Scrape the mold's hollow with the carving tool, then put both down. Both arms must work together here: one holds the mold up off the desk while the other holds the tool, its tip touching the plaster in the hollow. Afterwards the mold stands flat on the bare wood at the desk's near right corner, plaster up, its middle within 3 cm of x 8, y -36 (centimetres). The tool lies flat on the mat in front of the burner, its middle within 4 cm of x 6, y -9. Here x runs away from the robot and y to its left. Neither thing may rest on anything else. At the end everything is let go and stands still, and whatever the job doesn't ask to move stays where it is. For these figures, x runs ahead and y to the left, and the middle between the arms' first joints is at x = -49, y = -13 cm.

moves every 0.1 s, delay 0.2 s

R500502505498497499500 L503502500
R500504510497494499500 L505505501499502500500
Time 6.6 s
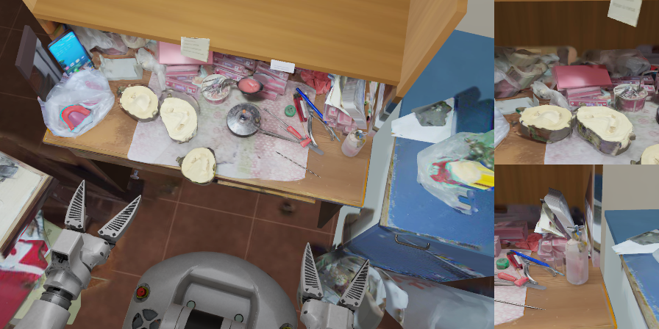C573 R554755277524536590596502474119e494705126 L429753311524533591597501475119e405706149

R499506520495489498487 L508508502498503501500e473507508
R499508526492485497487 L511509502498504501500e465509511
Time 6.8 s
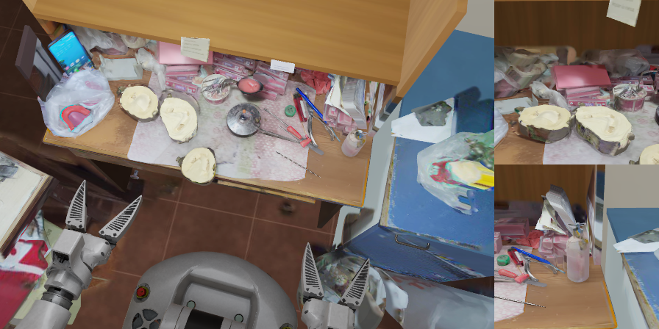C573 R554756278521538590597500477119e496710127 L430754311524534591597501474119e403707149

R499507530492483496485 L515511502498505502500
R499506532492482496492 L516513503497505501500
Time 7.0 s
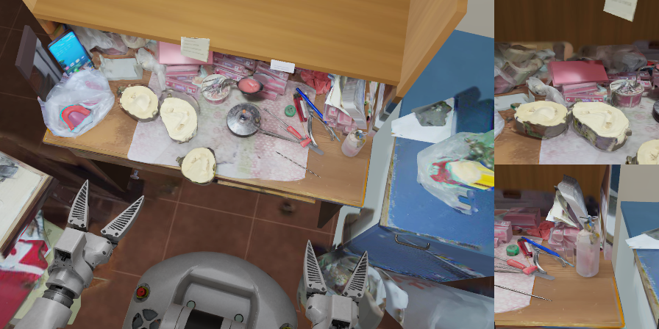C573 R554759282513544589599497487105e505719131 L432756311526535590596501472119e398709151

R500507532492482496486 L517515504497505501500e480517516
R501506531492483495491 L519516504497506501500e479518518
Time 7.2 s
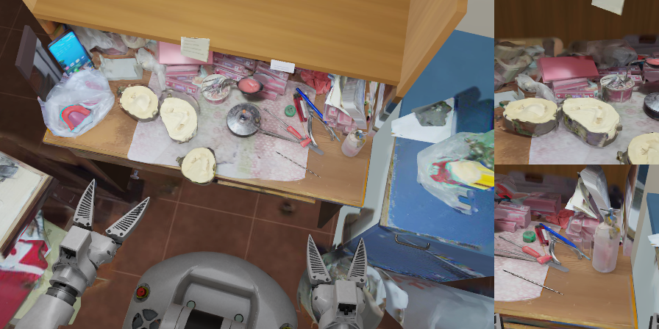C573 R553761287503549587600495500096e518731138 L434758312529537588595501469119e394711153

R502506530492483495487 L520517503497506502500
R503506529491482495492e580505551 L519516504497506502500
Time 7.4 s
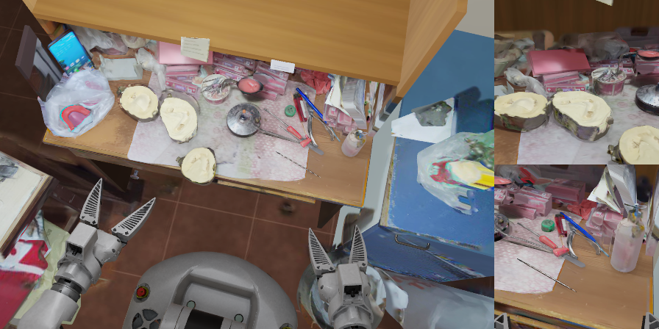C573 R553763293493554584599493512086e532738148 L438762312532539586594501465119e391714156

R505506529491482495487e578493550 L519516504497506502500
R506506529492483494492 L519516504497506501500
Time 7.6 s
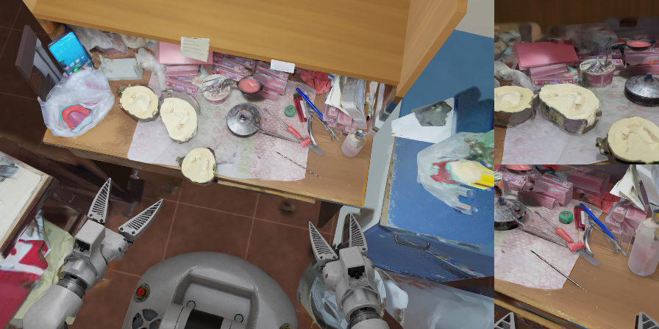C573 R552765298484560579596492526078e547740157 L442765313535542584592502461119e389718160

R505507528492483494487 L519515504497506501500
R505506528491483494491 L519516504496506502500
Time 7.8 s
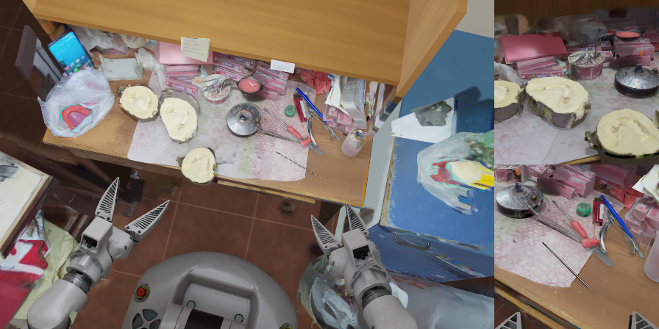C573 R552768303477565572592491538069e561738167 L445768314537544582591501458119e387722163

R507503530492483494486 L519515504497506502500
R509500531493483494492 L519514504497506501500
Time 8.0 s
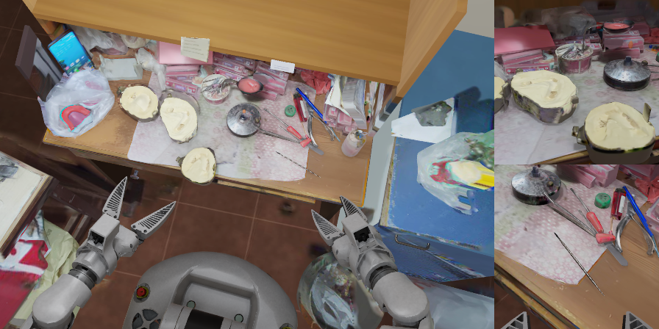C573 R551771307470571564587492550060e571733177 L449771314540546579589501454119e386725167

R511499533493484494487 L517514504497505501500
R512497535494484495491 L515513504497505501500
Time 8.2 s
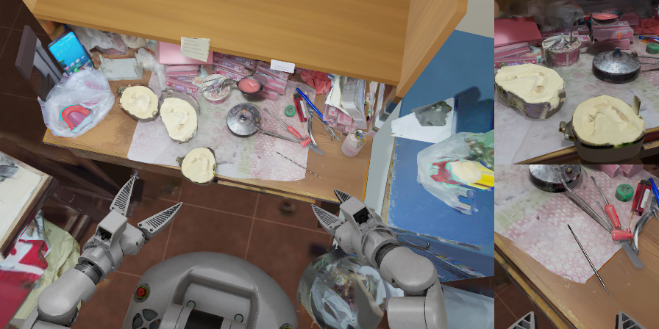C573 R551774312464576554579494561050e580727187 L452774315543548576587501451119e385729171

R515491539495484495486 L513511503498504501500
R514489541496484494491 L511509503498504501500
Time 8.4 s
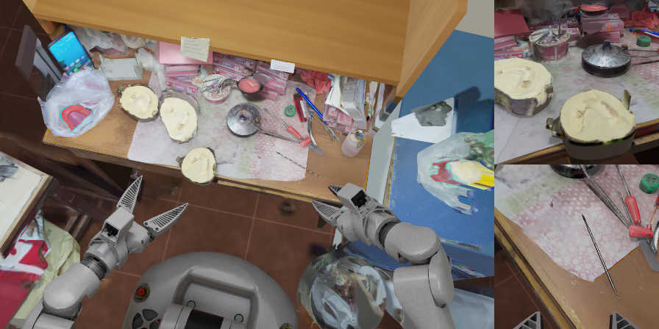C573 R550778315460581543571498570041e585721198 L455777315545550574585500448119e384732175

R510485540498487495490 L509508502499503501500
R504486535499489497495e498482549 L507507502499503501500
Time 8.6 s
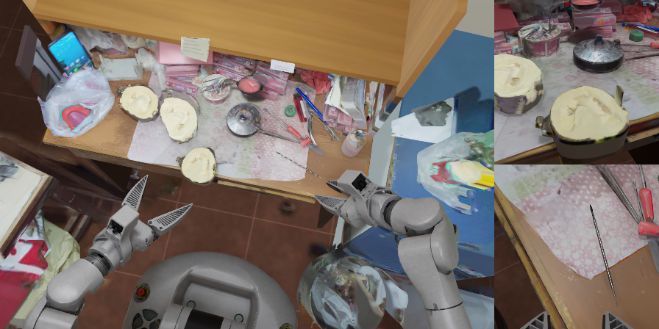C573 R553780320459585533562500578031e586718210 L458778316547551572584500446119e384733178

R501491524499493499495e500483532 L506505501
R504487519501496499500 L504504501
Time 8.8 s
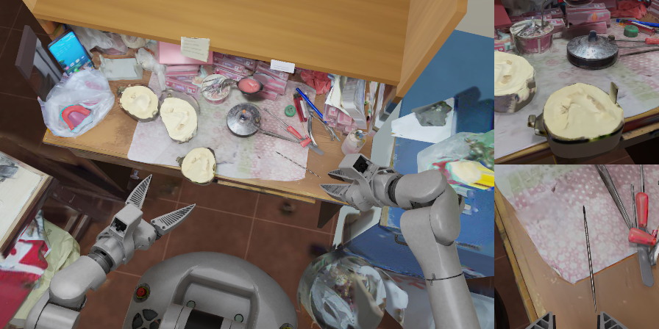C573 R553781325458587527555501583026e585715219 L459780316548552571583500444119e384735180

R502491511 L502503500
R500497505
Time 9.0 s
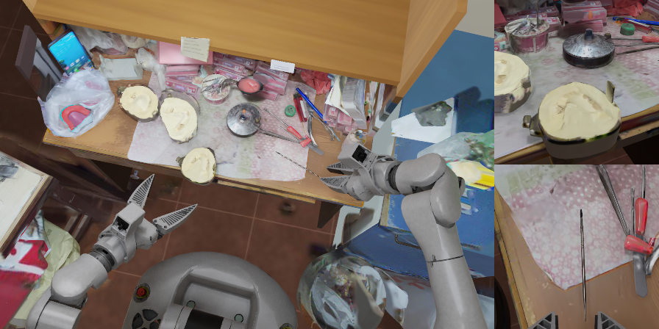C573 R554778329458587526553501585024e585713223 L460780316548552570582500443119e383735181

hold
hold
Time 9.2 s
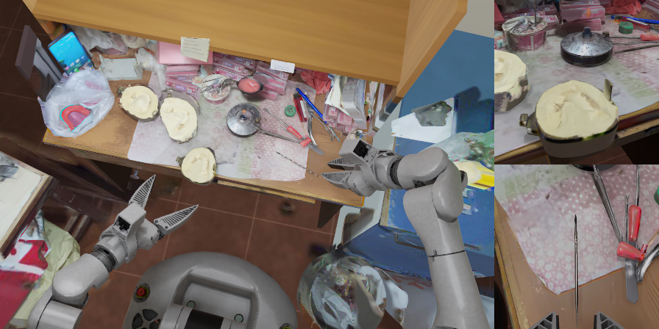C573 R554778330458587526553500585024e585712225 L460781316548552570582500443119e383735181

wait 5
R492504505 L504506507502500499500
R484509509 L508512513504500497500
R474514517500500500493 L512517519505500496500
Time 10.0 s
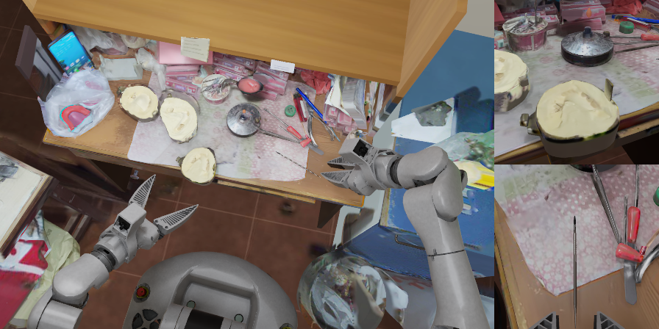C573 R553778330458587526552500585024e584713226 L461782317548552571582500443119e384736181

R469518521500500500493e488503521 L515518522506501495500
R469517521500500501493e489500520 L514515521505500496500
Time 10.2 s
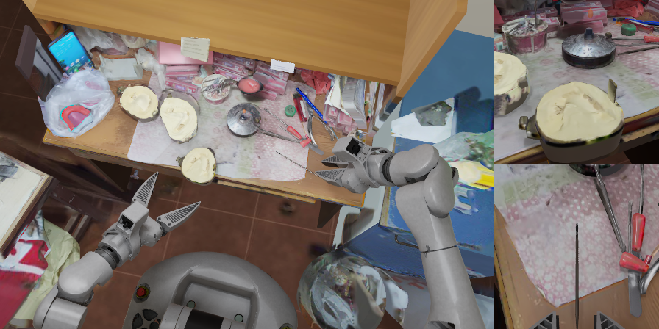C573 R548781333458587525552500586021e582714228 L463785321549548572582501443119e385737183

R476510521 L512512519503500498500
R484510515 L512509518
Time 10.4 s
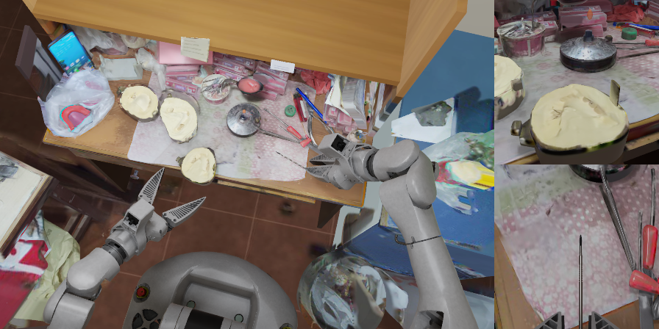C573 R542786336457587525551501586016e580715232 L465789325551544574582500443119e386739185

R489515507 L512508519
R497517503 L511506517
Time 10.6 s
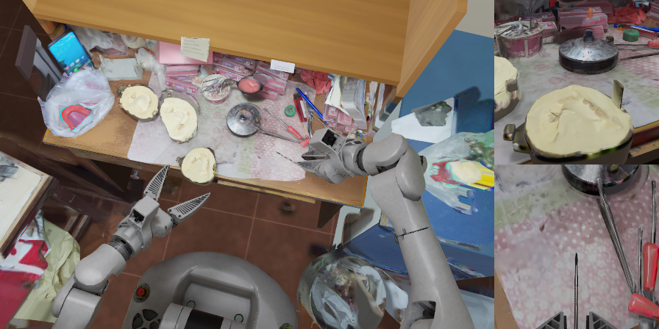C573 R538787340457587525551501586014e578716234 L468791328551543574582500443119e388741188

R498518500 L509505514
R500512499e501499500 L504503508
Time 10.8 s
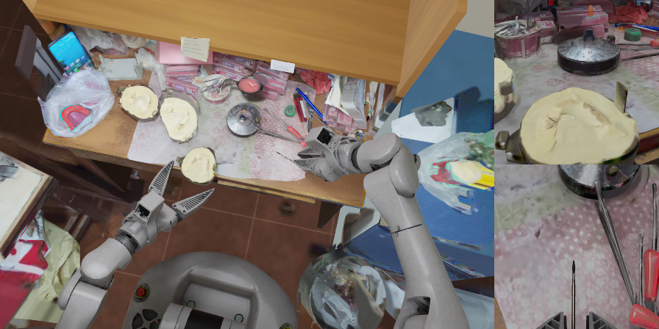C573 R537790341457587526552500586014e577717235 L470793331551543574582500443119e389743192

R499506499e502497500 L501501503
R502498503
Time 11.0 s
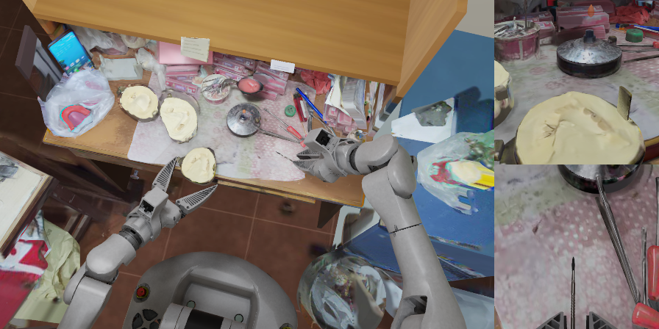C573 R536794340457587525551501586014e576717235 L471793333552543574582501443119e390744193

R502498502
R501499501
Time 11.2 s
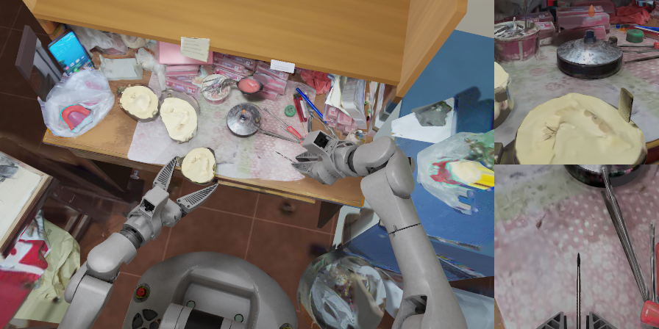C573 R537794340457587525551501586014e577717235 L471793333552543574582501443119e390745194

hold
hold
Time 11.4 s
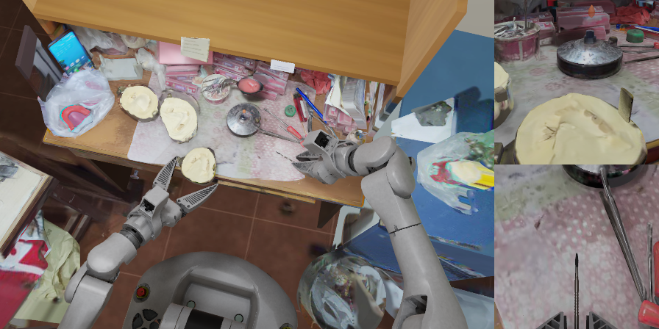C573 R537794340457587525552501586014e577717235 L471793333551543574582501443119e390745194

hold
R500500501500499500500
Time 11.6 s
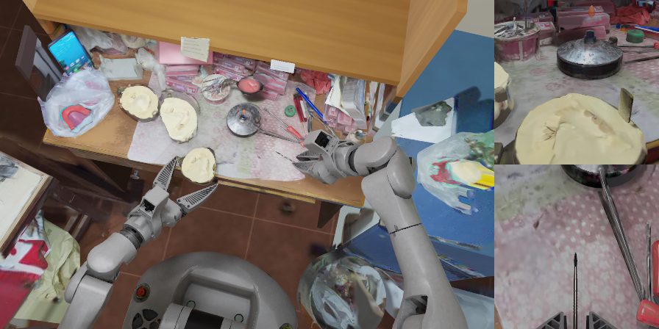C573 R537793340457587525552501586014e577717235 L471793333551543574582500443119e390745194

R500502501
R499503500
R499503499
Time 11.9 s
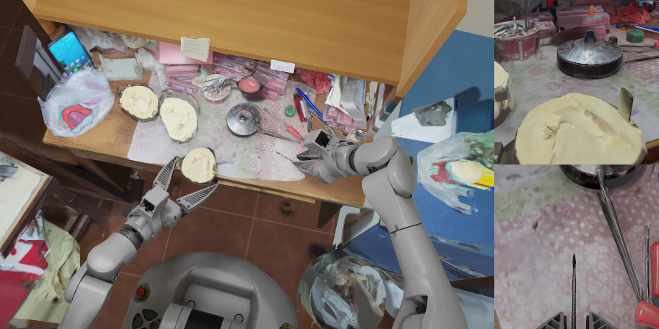C573 R537793341457587525551500586014e577717235 L471793333551543574582500443119e390745194

R500503499
R501504499
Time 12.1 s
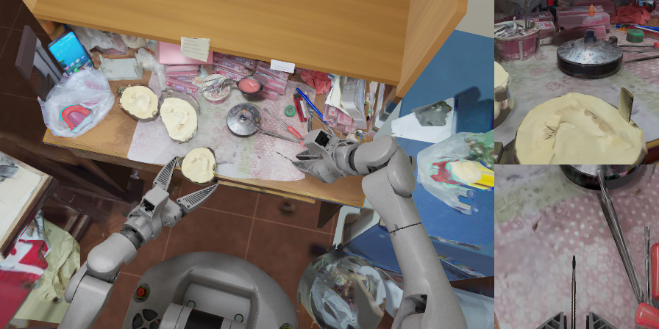C573 R537793341457586525551500586014e576717235 L471793333551543574582500443119e390745194

R501504499e504495500
R500504499e504495500
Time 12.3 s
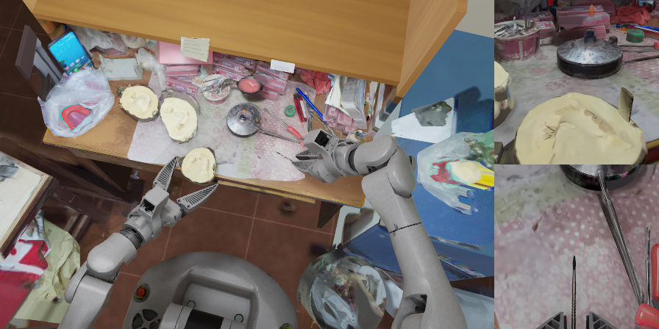C573 R537794341457586525551500586014e577717235 L471794333551543574582500443119e390745194

R503499502
R500500500
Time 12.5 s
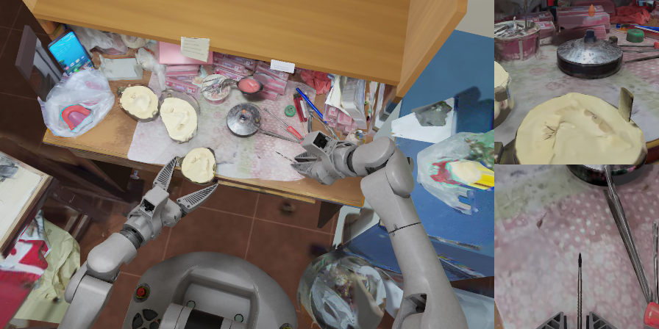C573 R536794341456586525551501586014e577716235 L471794333551543574582500443119e390745194

R500500500
hold
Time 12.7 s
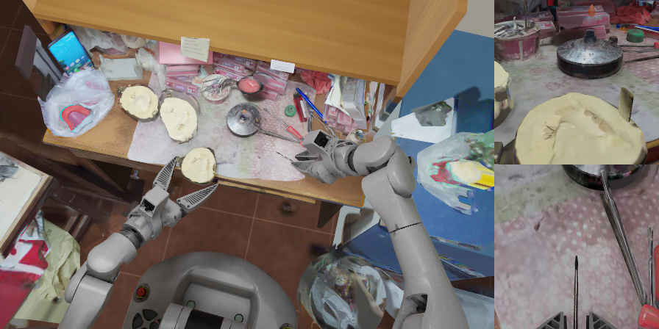C573 R536794340456586525551500586014e577716235 L471794333551543574582500443119e390745194

R502501500
R502501500
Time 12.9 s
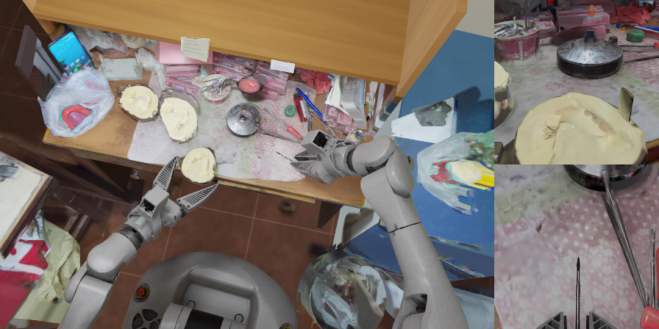C573 R536794340456586525551501586014e577716235 L471794333551543574582500443119e390745194

R502501500500500500494
R502502500500500500494
hold
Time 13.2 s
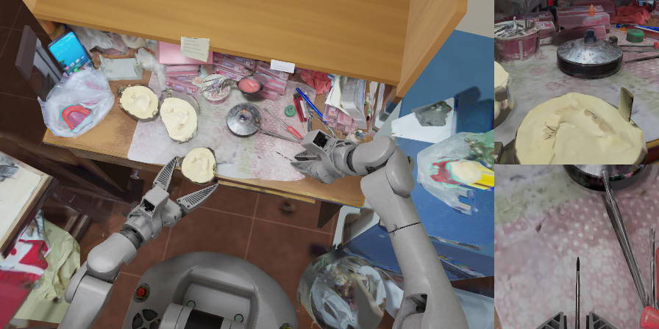C573 R536794341457587525551501586009e577716235 L471794333551543574582500443119e390745194

hold
hold
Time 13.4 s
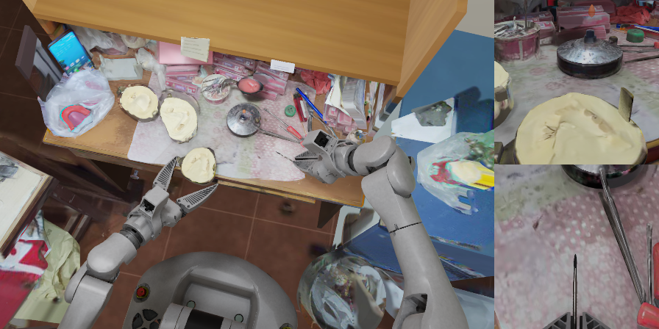C573 R537794341457587525551500586005e577716235 L471794333551543574582500443119e390745194

hold
hold
R499502500
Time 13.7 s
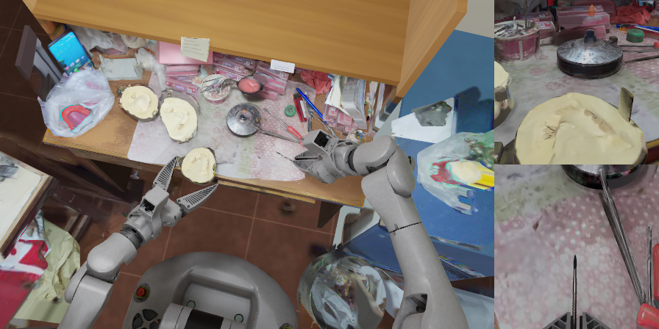C573 R537794341457587525551500586005e577716235 L471794333551543574582500443119e390745194

hold
hold
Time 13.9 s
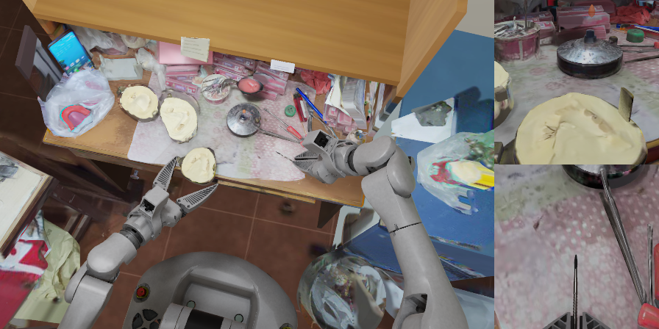C573 R536794341457587525551500586005e577716235 L471794333551543574582500443119e390745194

hold
hold
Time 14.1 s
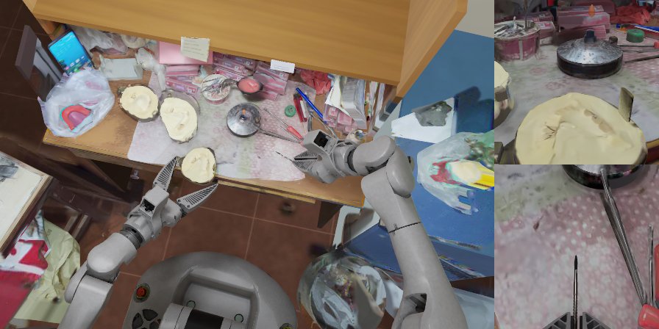C573 R536795341456586525551501586005e576717235 L471794333551543574582500443119e390745194

hold
R500501500
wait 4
R500501500
R501502500
hold
hold
hold
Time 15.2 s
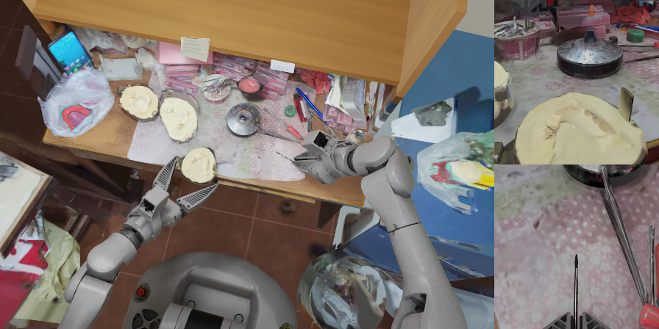C573 R536795341456586525551501586005e576717235 L471794333551543574582500443119e390745194

hold
hold
R500501500
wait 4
L500500500500500500460
L500500500500500500460
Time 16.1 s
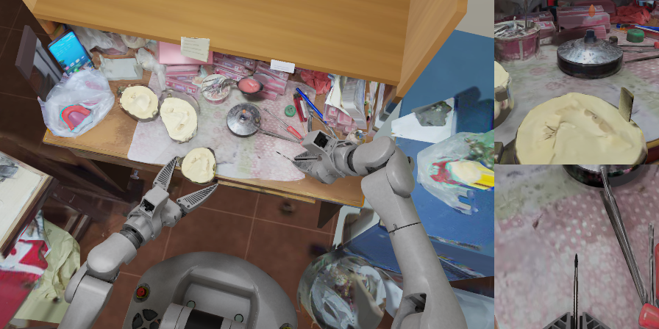C573 R536795341456586525551500586005e576717235 L471794333551543574582500443119e390745194

L500500500500500500460
L500500500500500500460
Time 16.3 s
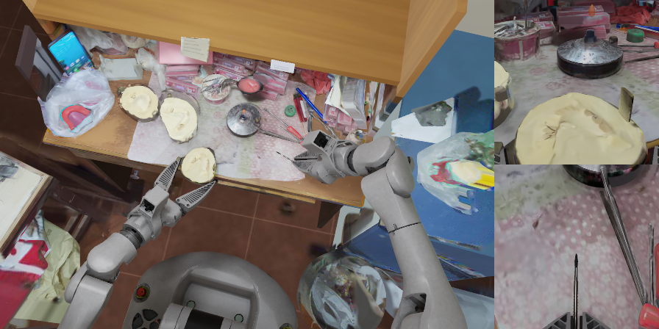C573 R536795341456586525551500586005e576717235 L471794333551543574582500443085e390745194

L500500500500500500460
L500500500500500500460
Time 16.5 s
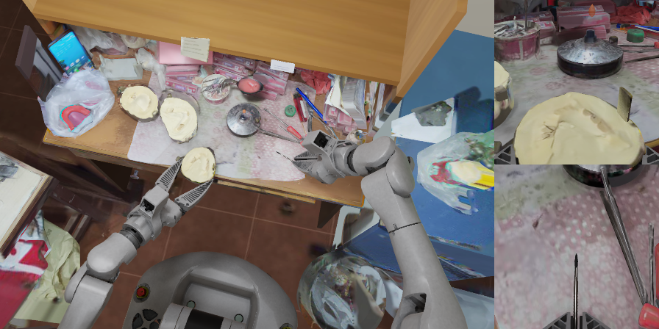C573 R536795341456586525551500586005e576717235 L471794333551543574582500443085e390745194

hold
hold
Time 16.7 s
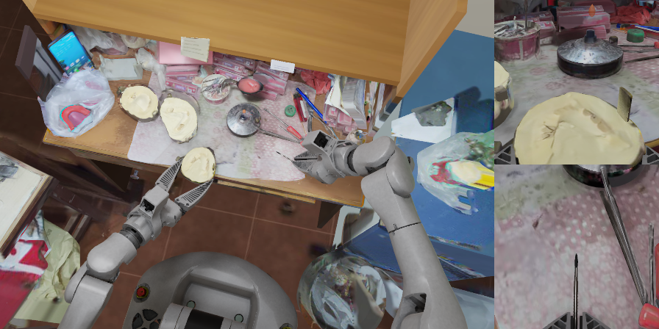C573 R536795341456586525551500586005e576717235 L471794333551543574582500443085e390745194

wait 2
R500501499500500500495
R500501499500500500495
hold
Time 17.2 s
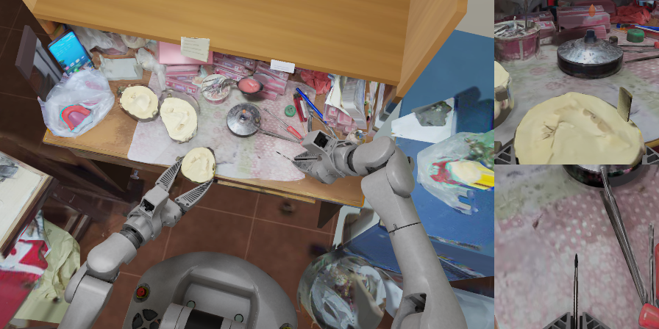C573 R536795341456586525550500586000e576717235 L471794333551543574582500443085e390745194

hold
hold
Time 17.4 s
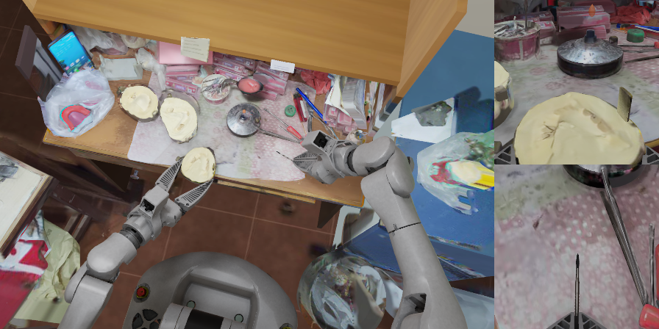C573 R536795341456586525550500586000e577717235 L471794333551543574582500443085e390745194

R500488500 L500489500
R500475500 L501478500
R498457501499500499500 L507470505501505503490
R495445502499500498500 L512470509502510505490
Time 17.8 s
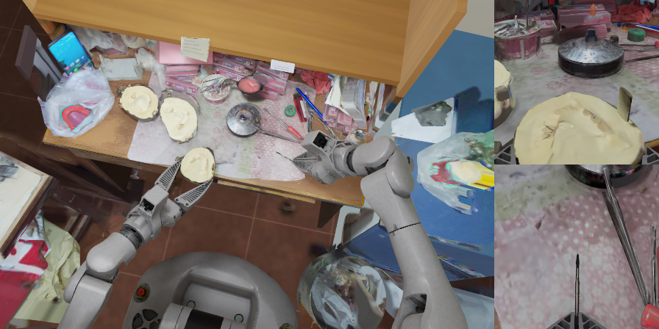C573 R536792340457587525550501587000e577715236 L471791333551544574583500443085e390745195

R483444502498498494500 L516473514503514507490
R474448501496496490500 L517478517503515509490
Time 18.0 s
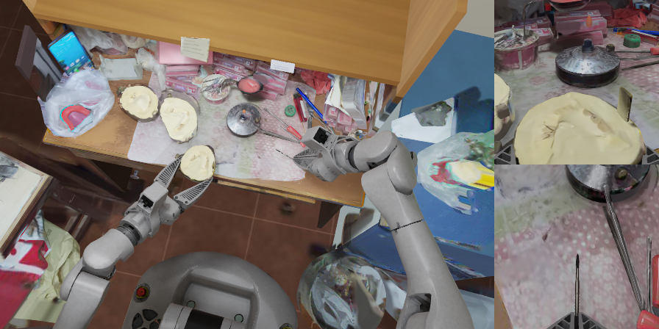C573 R535783340458588523550501587000e578712238 L473787334554546571579503438085e388746199

R462451502494494487500e484454547 L516481518504515510490
R458451505494493485500e474446553 L518481518504516509490
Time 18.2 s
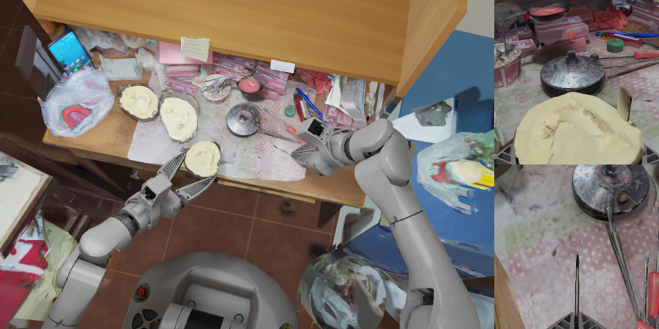C573 R530775338464591519548501588000e577706244 L475784336558549565572508431085e384746209

R458452510496494487500 L517485517503516509490
R459458510497495488500 L516485518503515509490
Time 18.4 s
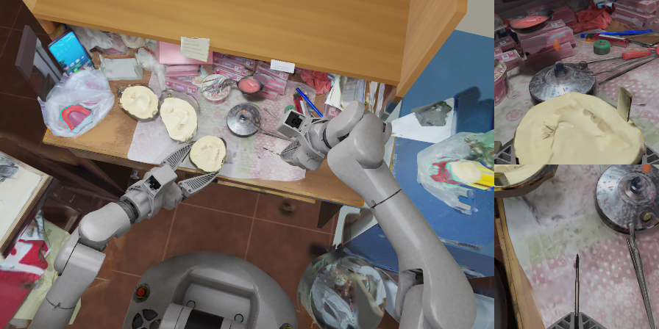C573 R523769337473596511543502590000e572698253 L479781339561552560563513424085e381746220

R462478509498496492500 L515485516503513508490
R464490512500498496500e469478522 L513486515503512507490
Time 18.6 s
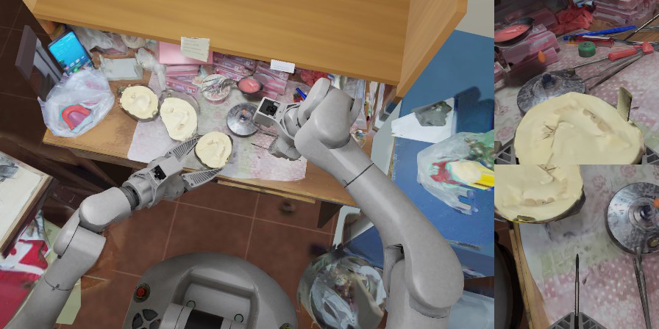C573 R515762339481598507540501591000e565690261 L482779342564555553554518418085e378744231

R473502510e478486514 L509489511502509505490
R480501511 L506491508502506503490
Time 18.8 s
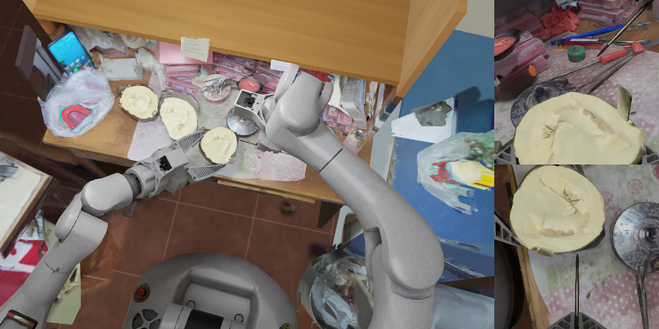C573 R508762340484598506538501592000e559686266 L485778344565558549546521414085e377741240

R488500506 L505495503501503501490
R494499501 L504497500
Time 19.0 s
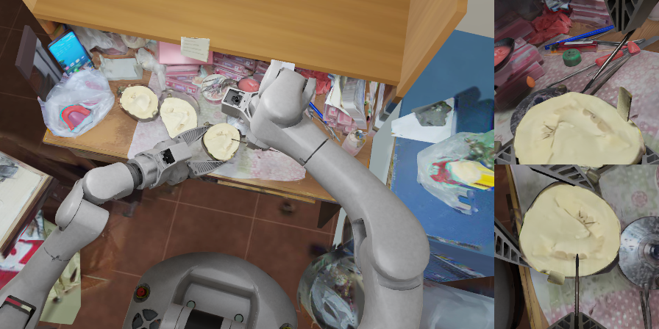C573 R505762343485599507539500592000e555685268 L485776346565559547542523412085e376739245

R498499499 L504497498
R499499499 L503498498
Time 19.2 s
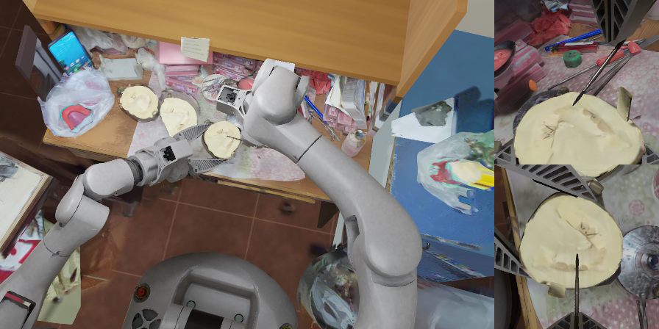C573 R504762343485599507539500592000e554684268 L485776347565559547542524412085e376739246

R499499499 L503498498
R498499499 L503498498
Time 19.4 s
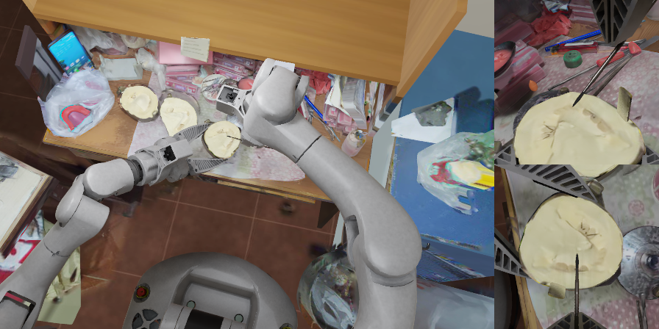C573 R503762343485599507539500592000e554684268 L485776347566559547541523412085e376739246

L503498499
L502498499
L502499499
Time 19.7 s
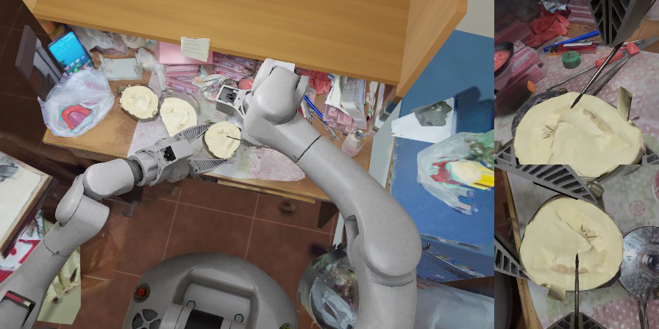C573 R503762343484599507539500592000e554684269 L486776347566559547541523412085e376739246

hold
hold
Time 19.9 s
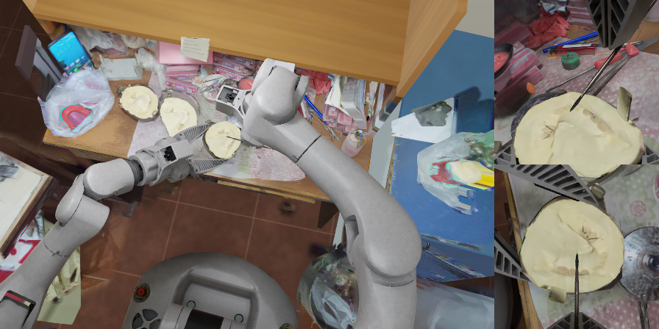C573 R503762343484599507539500592000e554684268 L486776346566559546541524412085e376739246

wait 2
R512497495
R524495490
R535502490501500504500
R539509490503500508500e548504469
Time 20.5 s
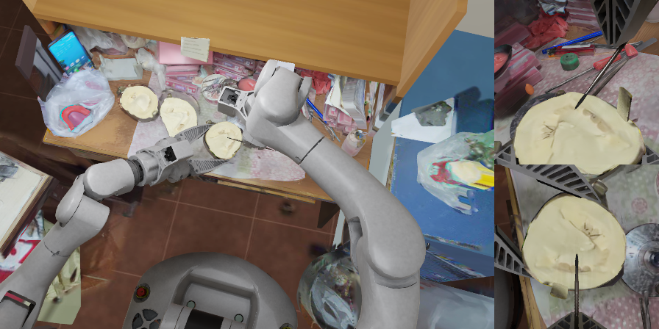C573 R507761341484599506539500592000e558684266 L486776346566559546541524412085e376739246

R537524495505500513500e550517459
R534531501507501516500
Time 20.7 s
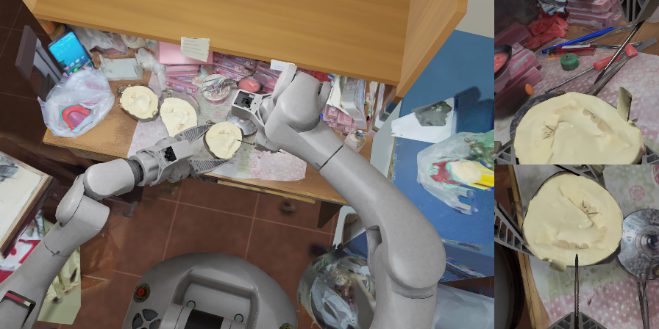C573 R513762339478597508538501592000e567685261 L486776346566559546541523412085e376739246

R531542500507501517500
R530551496506501516500
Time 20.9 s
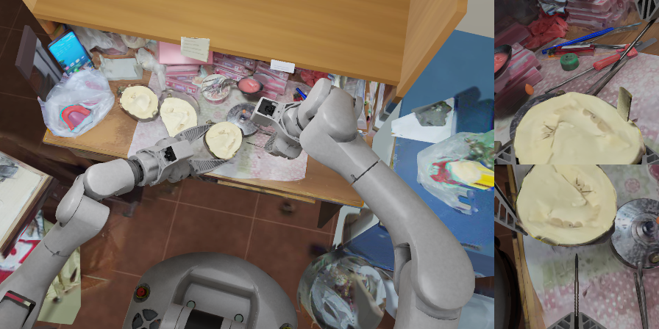C573 R519766340467594513538500593000e575690253 L486776346566559546541523412085e376739246

R524552494503501510500
R518550492501500504500
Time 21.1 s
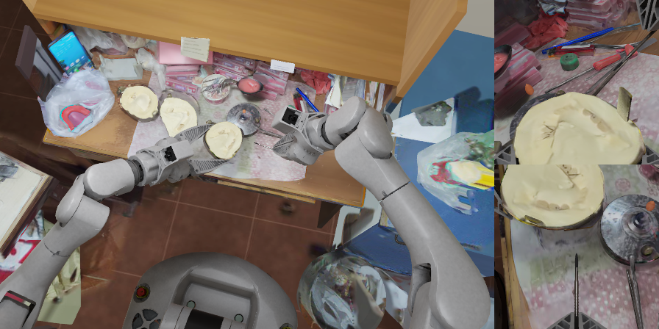C573 R524775341457588518538500593000e580697245 L486776346566559546541523412085e376739246

R509538494
R506529496
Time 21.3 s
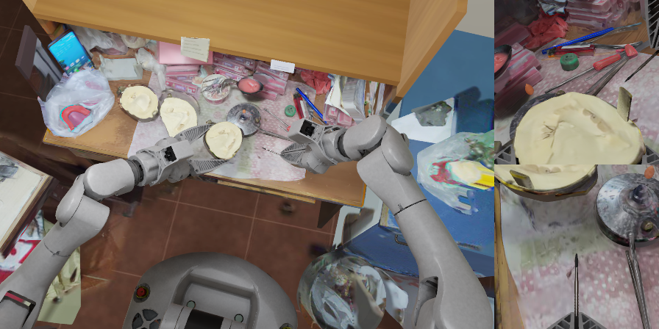C573 R528784340454587519538500592000e581702241 L486776346566559546541523412085e376739246

R503522498
R501520498
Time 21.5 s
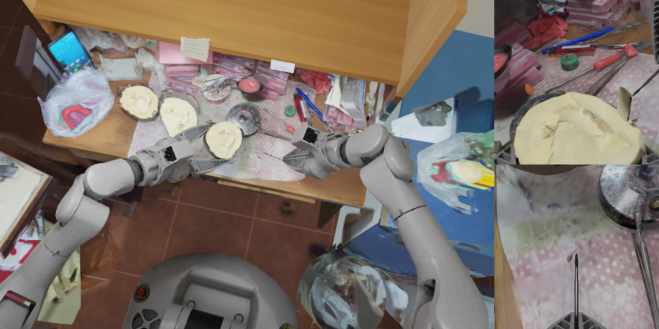C573 R529789339453586519538500592000e581704240 L486776346566559546541523412085e376739246

R500514498
R500508499
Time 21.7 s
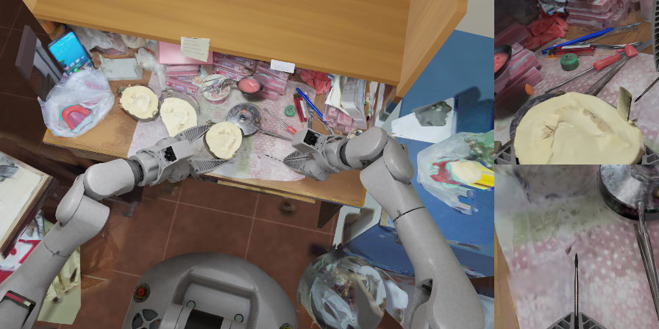C573 R529792339453586519538500592000e580705240 L486776346566559546541523412085e376739246

R501505499500500500514
R501505499500500500509
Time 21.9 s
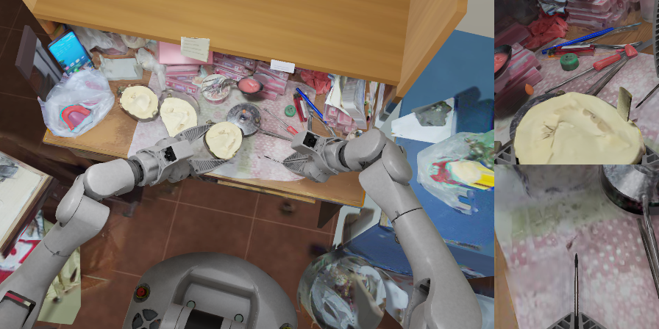C573 R529793339453586519538501592000e580706240 L486776346566559546541523412085e376739246

R500505499500500499507
R500504499
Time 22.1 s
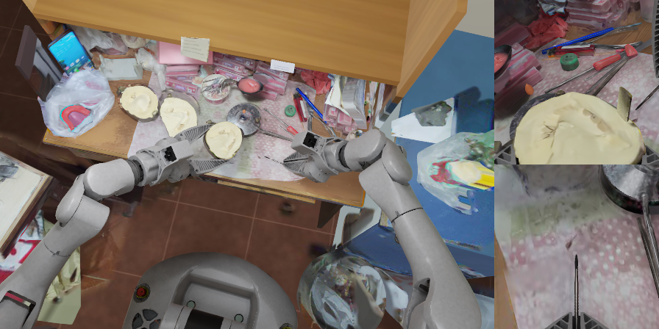C573 R530794339453586519538501592009e580706240 L486776346566559546541523412085e376739246

R501504499
R502504499
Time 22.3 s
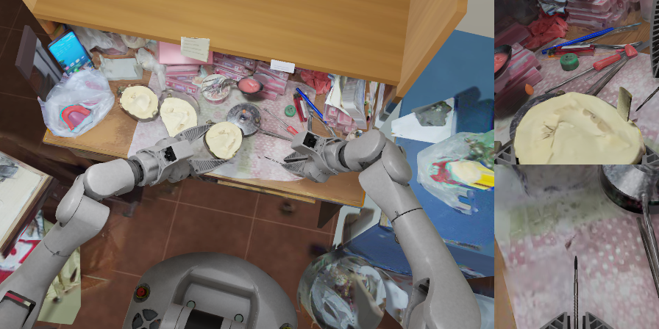C573 R529794339453586519538500592009e580706240 L486776346566559546541523412085e376739246

R502505499
R501504499
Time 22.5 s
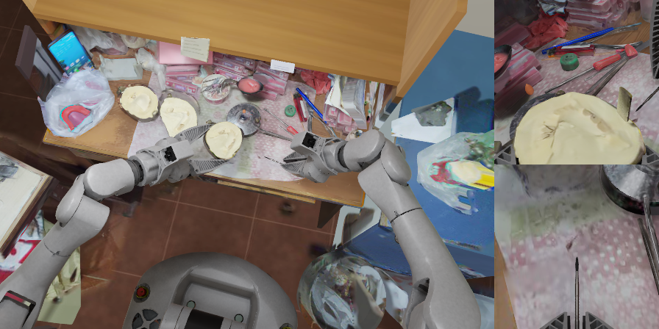C573 R529794339453586519538500592009e580706240 L486776346566559546541523412085e376739246

R501503499
R500502500
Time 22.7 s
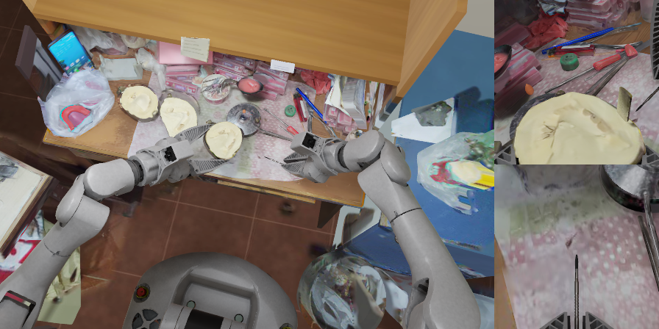C573 R529795339454587519538500592009e580706240 L486776346566559546541523412085e376739246

hold
hold
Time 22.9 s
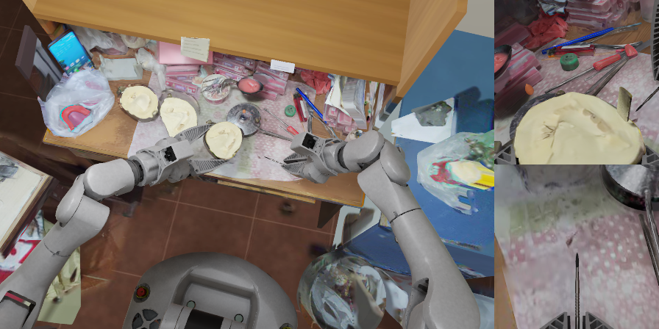C573 R529795339454587519538500592009e580707240 L486776346566559546541523412085e376739246

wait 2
R500501500
hold
R500502500
R500502500
R500502499
R500502499
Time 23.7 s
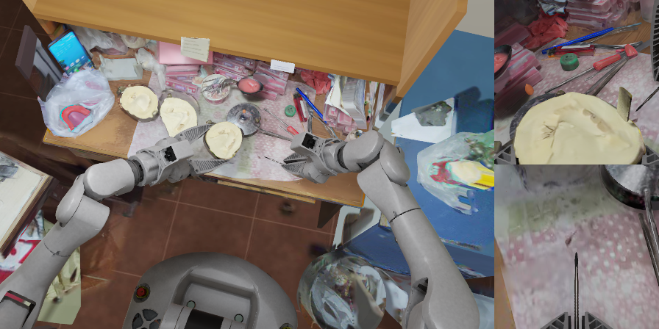C573 R529795339454587519538500592007e580707240 L486776346566559546541523412085e376739246

R500502499
R500502499
R500502499
R500502499
R500502499
R500502499
R500502499
R500502499
R500502499500500500493
R500502499500500500493
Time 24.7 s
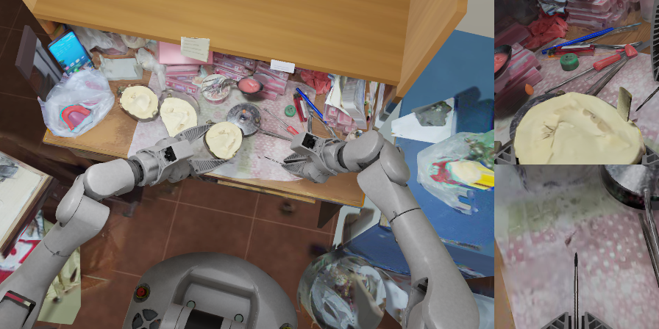C573 R529795339454587519538500592007e580707240 L486776346566559546541523412085e376739246

R501500498
hold
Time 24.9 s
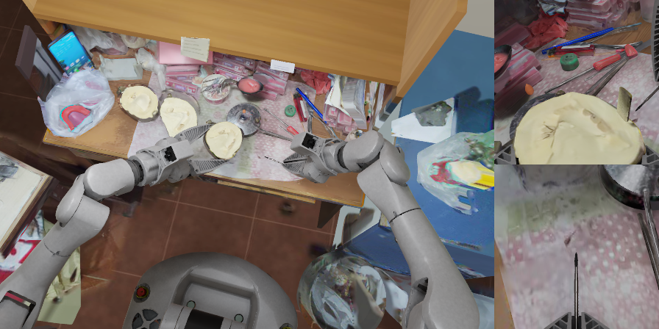C573 R529796339454587519538500592003e580707240 L486776346566559546541523412085e376739246

hold
hold
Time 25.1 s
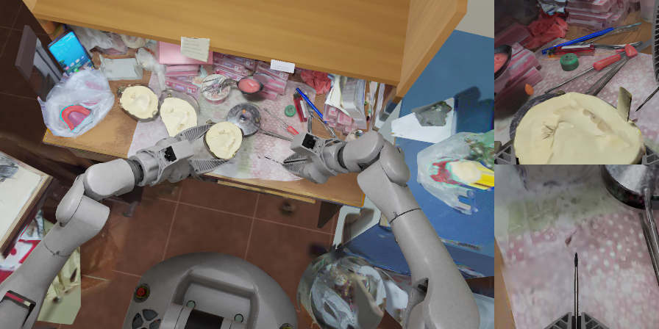C573 R530796339454587519538500592003e580707239 L486776346566559546541523412085e376739246

hold
R499488499
R499476499
R498458503
R497447505500500499498
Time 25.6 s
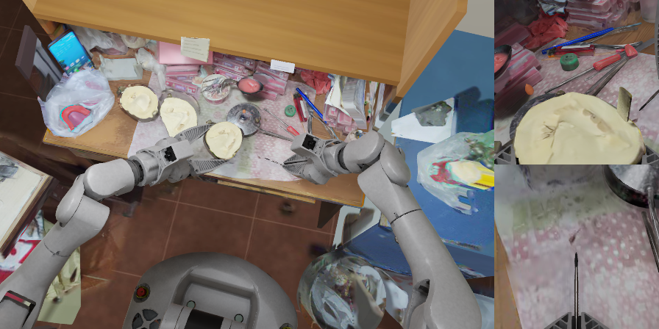C573 R530793337454587518538501592003e581705239 L486776346566559546541523412085e376739246

R489445505498500494498
R481446505496500490498
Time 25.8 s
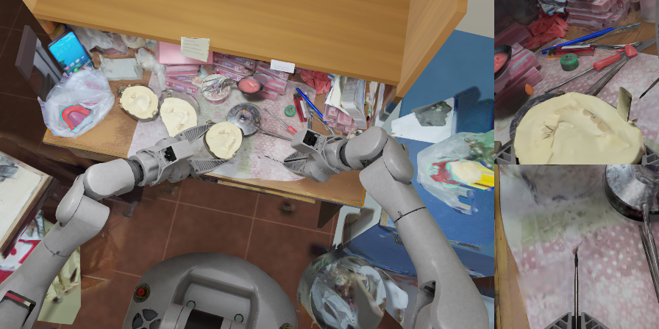C573 R529784337455587517538501592003e582701241 L486776346566559546541523412085e376739246

R472450505495499486498
R468452506495499484498
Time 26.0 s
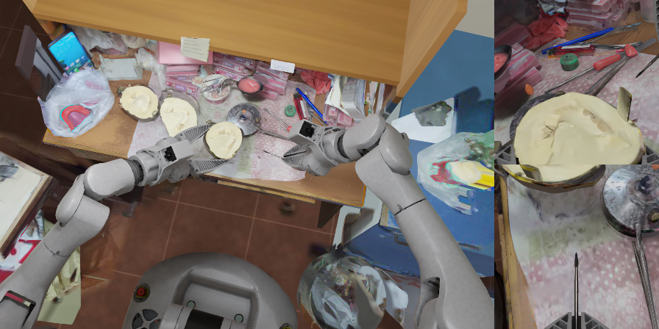C573 R526775337461591514539502592003e580696246 L486776346566559546541523412085e376739246

R464459508496499485498
R465465510497499487498
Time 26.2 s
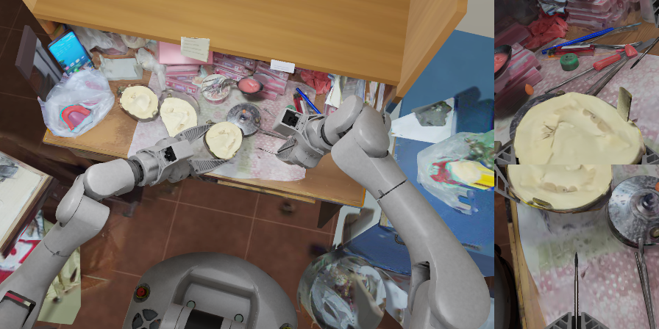C573 R521767337471595509539502592003e575689254 L486776346566559546541523412085e376739246

R467481510498499492498
R467493512499500496498e467480521
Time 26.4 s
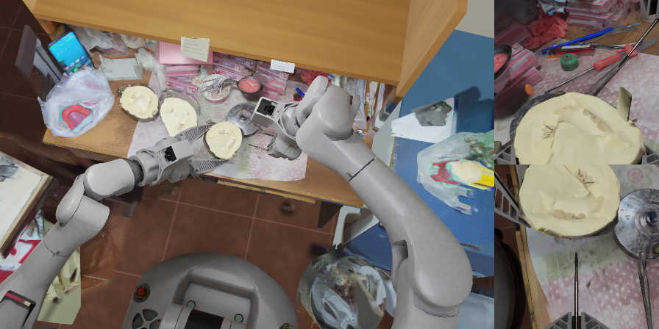C573 R515761338480598506539502592003e567683262 L486776346566559546541523412085e376739246

R474503510e476487514
R480500513
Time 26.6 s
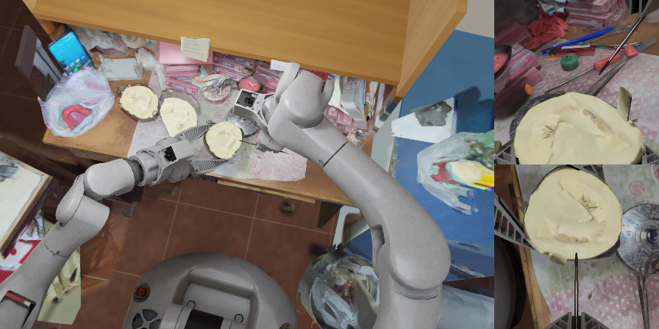C573 R509761339483599504539503592003e560680266 L486776346566559546541523412085e376739246

R487500508
R493500502
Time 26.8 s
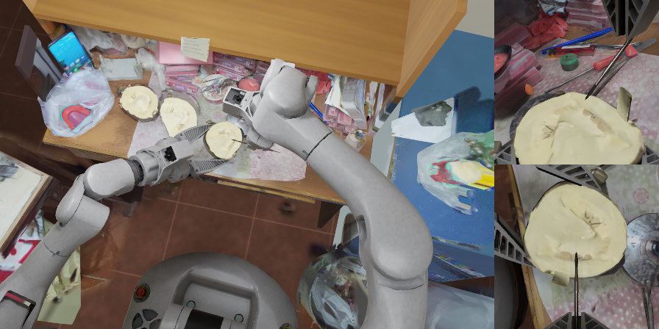C573 R505761342484599505539501592003e556678268 L486776346566559546541523412085e376739246

R497500500
R498499500
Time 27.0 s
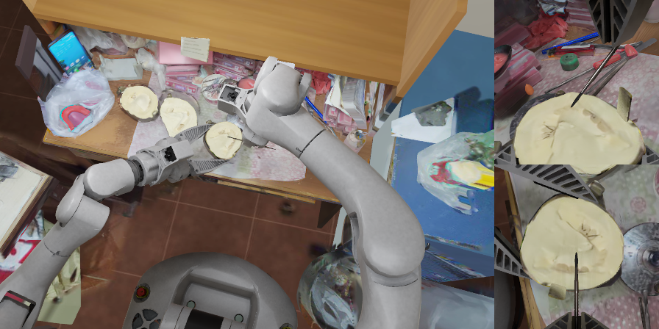C573 R504761343484599506539501592003e555678269 L486776346566559546541523412085e376739246

R498499500
R498499500
R498499501
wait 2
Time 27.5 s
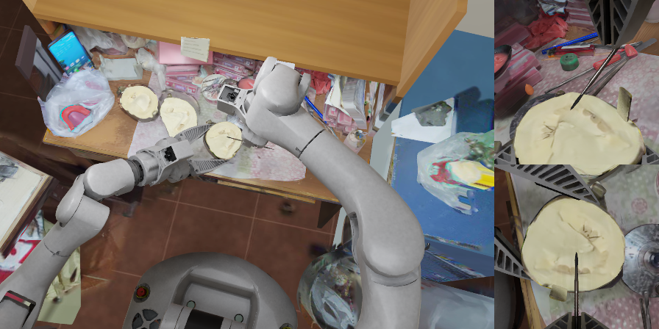C573 R504761343484599506539501592003e555678269 L486776346566559546541523412085e376739246

hold
hold
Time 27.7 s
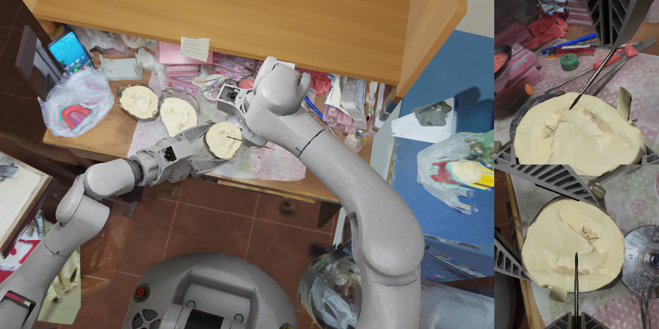C573 R504761343484599506539501592003e554678269 L486776346566559546541523412085e376739246

R495503505
R490506510
R492508506
R496508501
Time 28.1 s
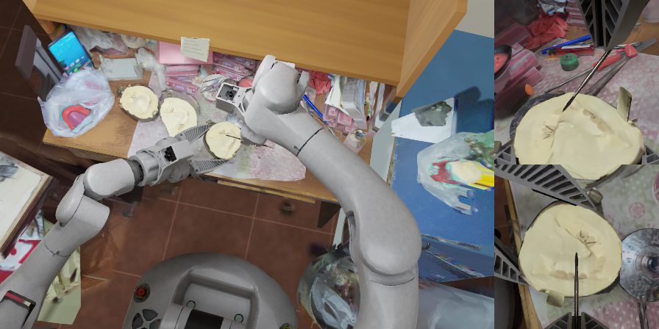C573 R502762345484598506539501592003e553679270 L486776346566559546541523412085e376739246

R502507498e504494499
R505506498e508492498
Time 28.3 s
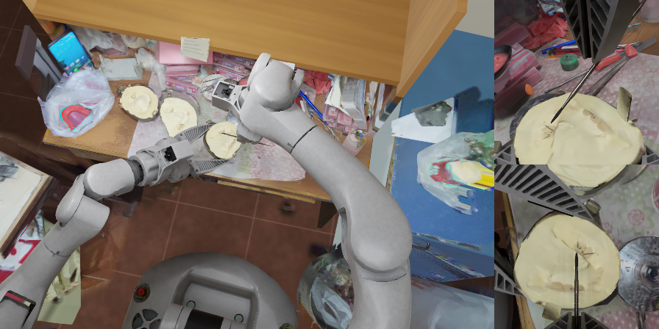C573 R500763345483598506539501592003e551679270 L486776346566559546541523412085e376739246

R508500500
R509501498
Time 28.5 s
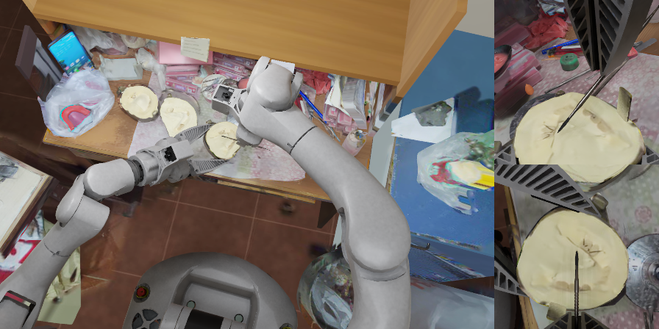C573 R501765344484599505539502592003e552678270 L486776346566559546541523412085e376739246

R510503496
R510504496
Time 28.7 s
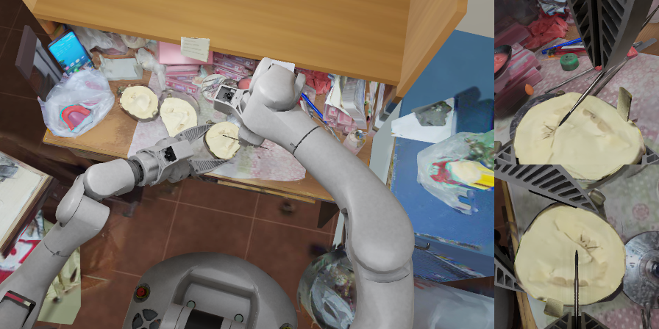C573 R502765344484599506539501592003e553678269 L486776346566559546541523412085e376739246

R509505496
R508505496
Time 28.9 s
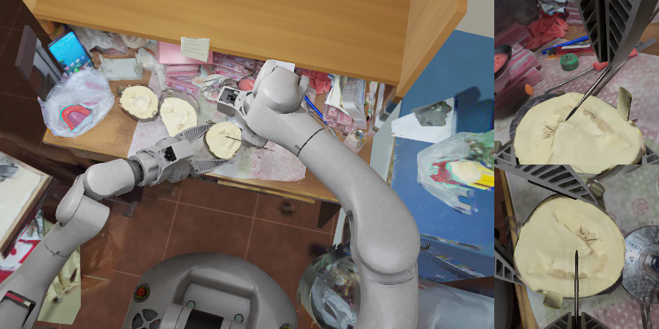C573 R504766344484599506539501592003e555678269 L486776346566559546541523412085e376739246

R503504498e504495498
R498503499e500494500
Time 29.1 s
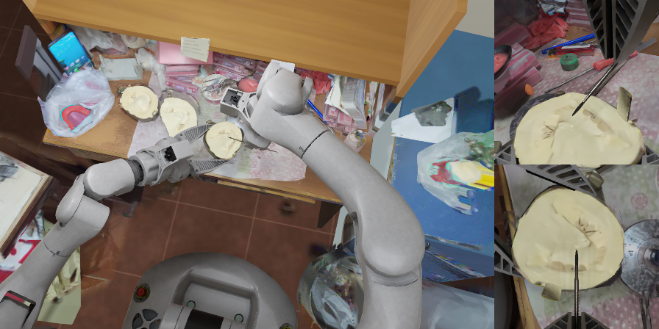C573 R506766343484599506539501592003e556678268 L486776346566559546541523412085e376739246

R495498504
R493498504
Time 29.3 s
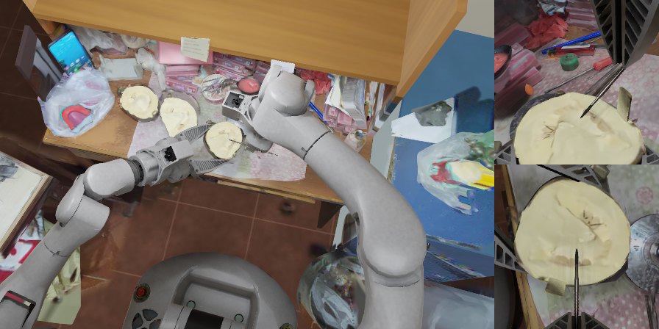C573 R505767342484599505539502592003e556677268 L486776346566559546541523412085e376739246

R493499504
R493499503
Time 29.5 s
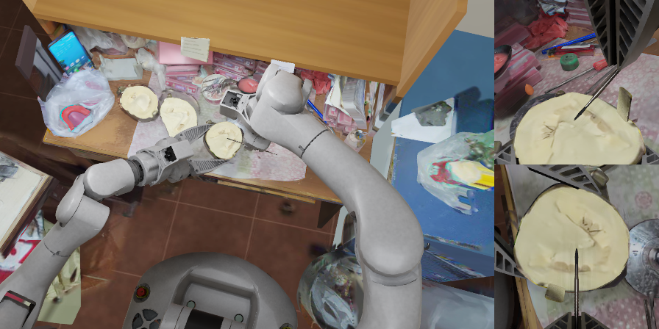C573 R504767343484599506539501592003e555677269 L486776346566559546541523412085e376739246

R493500502
R494500501
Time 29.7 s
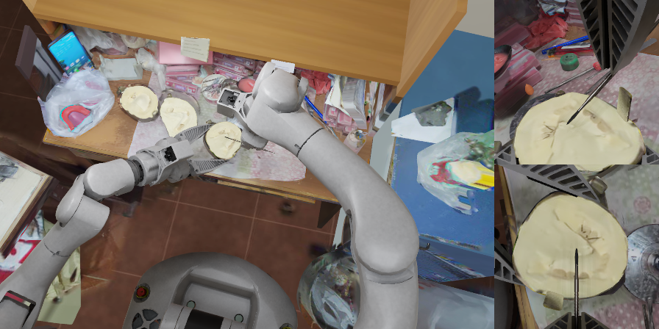C573 R503767344484599506539501592003e554677269 L486776346566559546541523412085e376739246

R498501498
R503503496
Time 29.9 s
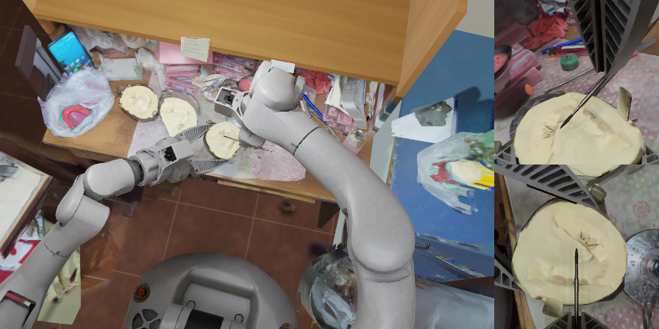C573 R501767344484599506538501592003e553677270 L486776346566559546541523412085e376739246

R507505495
R509506495
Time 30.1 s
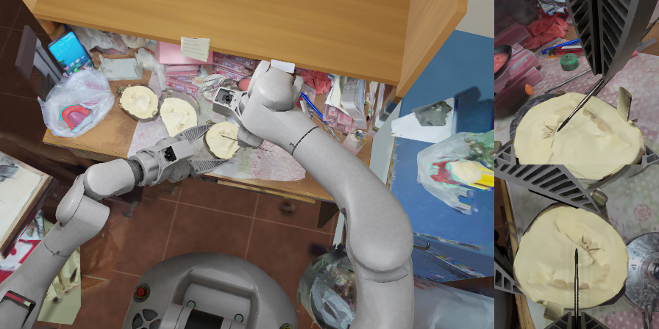C573 R501767344484598506538501592003e553677269 L486776346566559546541523412085e376739246

R506505496
R505504497e506496498
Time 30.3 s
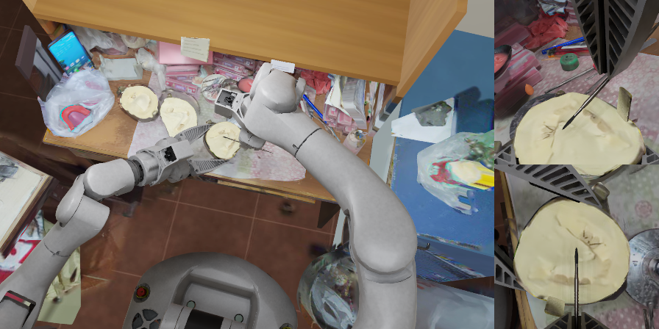C573 R503768343484598506538501592003e555677269 L486776346566559546541523412085e376739246

R506505496e506496497
R507502499
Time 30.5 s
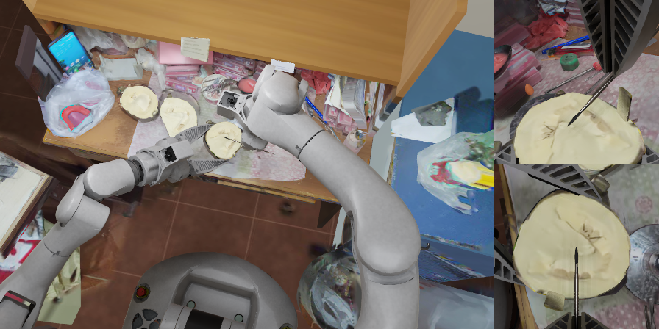C573 R503769342484599505539502592003e556677269 L486776346566559546541523412085e376739246

R505500499
R504501499
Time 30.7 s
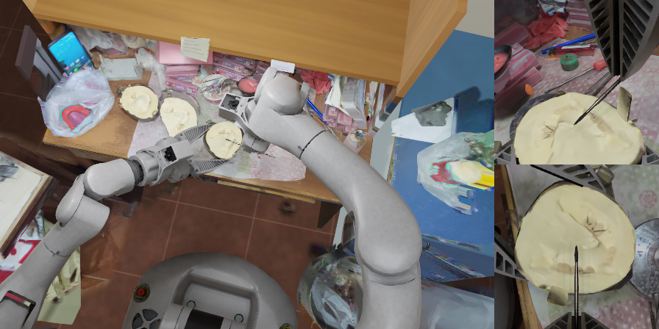C573 R505769342484599505539501592003e556677268 L486776346566559546541523412085e376739246

R504503499
R505503498
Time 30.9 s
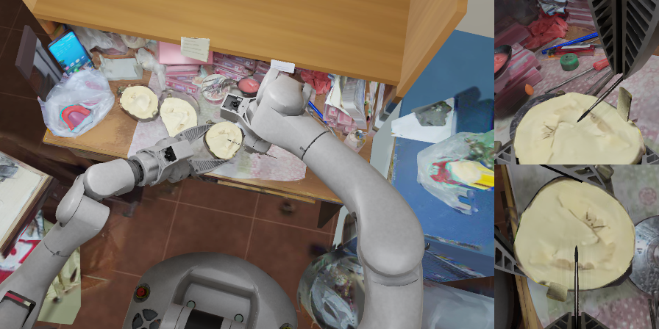C573 R505770342484599505539501592003e557677268 L486776346566559546541523412085e376739246

R503503498
R502502499
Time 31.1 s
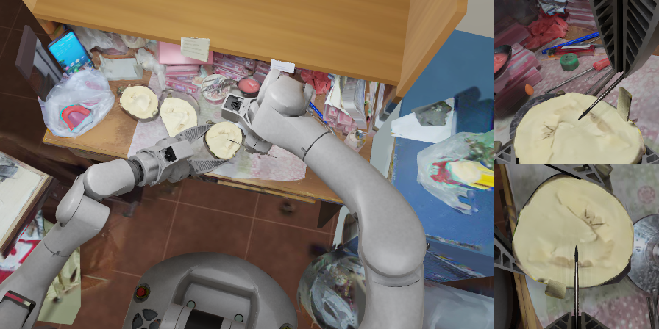C573 R506770342484599506539501592003e558677268 L486776346566559546541523412085e376739246

R501502499
R501502499
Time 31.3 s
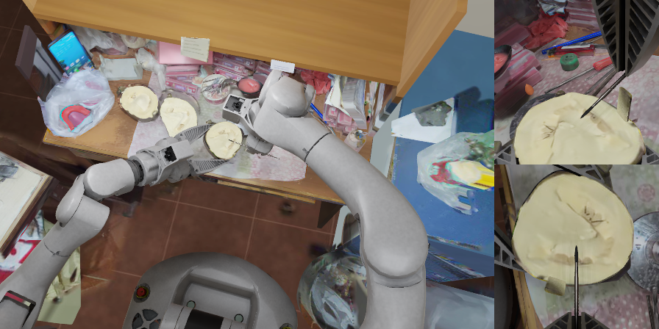C573 R506770342484599506539501592003e558677267 L486776346566559546541523412085e376739246

R501502499
R501502499
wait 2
R503496498 L487500499499498497490
R506490497 L475501497498495493490
R498499497 L461505491496493489490
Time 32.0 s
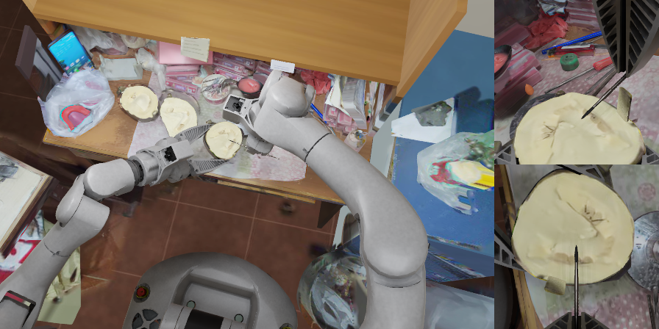C573 R506770341484599506539501592003e558677267 L484775347567558547542523412085e375739243

R489512498 L455509486494492486490
R476531499501501502498 L453511485494492486490
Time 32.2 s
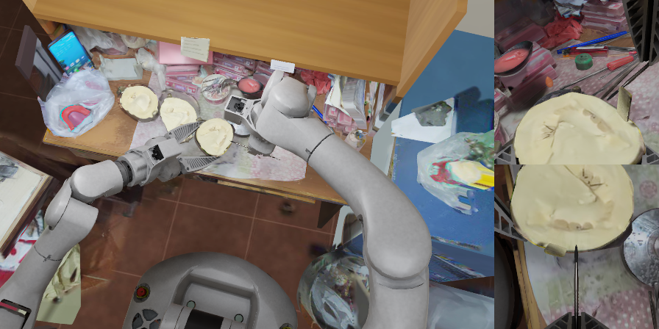C573 R507769341484599506539501592003e559677267 L477774347568553550548518414085e373740235

R469543501502501504498 L458512484493492487490
R473544501502502506498 L469509488495494490490
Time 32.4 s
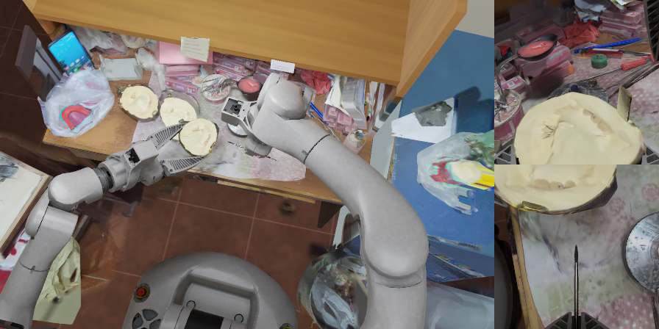C573 R503774341483598507539500592003e557681267 L466774346570548553555511417085e372740224

R477538503503502508498 L479507491496496493490
R486529503502502506498 L491504493498499496490
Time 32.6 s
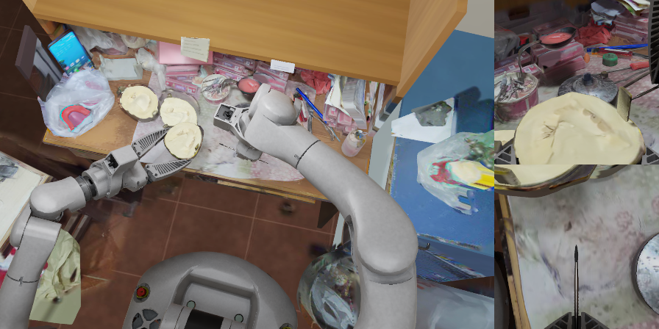C573 R497783342480597509540500592003e556687267 L459776344570545555560504420085e372741217

R492523500501501504498 L498503496
R495517501 L501502497
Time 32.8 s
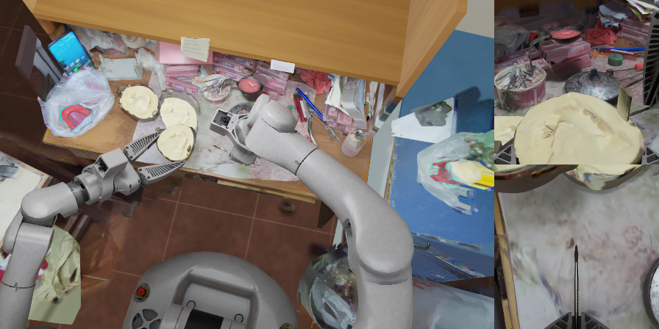C573 R494789343475596511541500591003e556692266 L456776343571543556561502421085e372741214

R498515501 L501501498
R500509501500500500519 L501501497
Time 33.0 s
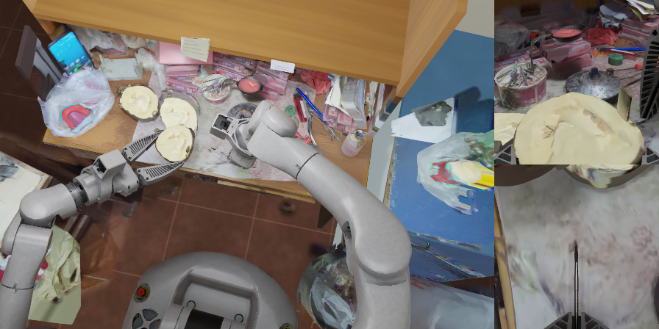C573 R493793342474596512541500591003e556695265 L457777343571543556561501421085e372741214

R500503501500500500519 L501501497
R500500501500500500516
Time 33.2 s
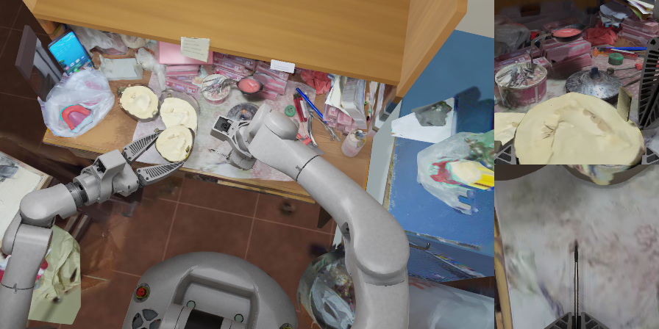C573 R493795343473596512541500591006e556696265 L457777343571543556561501421085e372741214

hold
hold
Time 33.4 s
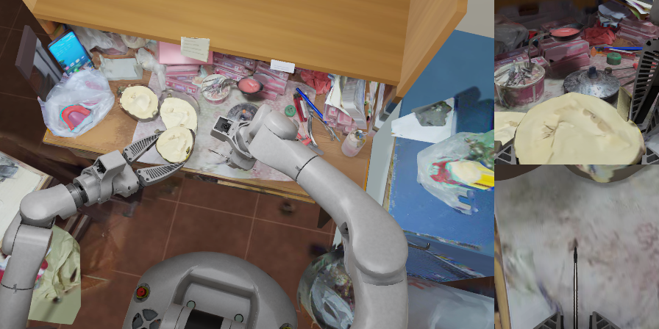C573 R493795343473596512542500591020e555696265 L457777342571543555561501421085e372741214

hold
hold
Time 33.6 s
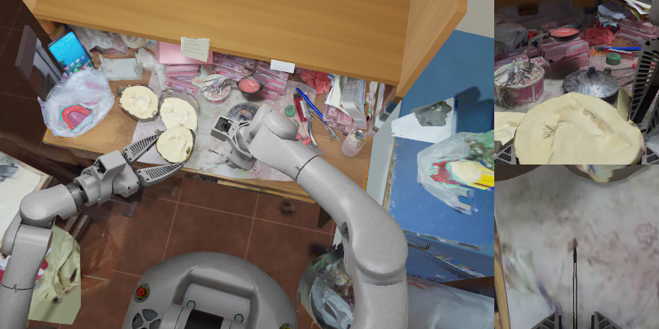C573 R493795343473596512541500591021e556696265 L457777342571543555561501421085e373741213

R503486498 L511500498
R507472496 L521501497
R522461489500501499508 L539501494
R534459482500502498508 L549500494
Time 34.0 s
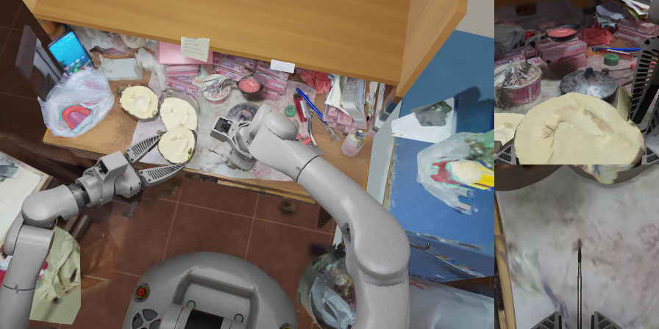C573 R493791341473596511541501591021e558694264 L461777341572543554560500420085e374742214

R546466477499504498508 L556498492
R551474474499504497505 L555498494
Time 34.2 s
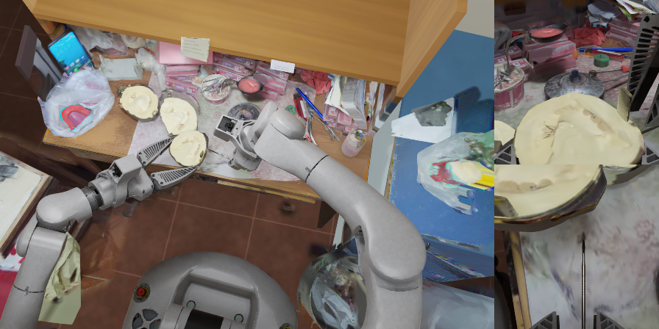C573 R499784337474596511541501591027e564690262 L471778339572543554560500420085e377744215

R554479472499504497506 L555497494
R553480470499504497500e537487467 L556497495
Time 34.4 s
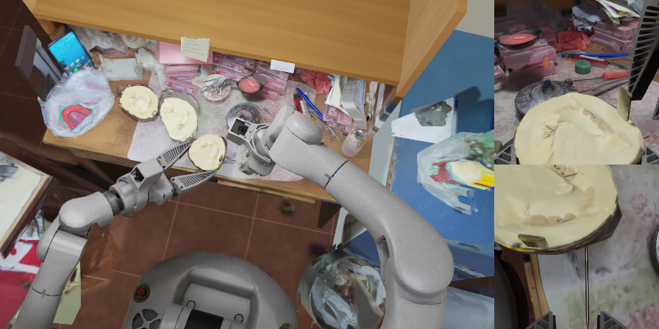C573 R508779333476596511543501590030e571686258 L483779337572543554560500420085e382746217

R553480471499504498506 L555497495
R553480471499504498505 L555498495
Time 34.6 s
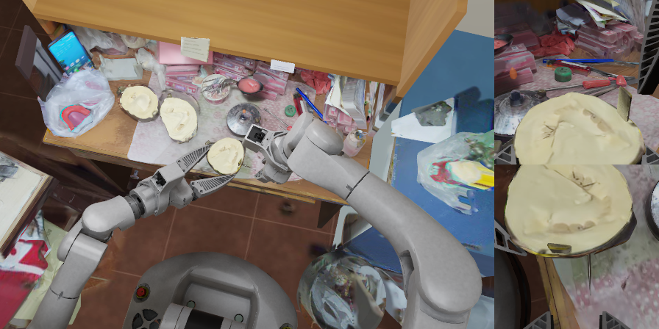C573 R518775326478597510545501589033e578683252 L495779335572543554560500420085e387749219

R554480471499505497506 L555499495
R553479473500504497505 L556499495
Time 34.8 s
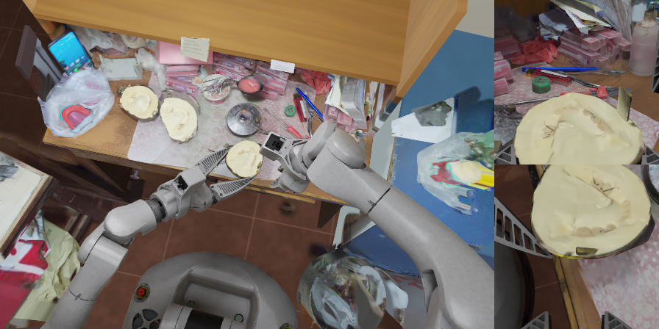C573 R528772320479597509546502589037e585681245 L506779333572543554560500420085e393751221

R553479472500504497506 L556499495
R551478473500504498505 L556499495
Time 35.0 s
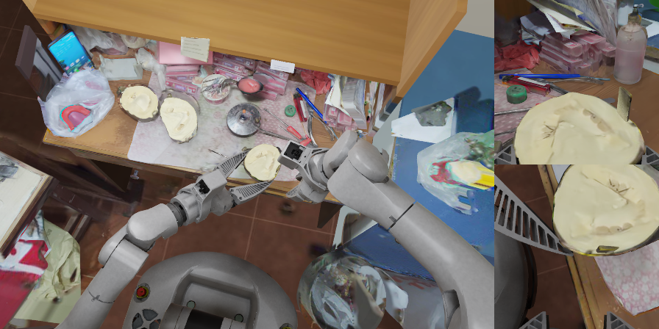C573 R538769314482598509549501587040e590678237 L518779331572543554560500420085e400752224

R550477474500504498506 L557498495
R549477474500504498505 L557498495
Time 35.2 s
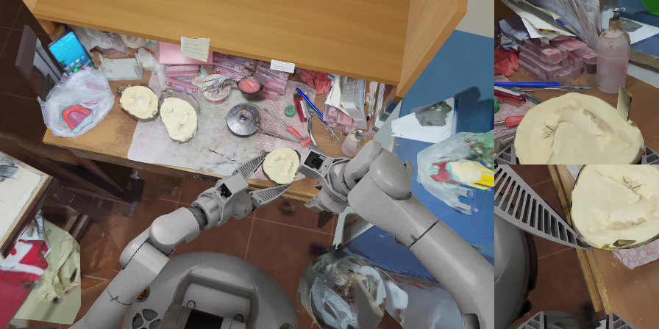C573 R548766307483598508551501586043e594676229 L529780329572543554560500420085e408753226

R548478474500504498506 L556502497
R548478474501504498505 L555504498
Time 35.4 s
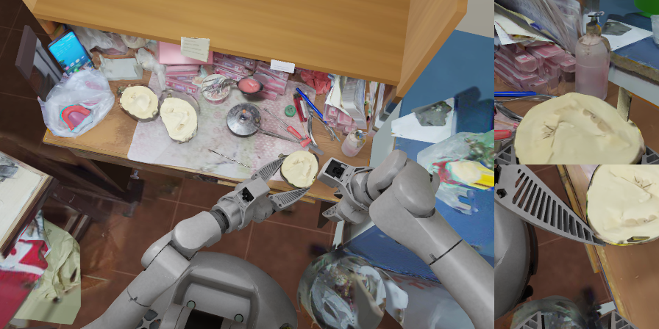C573 R558762301485599507553501585046e596675220 L540781327572544554560500420085e416753228

R541480478501503499505 L541510502
R533483481501502499500 L529515504
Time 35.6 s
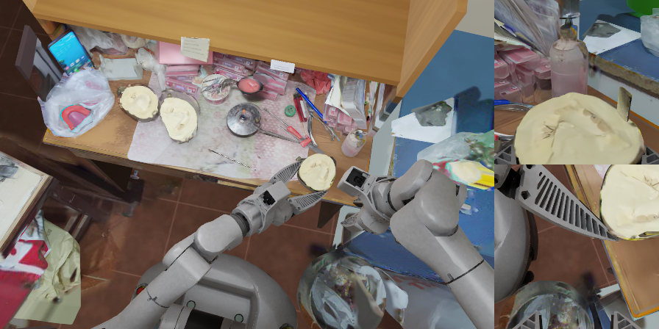C573 R568759296488599507554501584050e597674212 L551783326572544554561500420085e423753230

R522489488 L514517505
R513492493500502500500 L508515502
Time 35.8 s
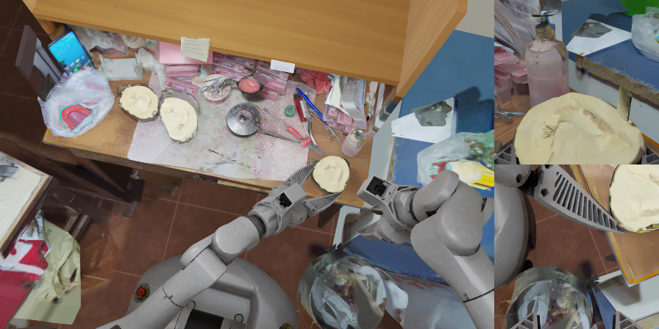C573 R575756292489599507555500583052e598675206 L557787327571544555561500421085e427752231

R506496498 L503514503e495500510
R503497500 L500515503e493500511
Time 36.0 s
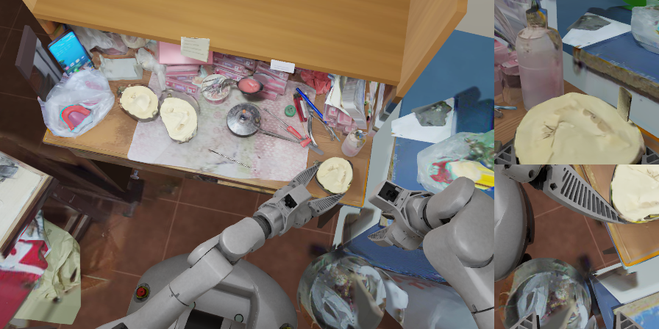C573 R578755290489599507556500583052e598676204 L559790326572543554560500420085e428752233

Re500492498 L499508503
Re500492498 L499503502
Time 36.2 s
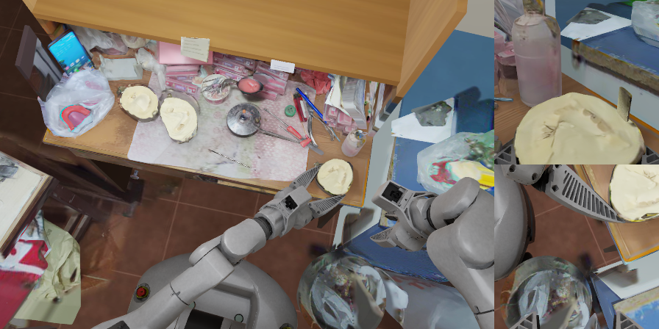C573 R578754290489599507557501582052e598676203 L559793326572543555561499421085e427752234

R502489510503500499500 L499502501
R501494506 L499502501
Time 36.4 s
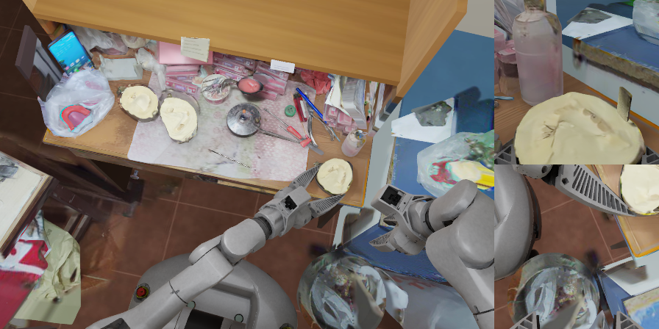C573 R578756288488599506557502582052e598675203 L559793327572542555561500421085e426752235

L499502500
L499502500
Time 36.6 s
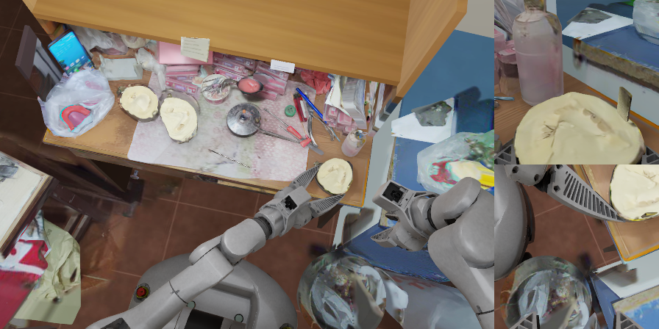C573 R578754290489599507557501582052e598674203 L559793327572542555561500421085e426752235

R500498502
R500498502
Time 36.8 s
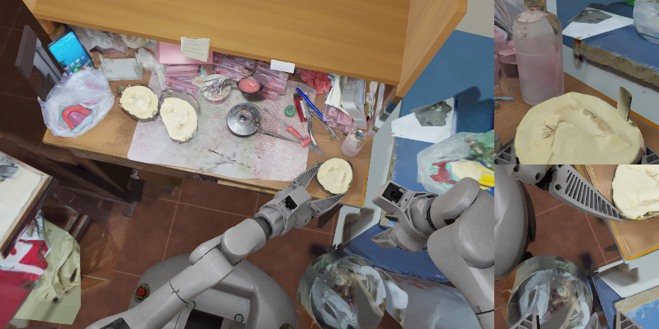C573 R578754289489599507557501582052e598674203 L559793327572542555561500421085e426752235

hold
hold
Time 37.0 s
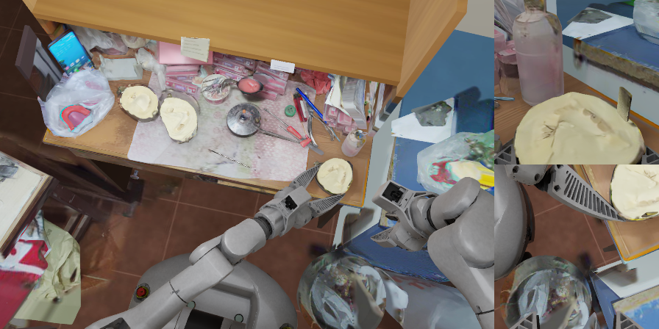C573 R578754290489599507557500582052e598674203 L559793327572542555561500421085e426752235

hold
hold
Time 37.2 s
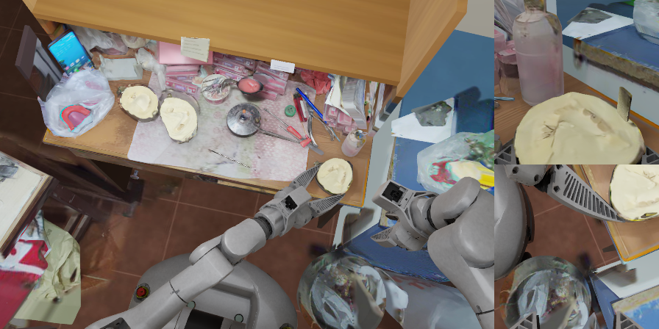C573 R578754290489599507557500582052e598674203 L559793327572542555561500421085e426752235

L499502500500500501521
L499501500500500501521
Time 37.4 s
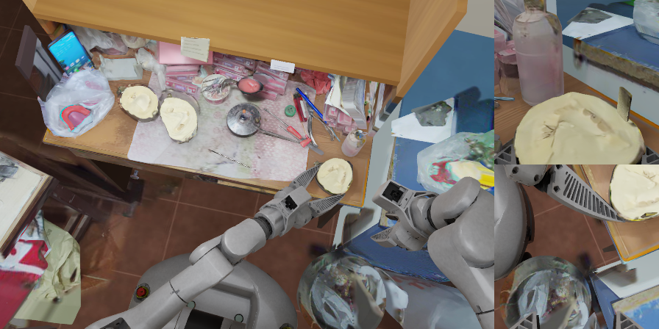C573 R578754290489599507557500582052e598674204 L559793327572542555561500421085e426752235

L499501500500500500520
L501498500
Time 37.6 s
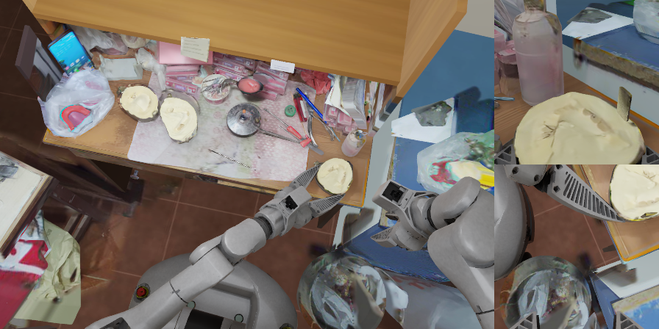C573 R578754290489599507557500582052e598674204 L559795327571544555561501421100e426752235

L501498500
hold
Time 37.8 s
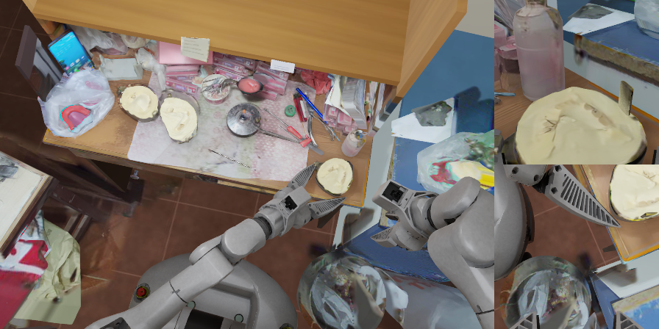C573 R578754290489599507557500582052e598674204 L559794327572543555561501421104e426752235

hold
L492494493
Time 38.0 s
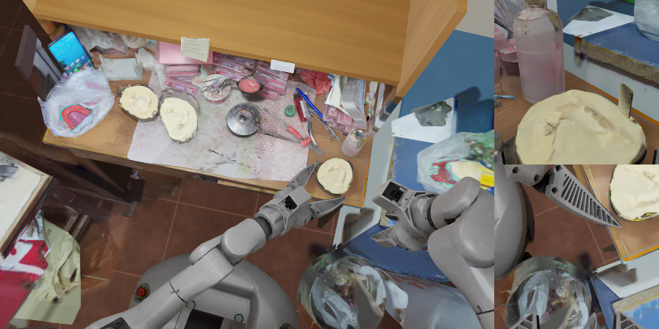C573 R578754290489599507557500582052e598674204 L559794327572543555561501421104e426752235

L483489487
L476486480
L473485476
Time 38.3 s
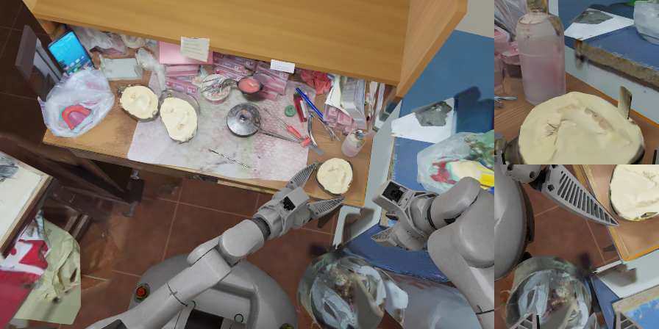C573 R578754290489599507557500582052e598674204 L556791325572542556561501421104e423752232

L470480474
L468477473
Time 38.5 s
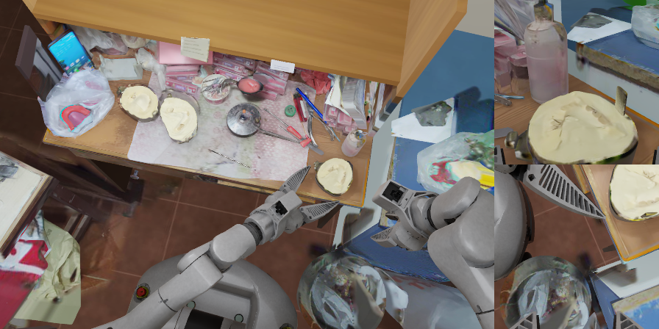C573 R578754290489599507557500582052e598674204 L551787321572542556561501421104e419753228

L470475474
L472476476
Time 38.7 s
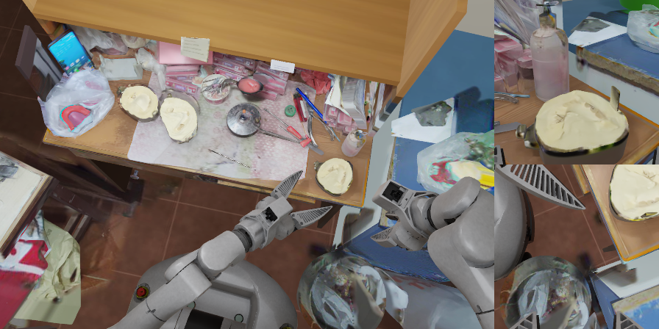C573 R578754290489599507557500582052e598674204 L544782317572542556561501421104e414754223

L479482482
L486487486
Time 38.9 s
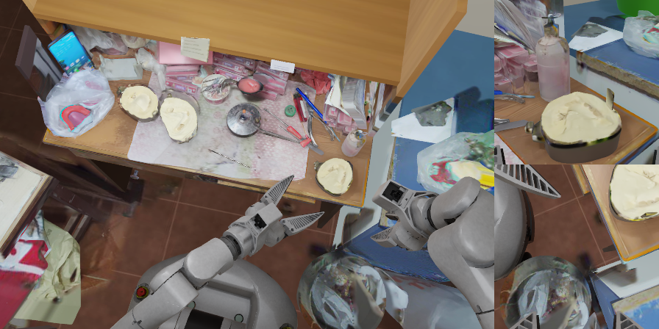C573 R578754290489599507557500582052e598674204 L539777313572542556561501421104e410753219

L493494492
L498498496
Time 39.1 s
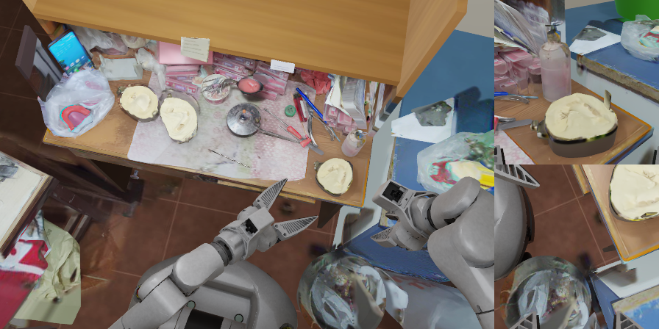C573 R578754290489599507557500582052e598674204 L536774310572542556561501421104e408753217

L500501498
hold
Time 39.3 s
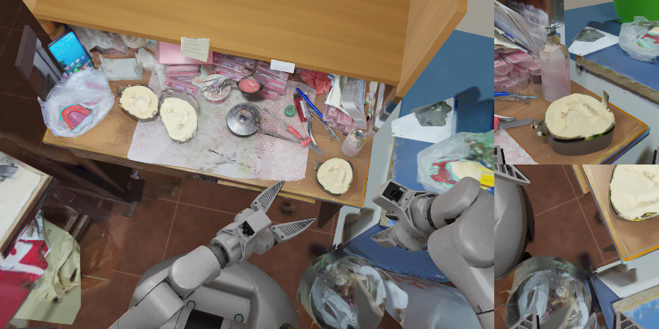C573 R578754290489599507557500582052e598674204 L535774309572542555561501421104e407753217

hold
hold
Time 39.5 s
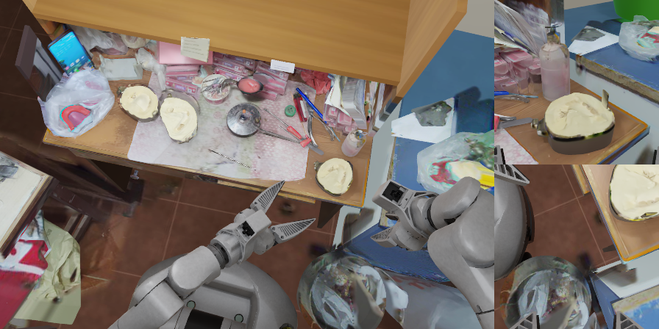C573 R578754290489599507557500582052e598674204 L535774309572543555561501421104e407753217

hold
hold
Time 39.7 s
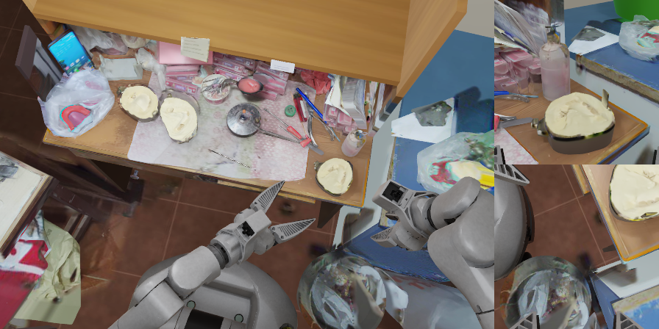C573 R578754290489599507557500582052e598674204 L535774309572543555561501421104e407753216

hold
hold
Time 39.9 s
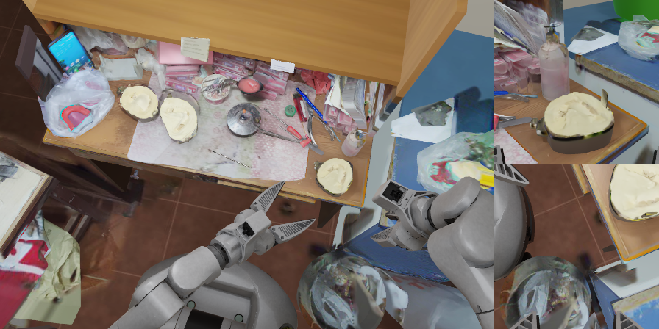C573 R578754290489599507557500582052e598674204 L535774309572543555561501421104e407753216

hold
hold
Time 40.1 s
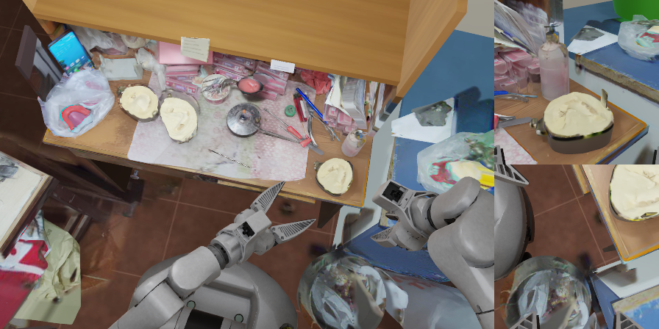C573 R578754290489599507557500582052e598674204 L535774309572543555561501421104e407753216

hold
hold
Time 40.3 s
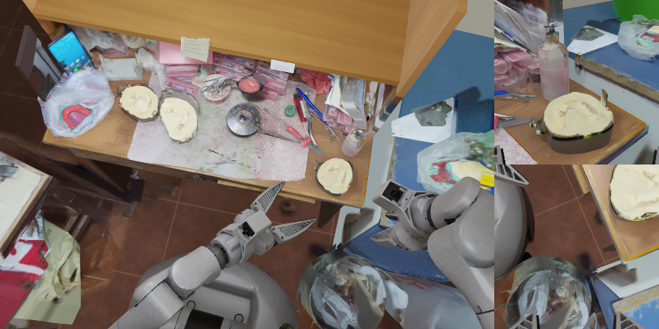C573 R578754290489599507557500582052e598674204 L535774309572543555561501421104e407753216

hold
hold
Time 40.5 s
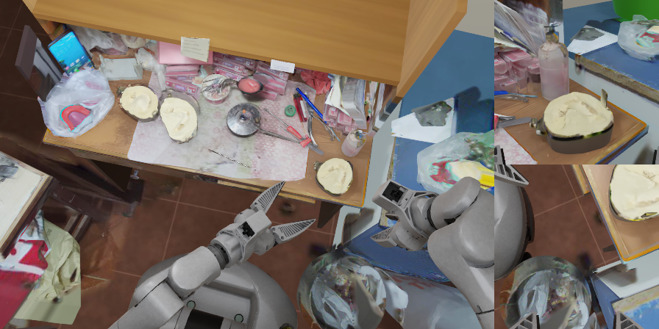C573 R578754290489599507557500582052e598674204 L535774309572543555561501421104e407753216

done
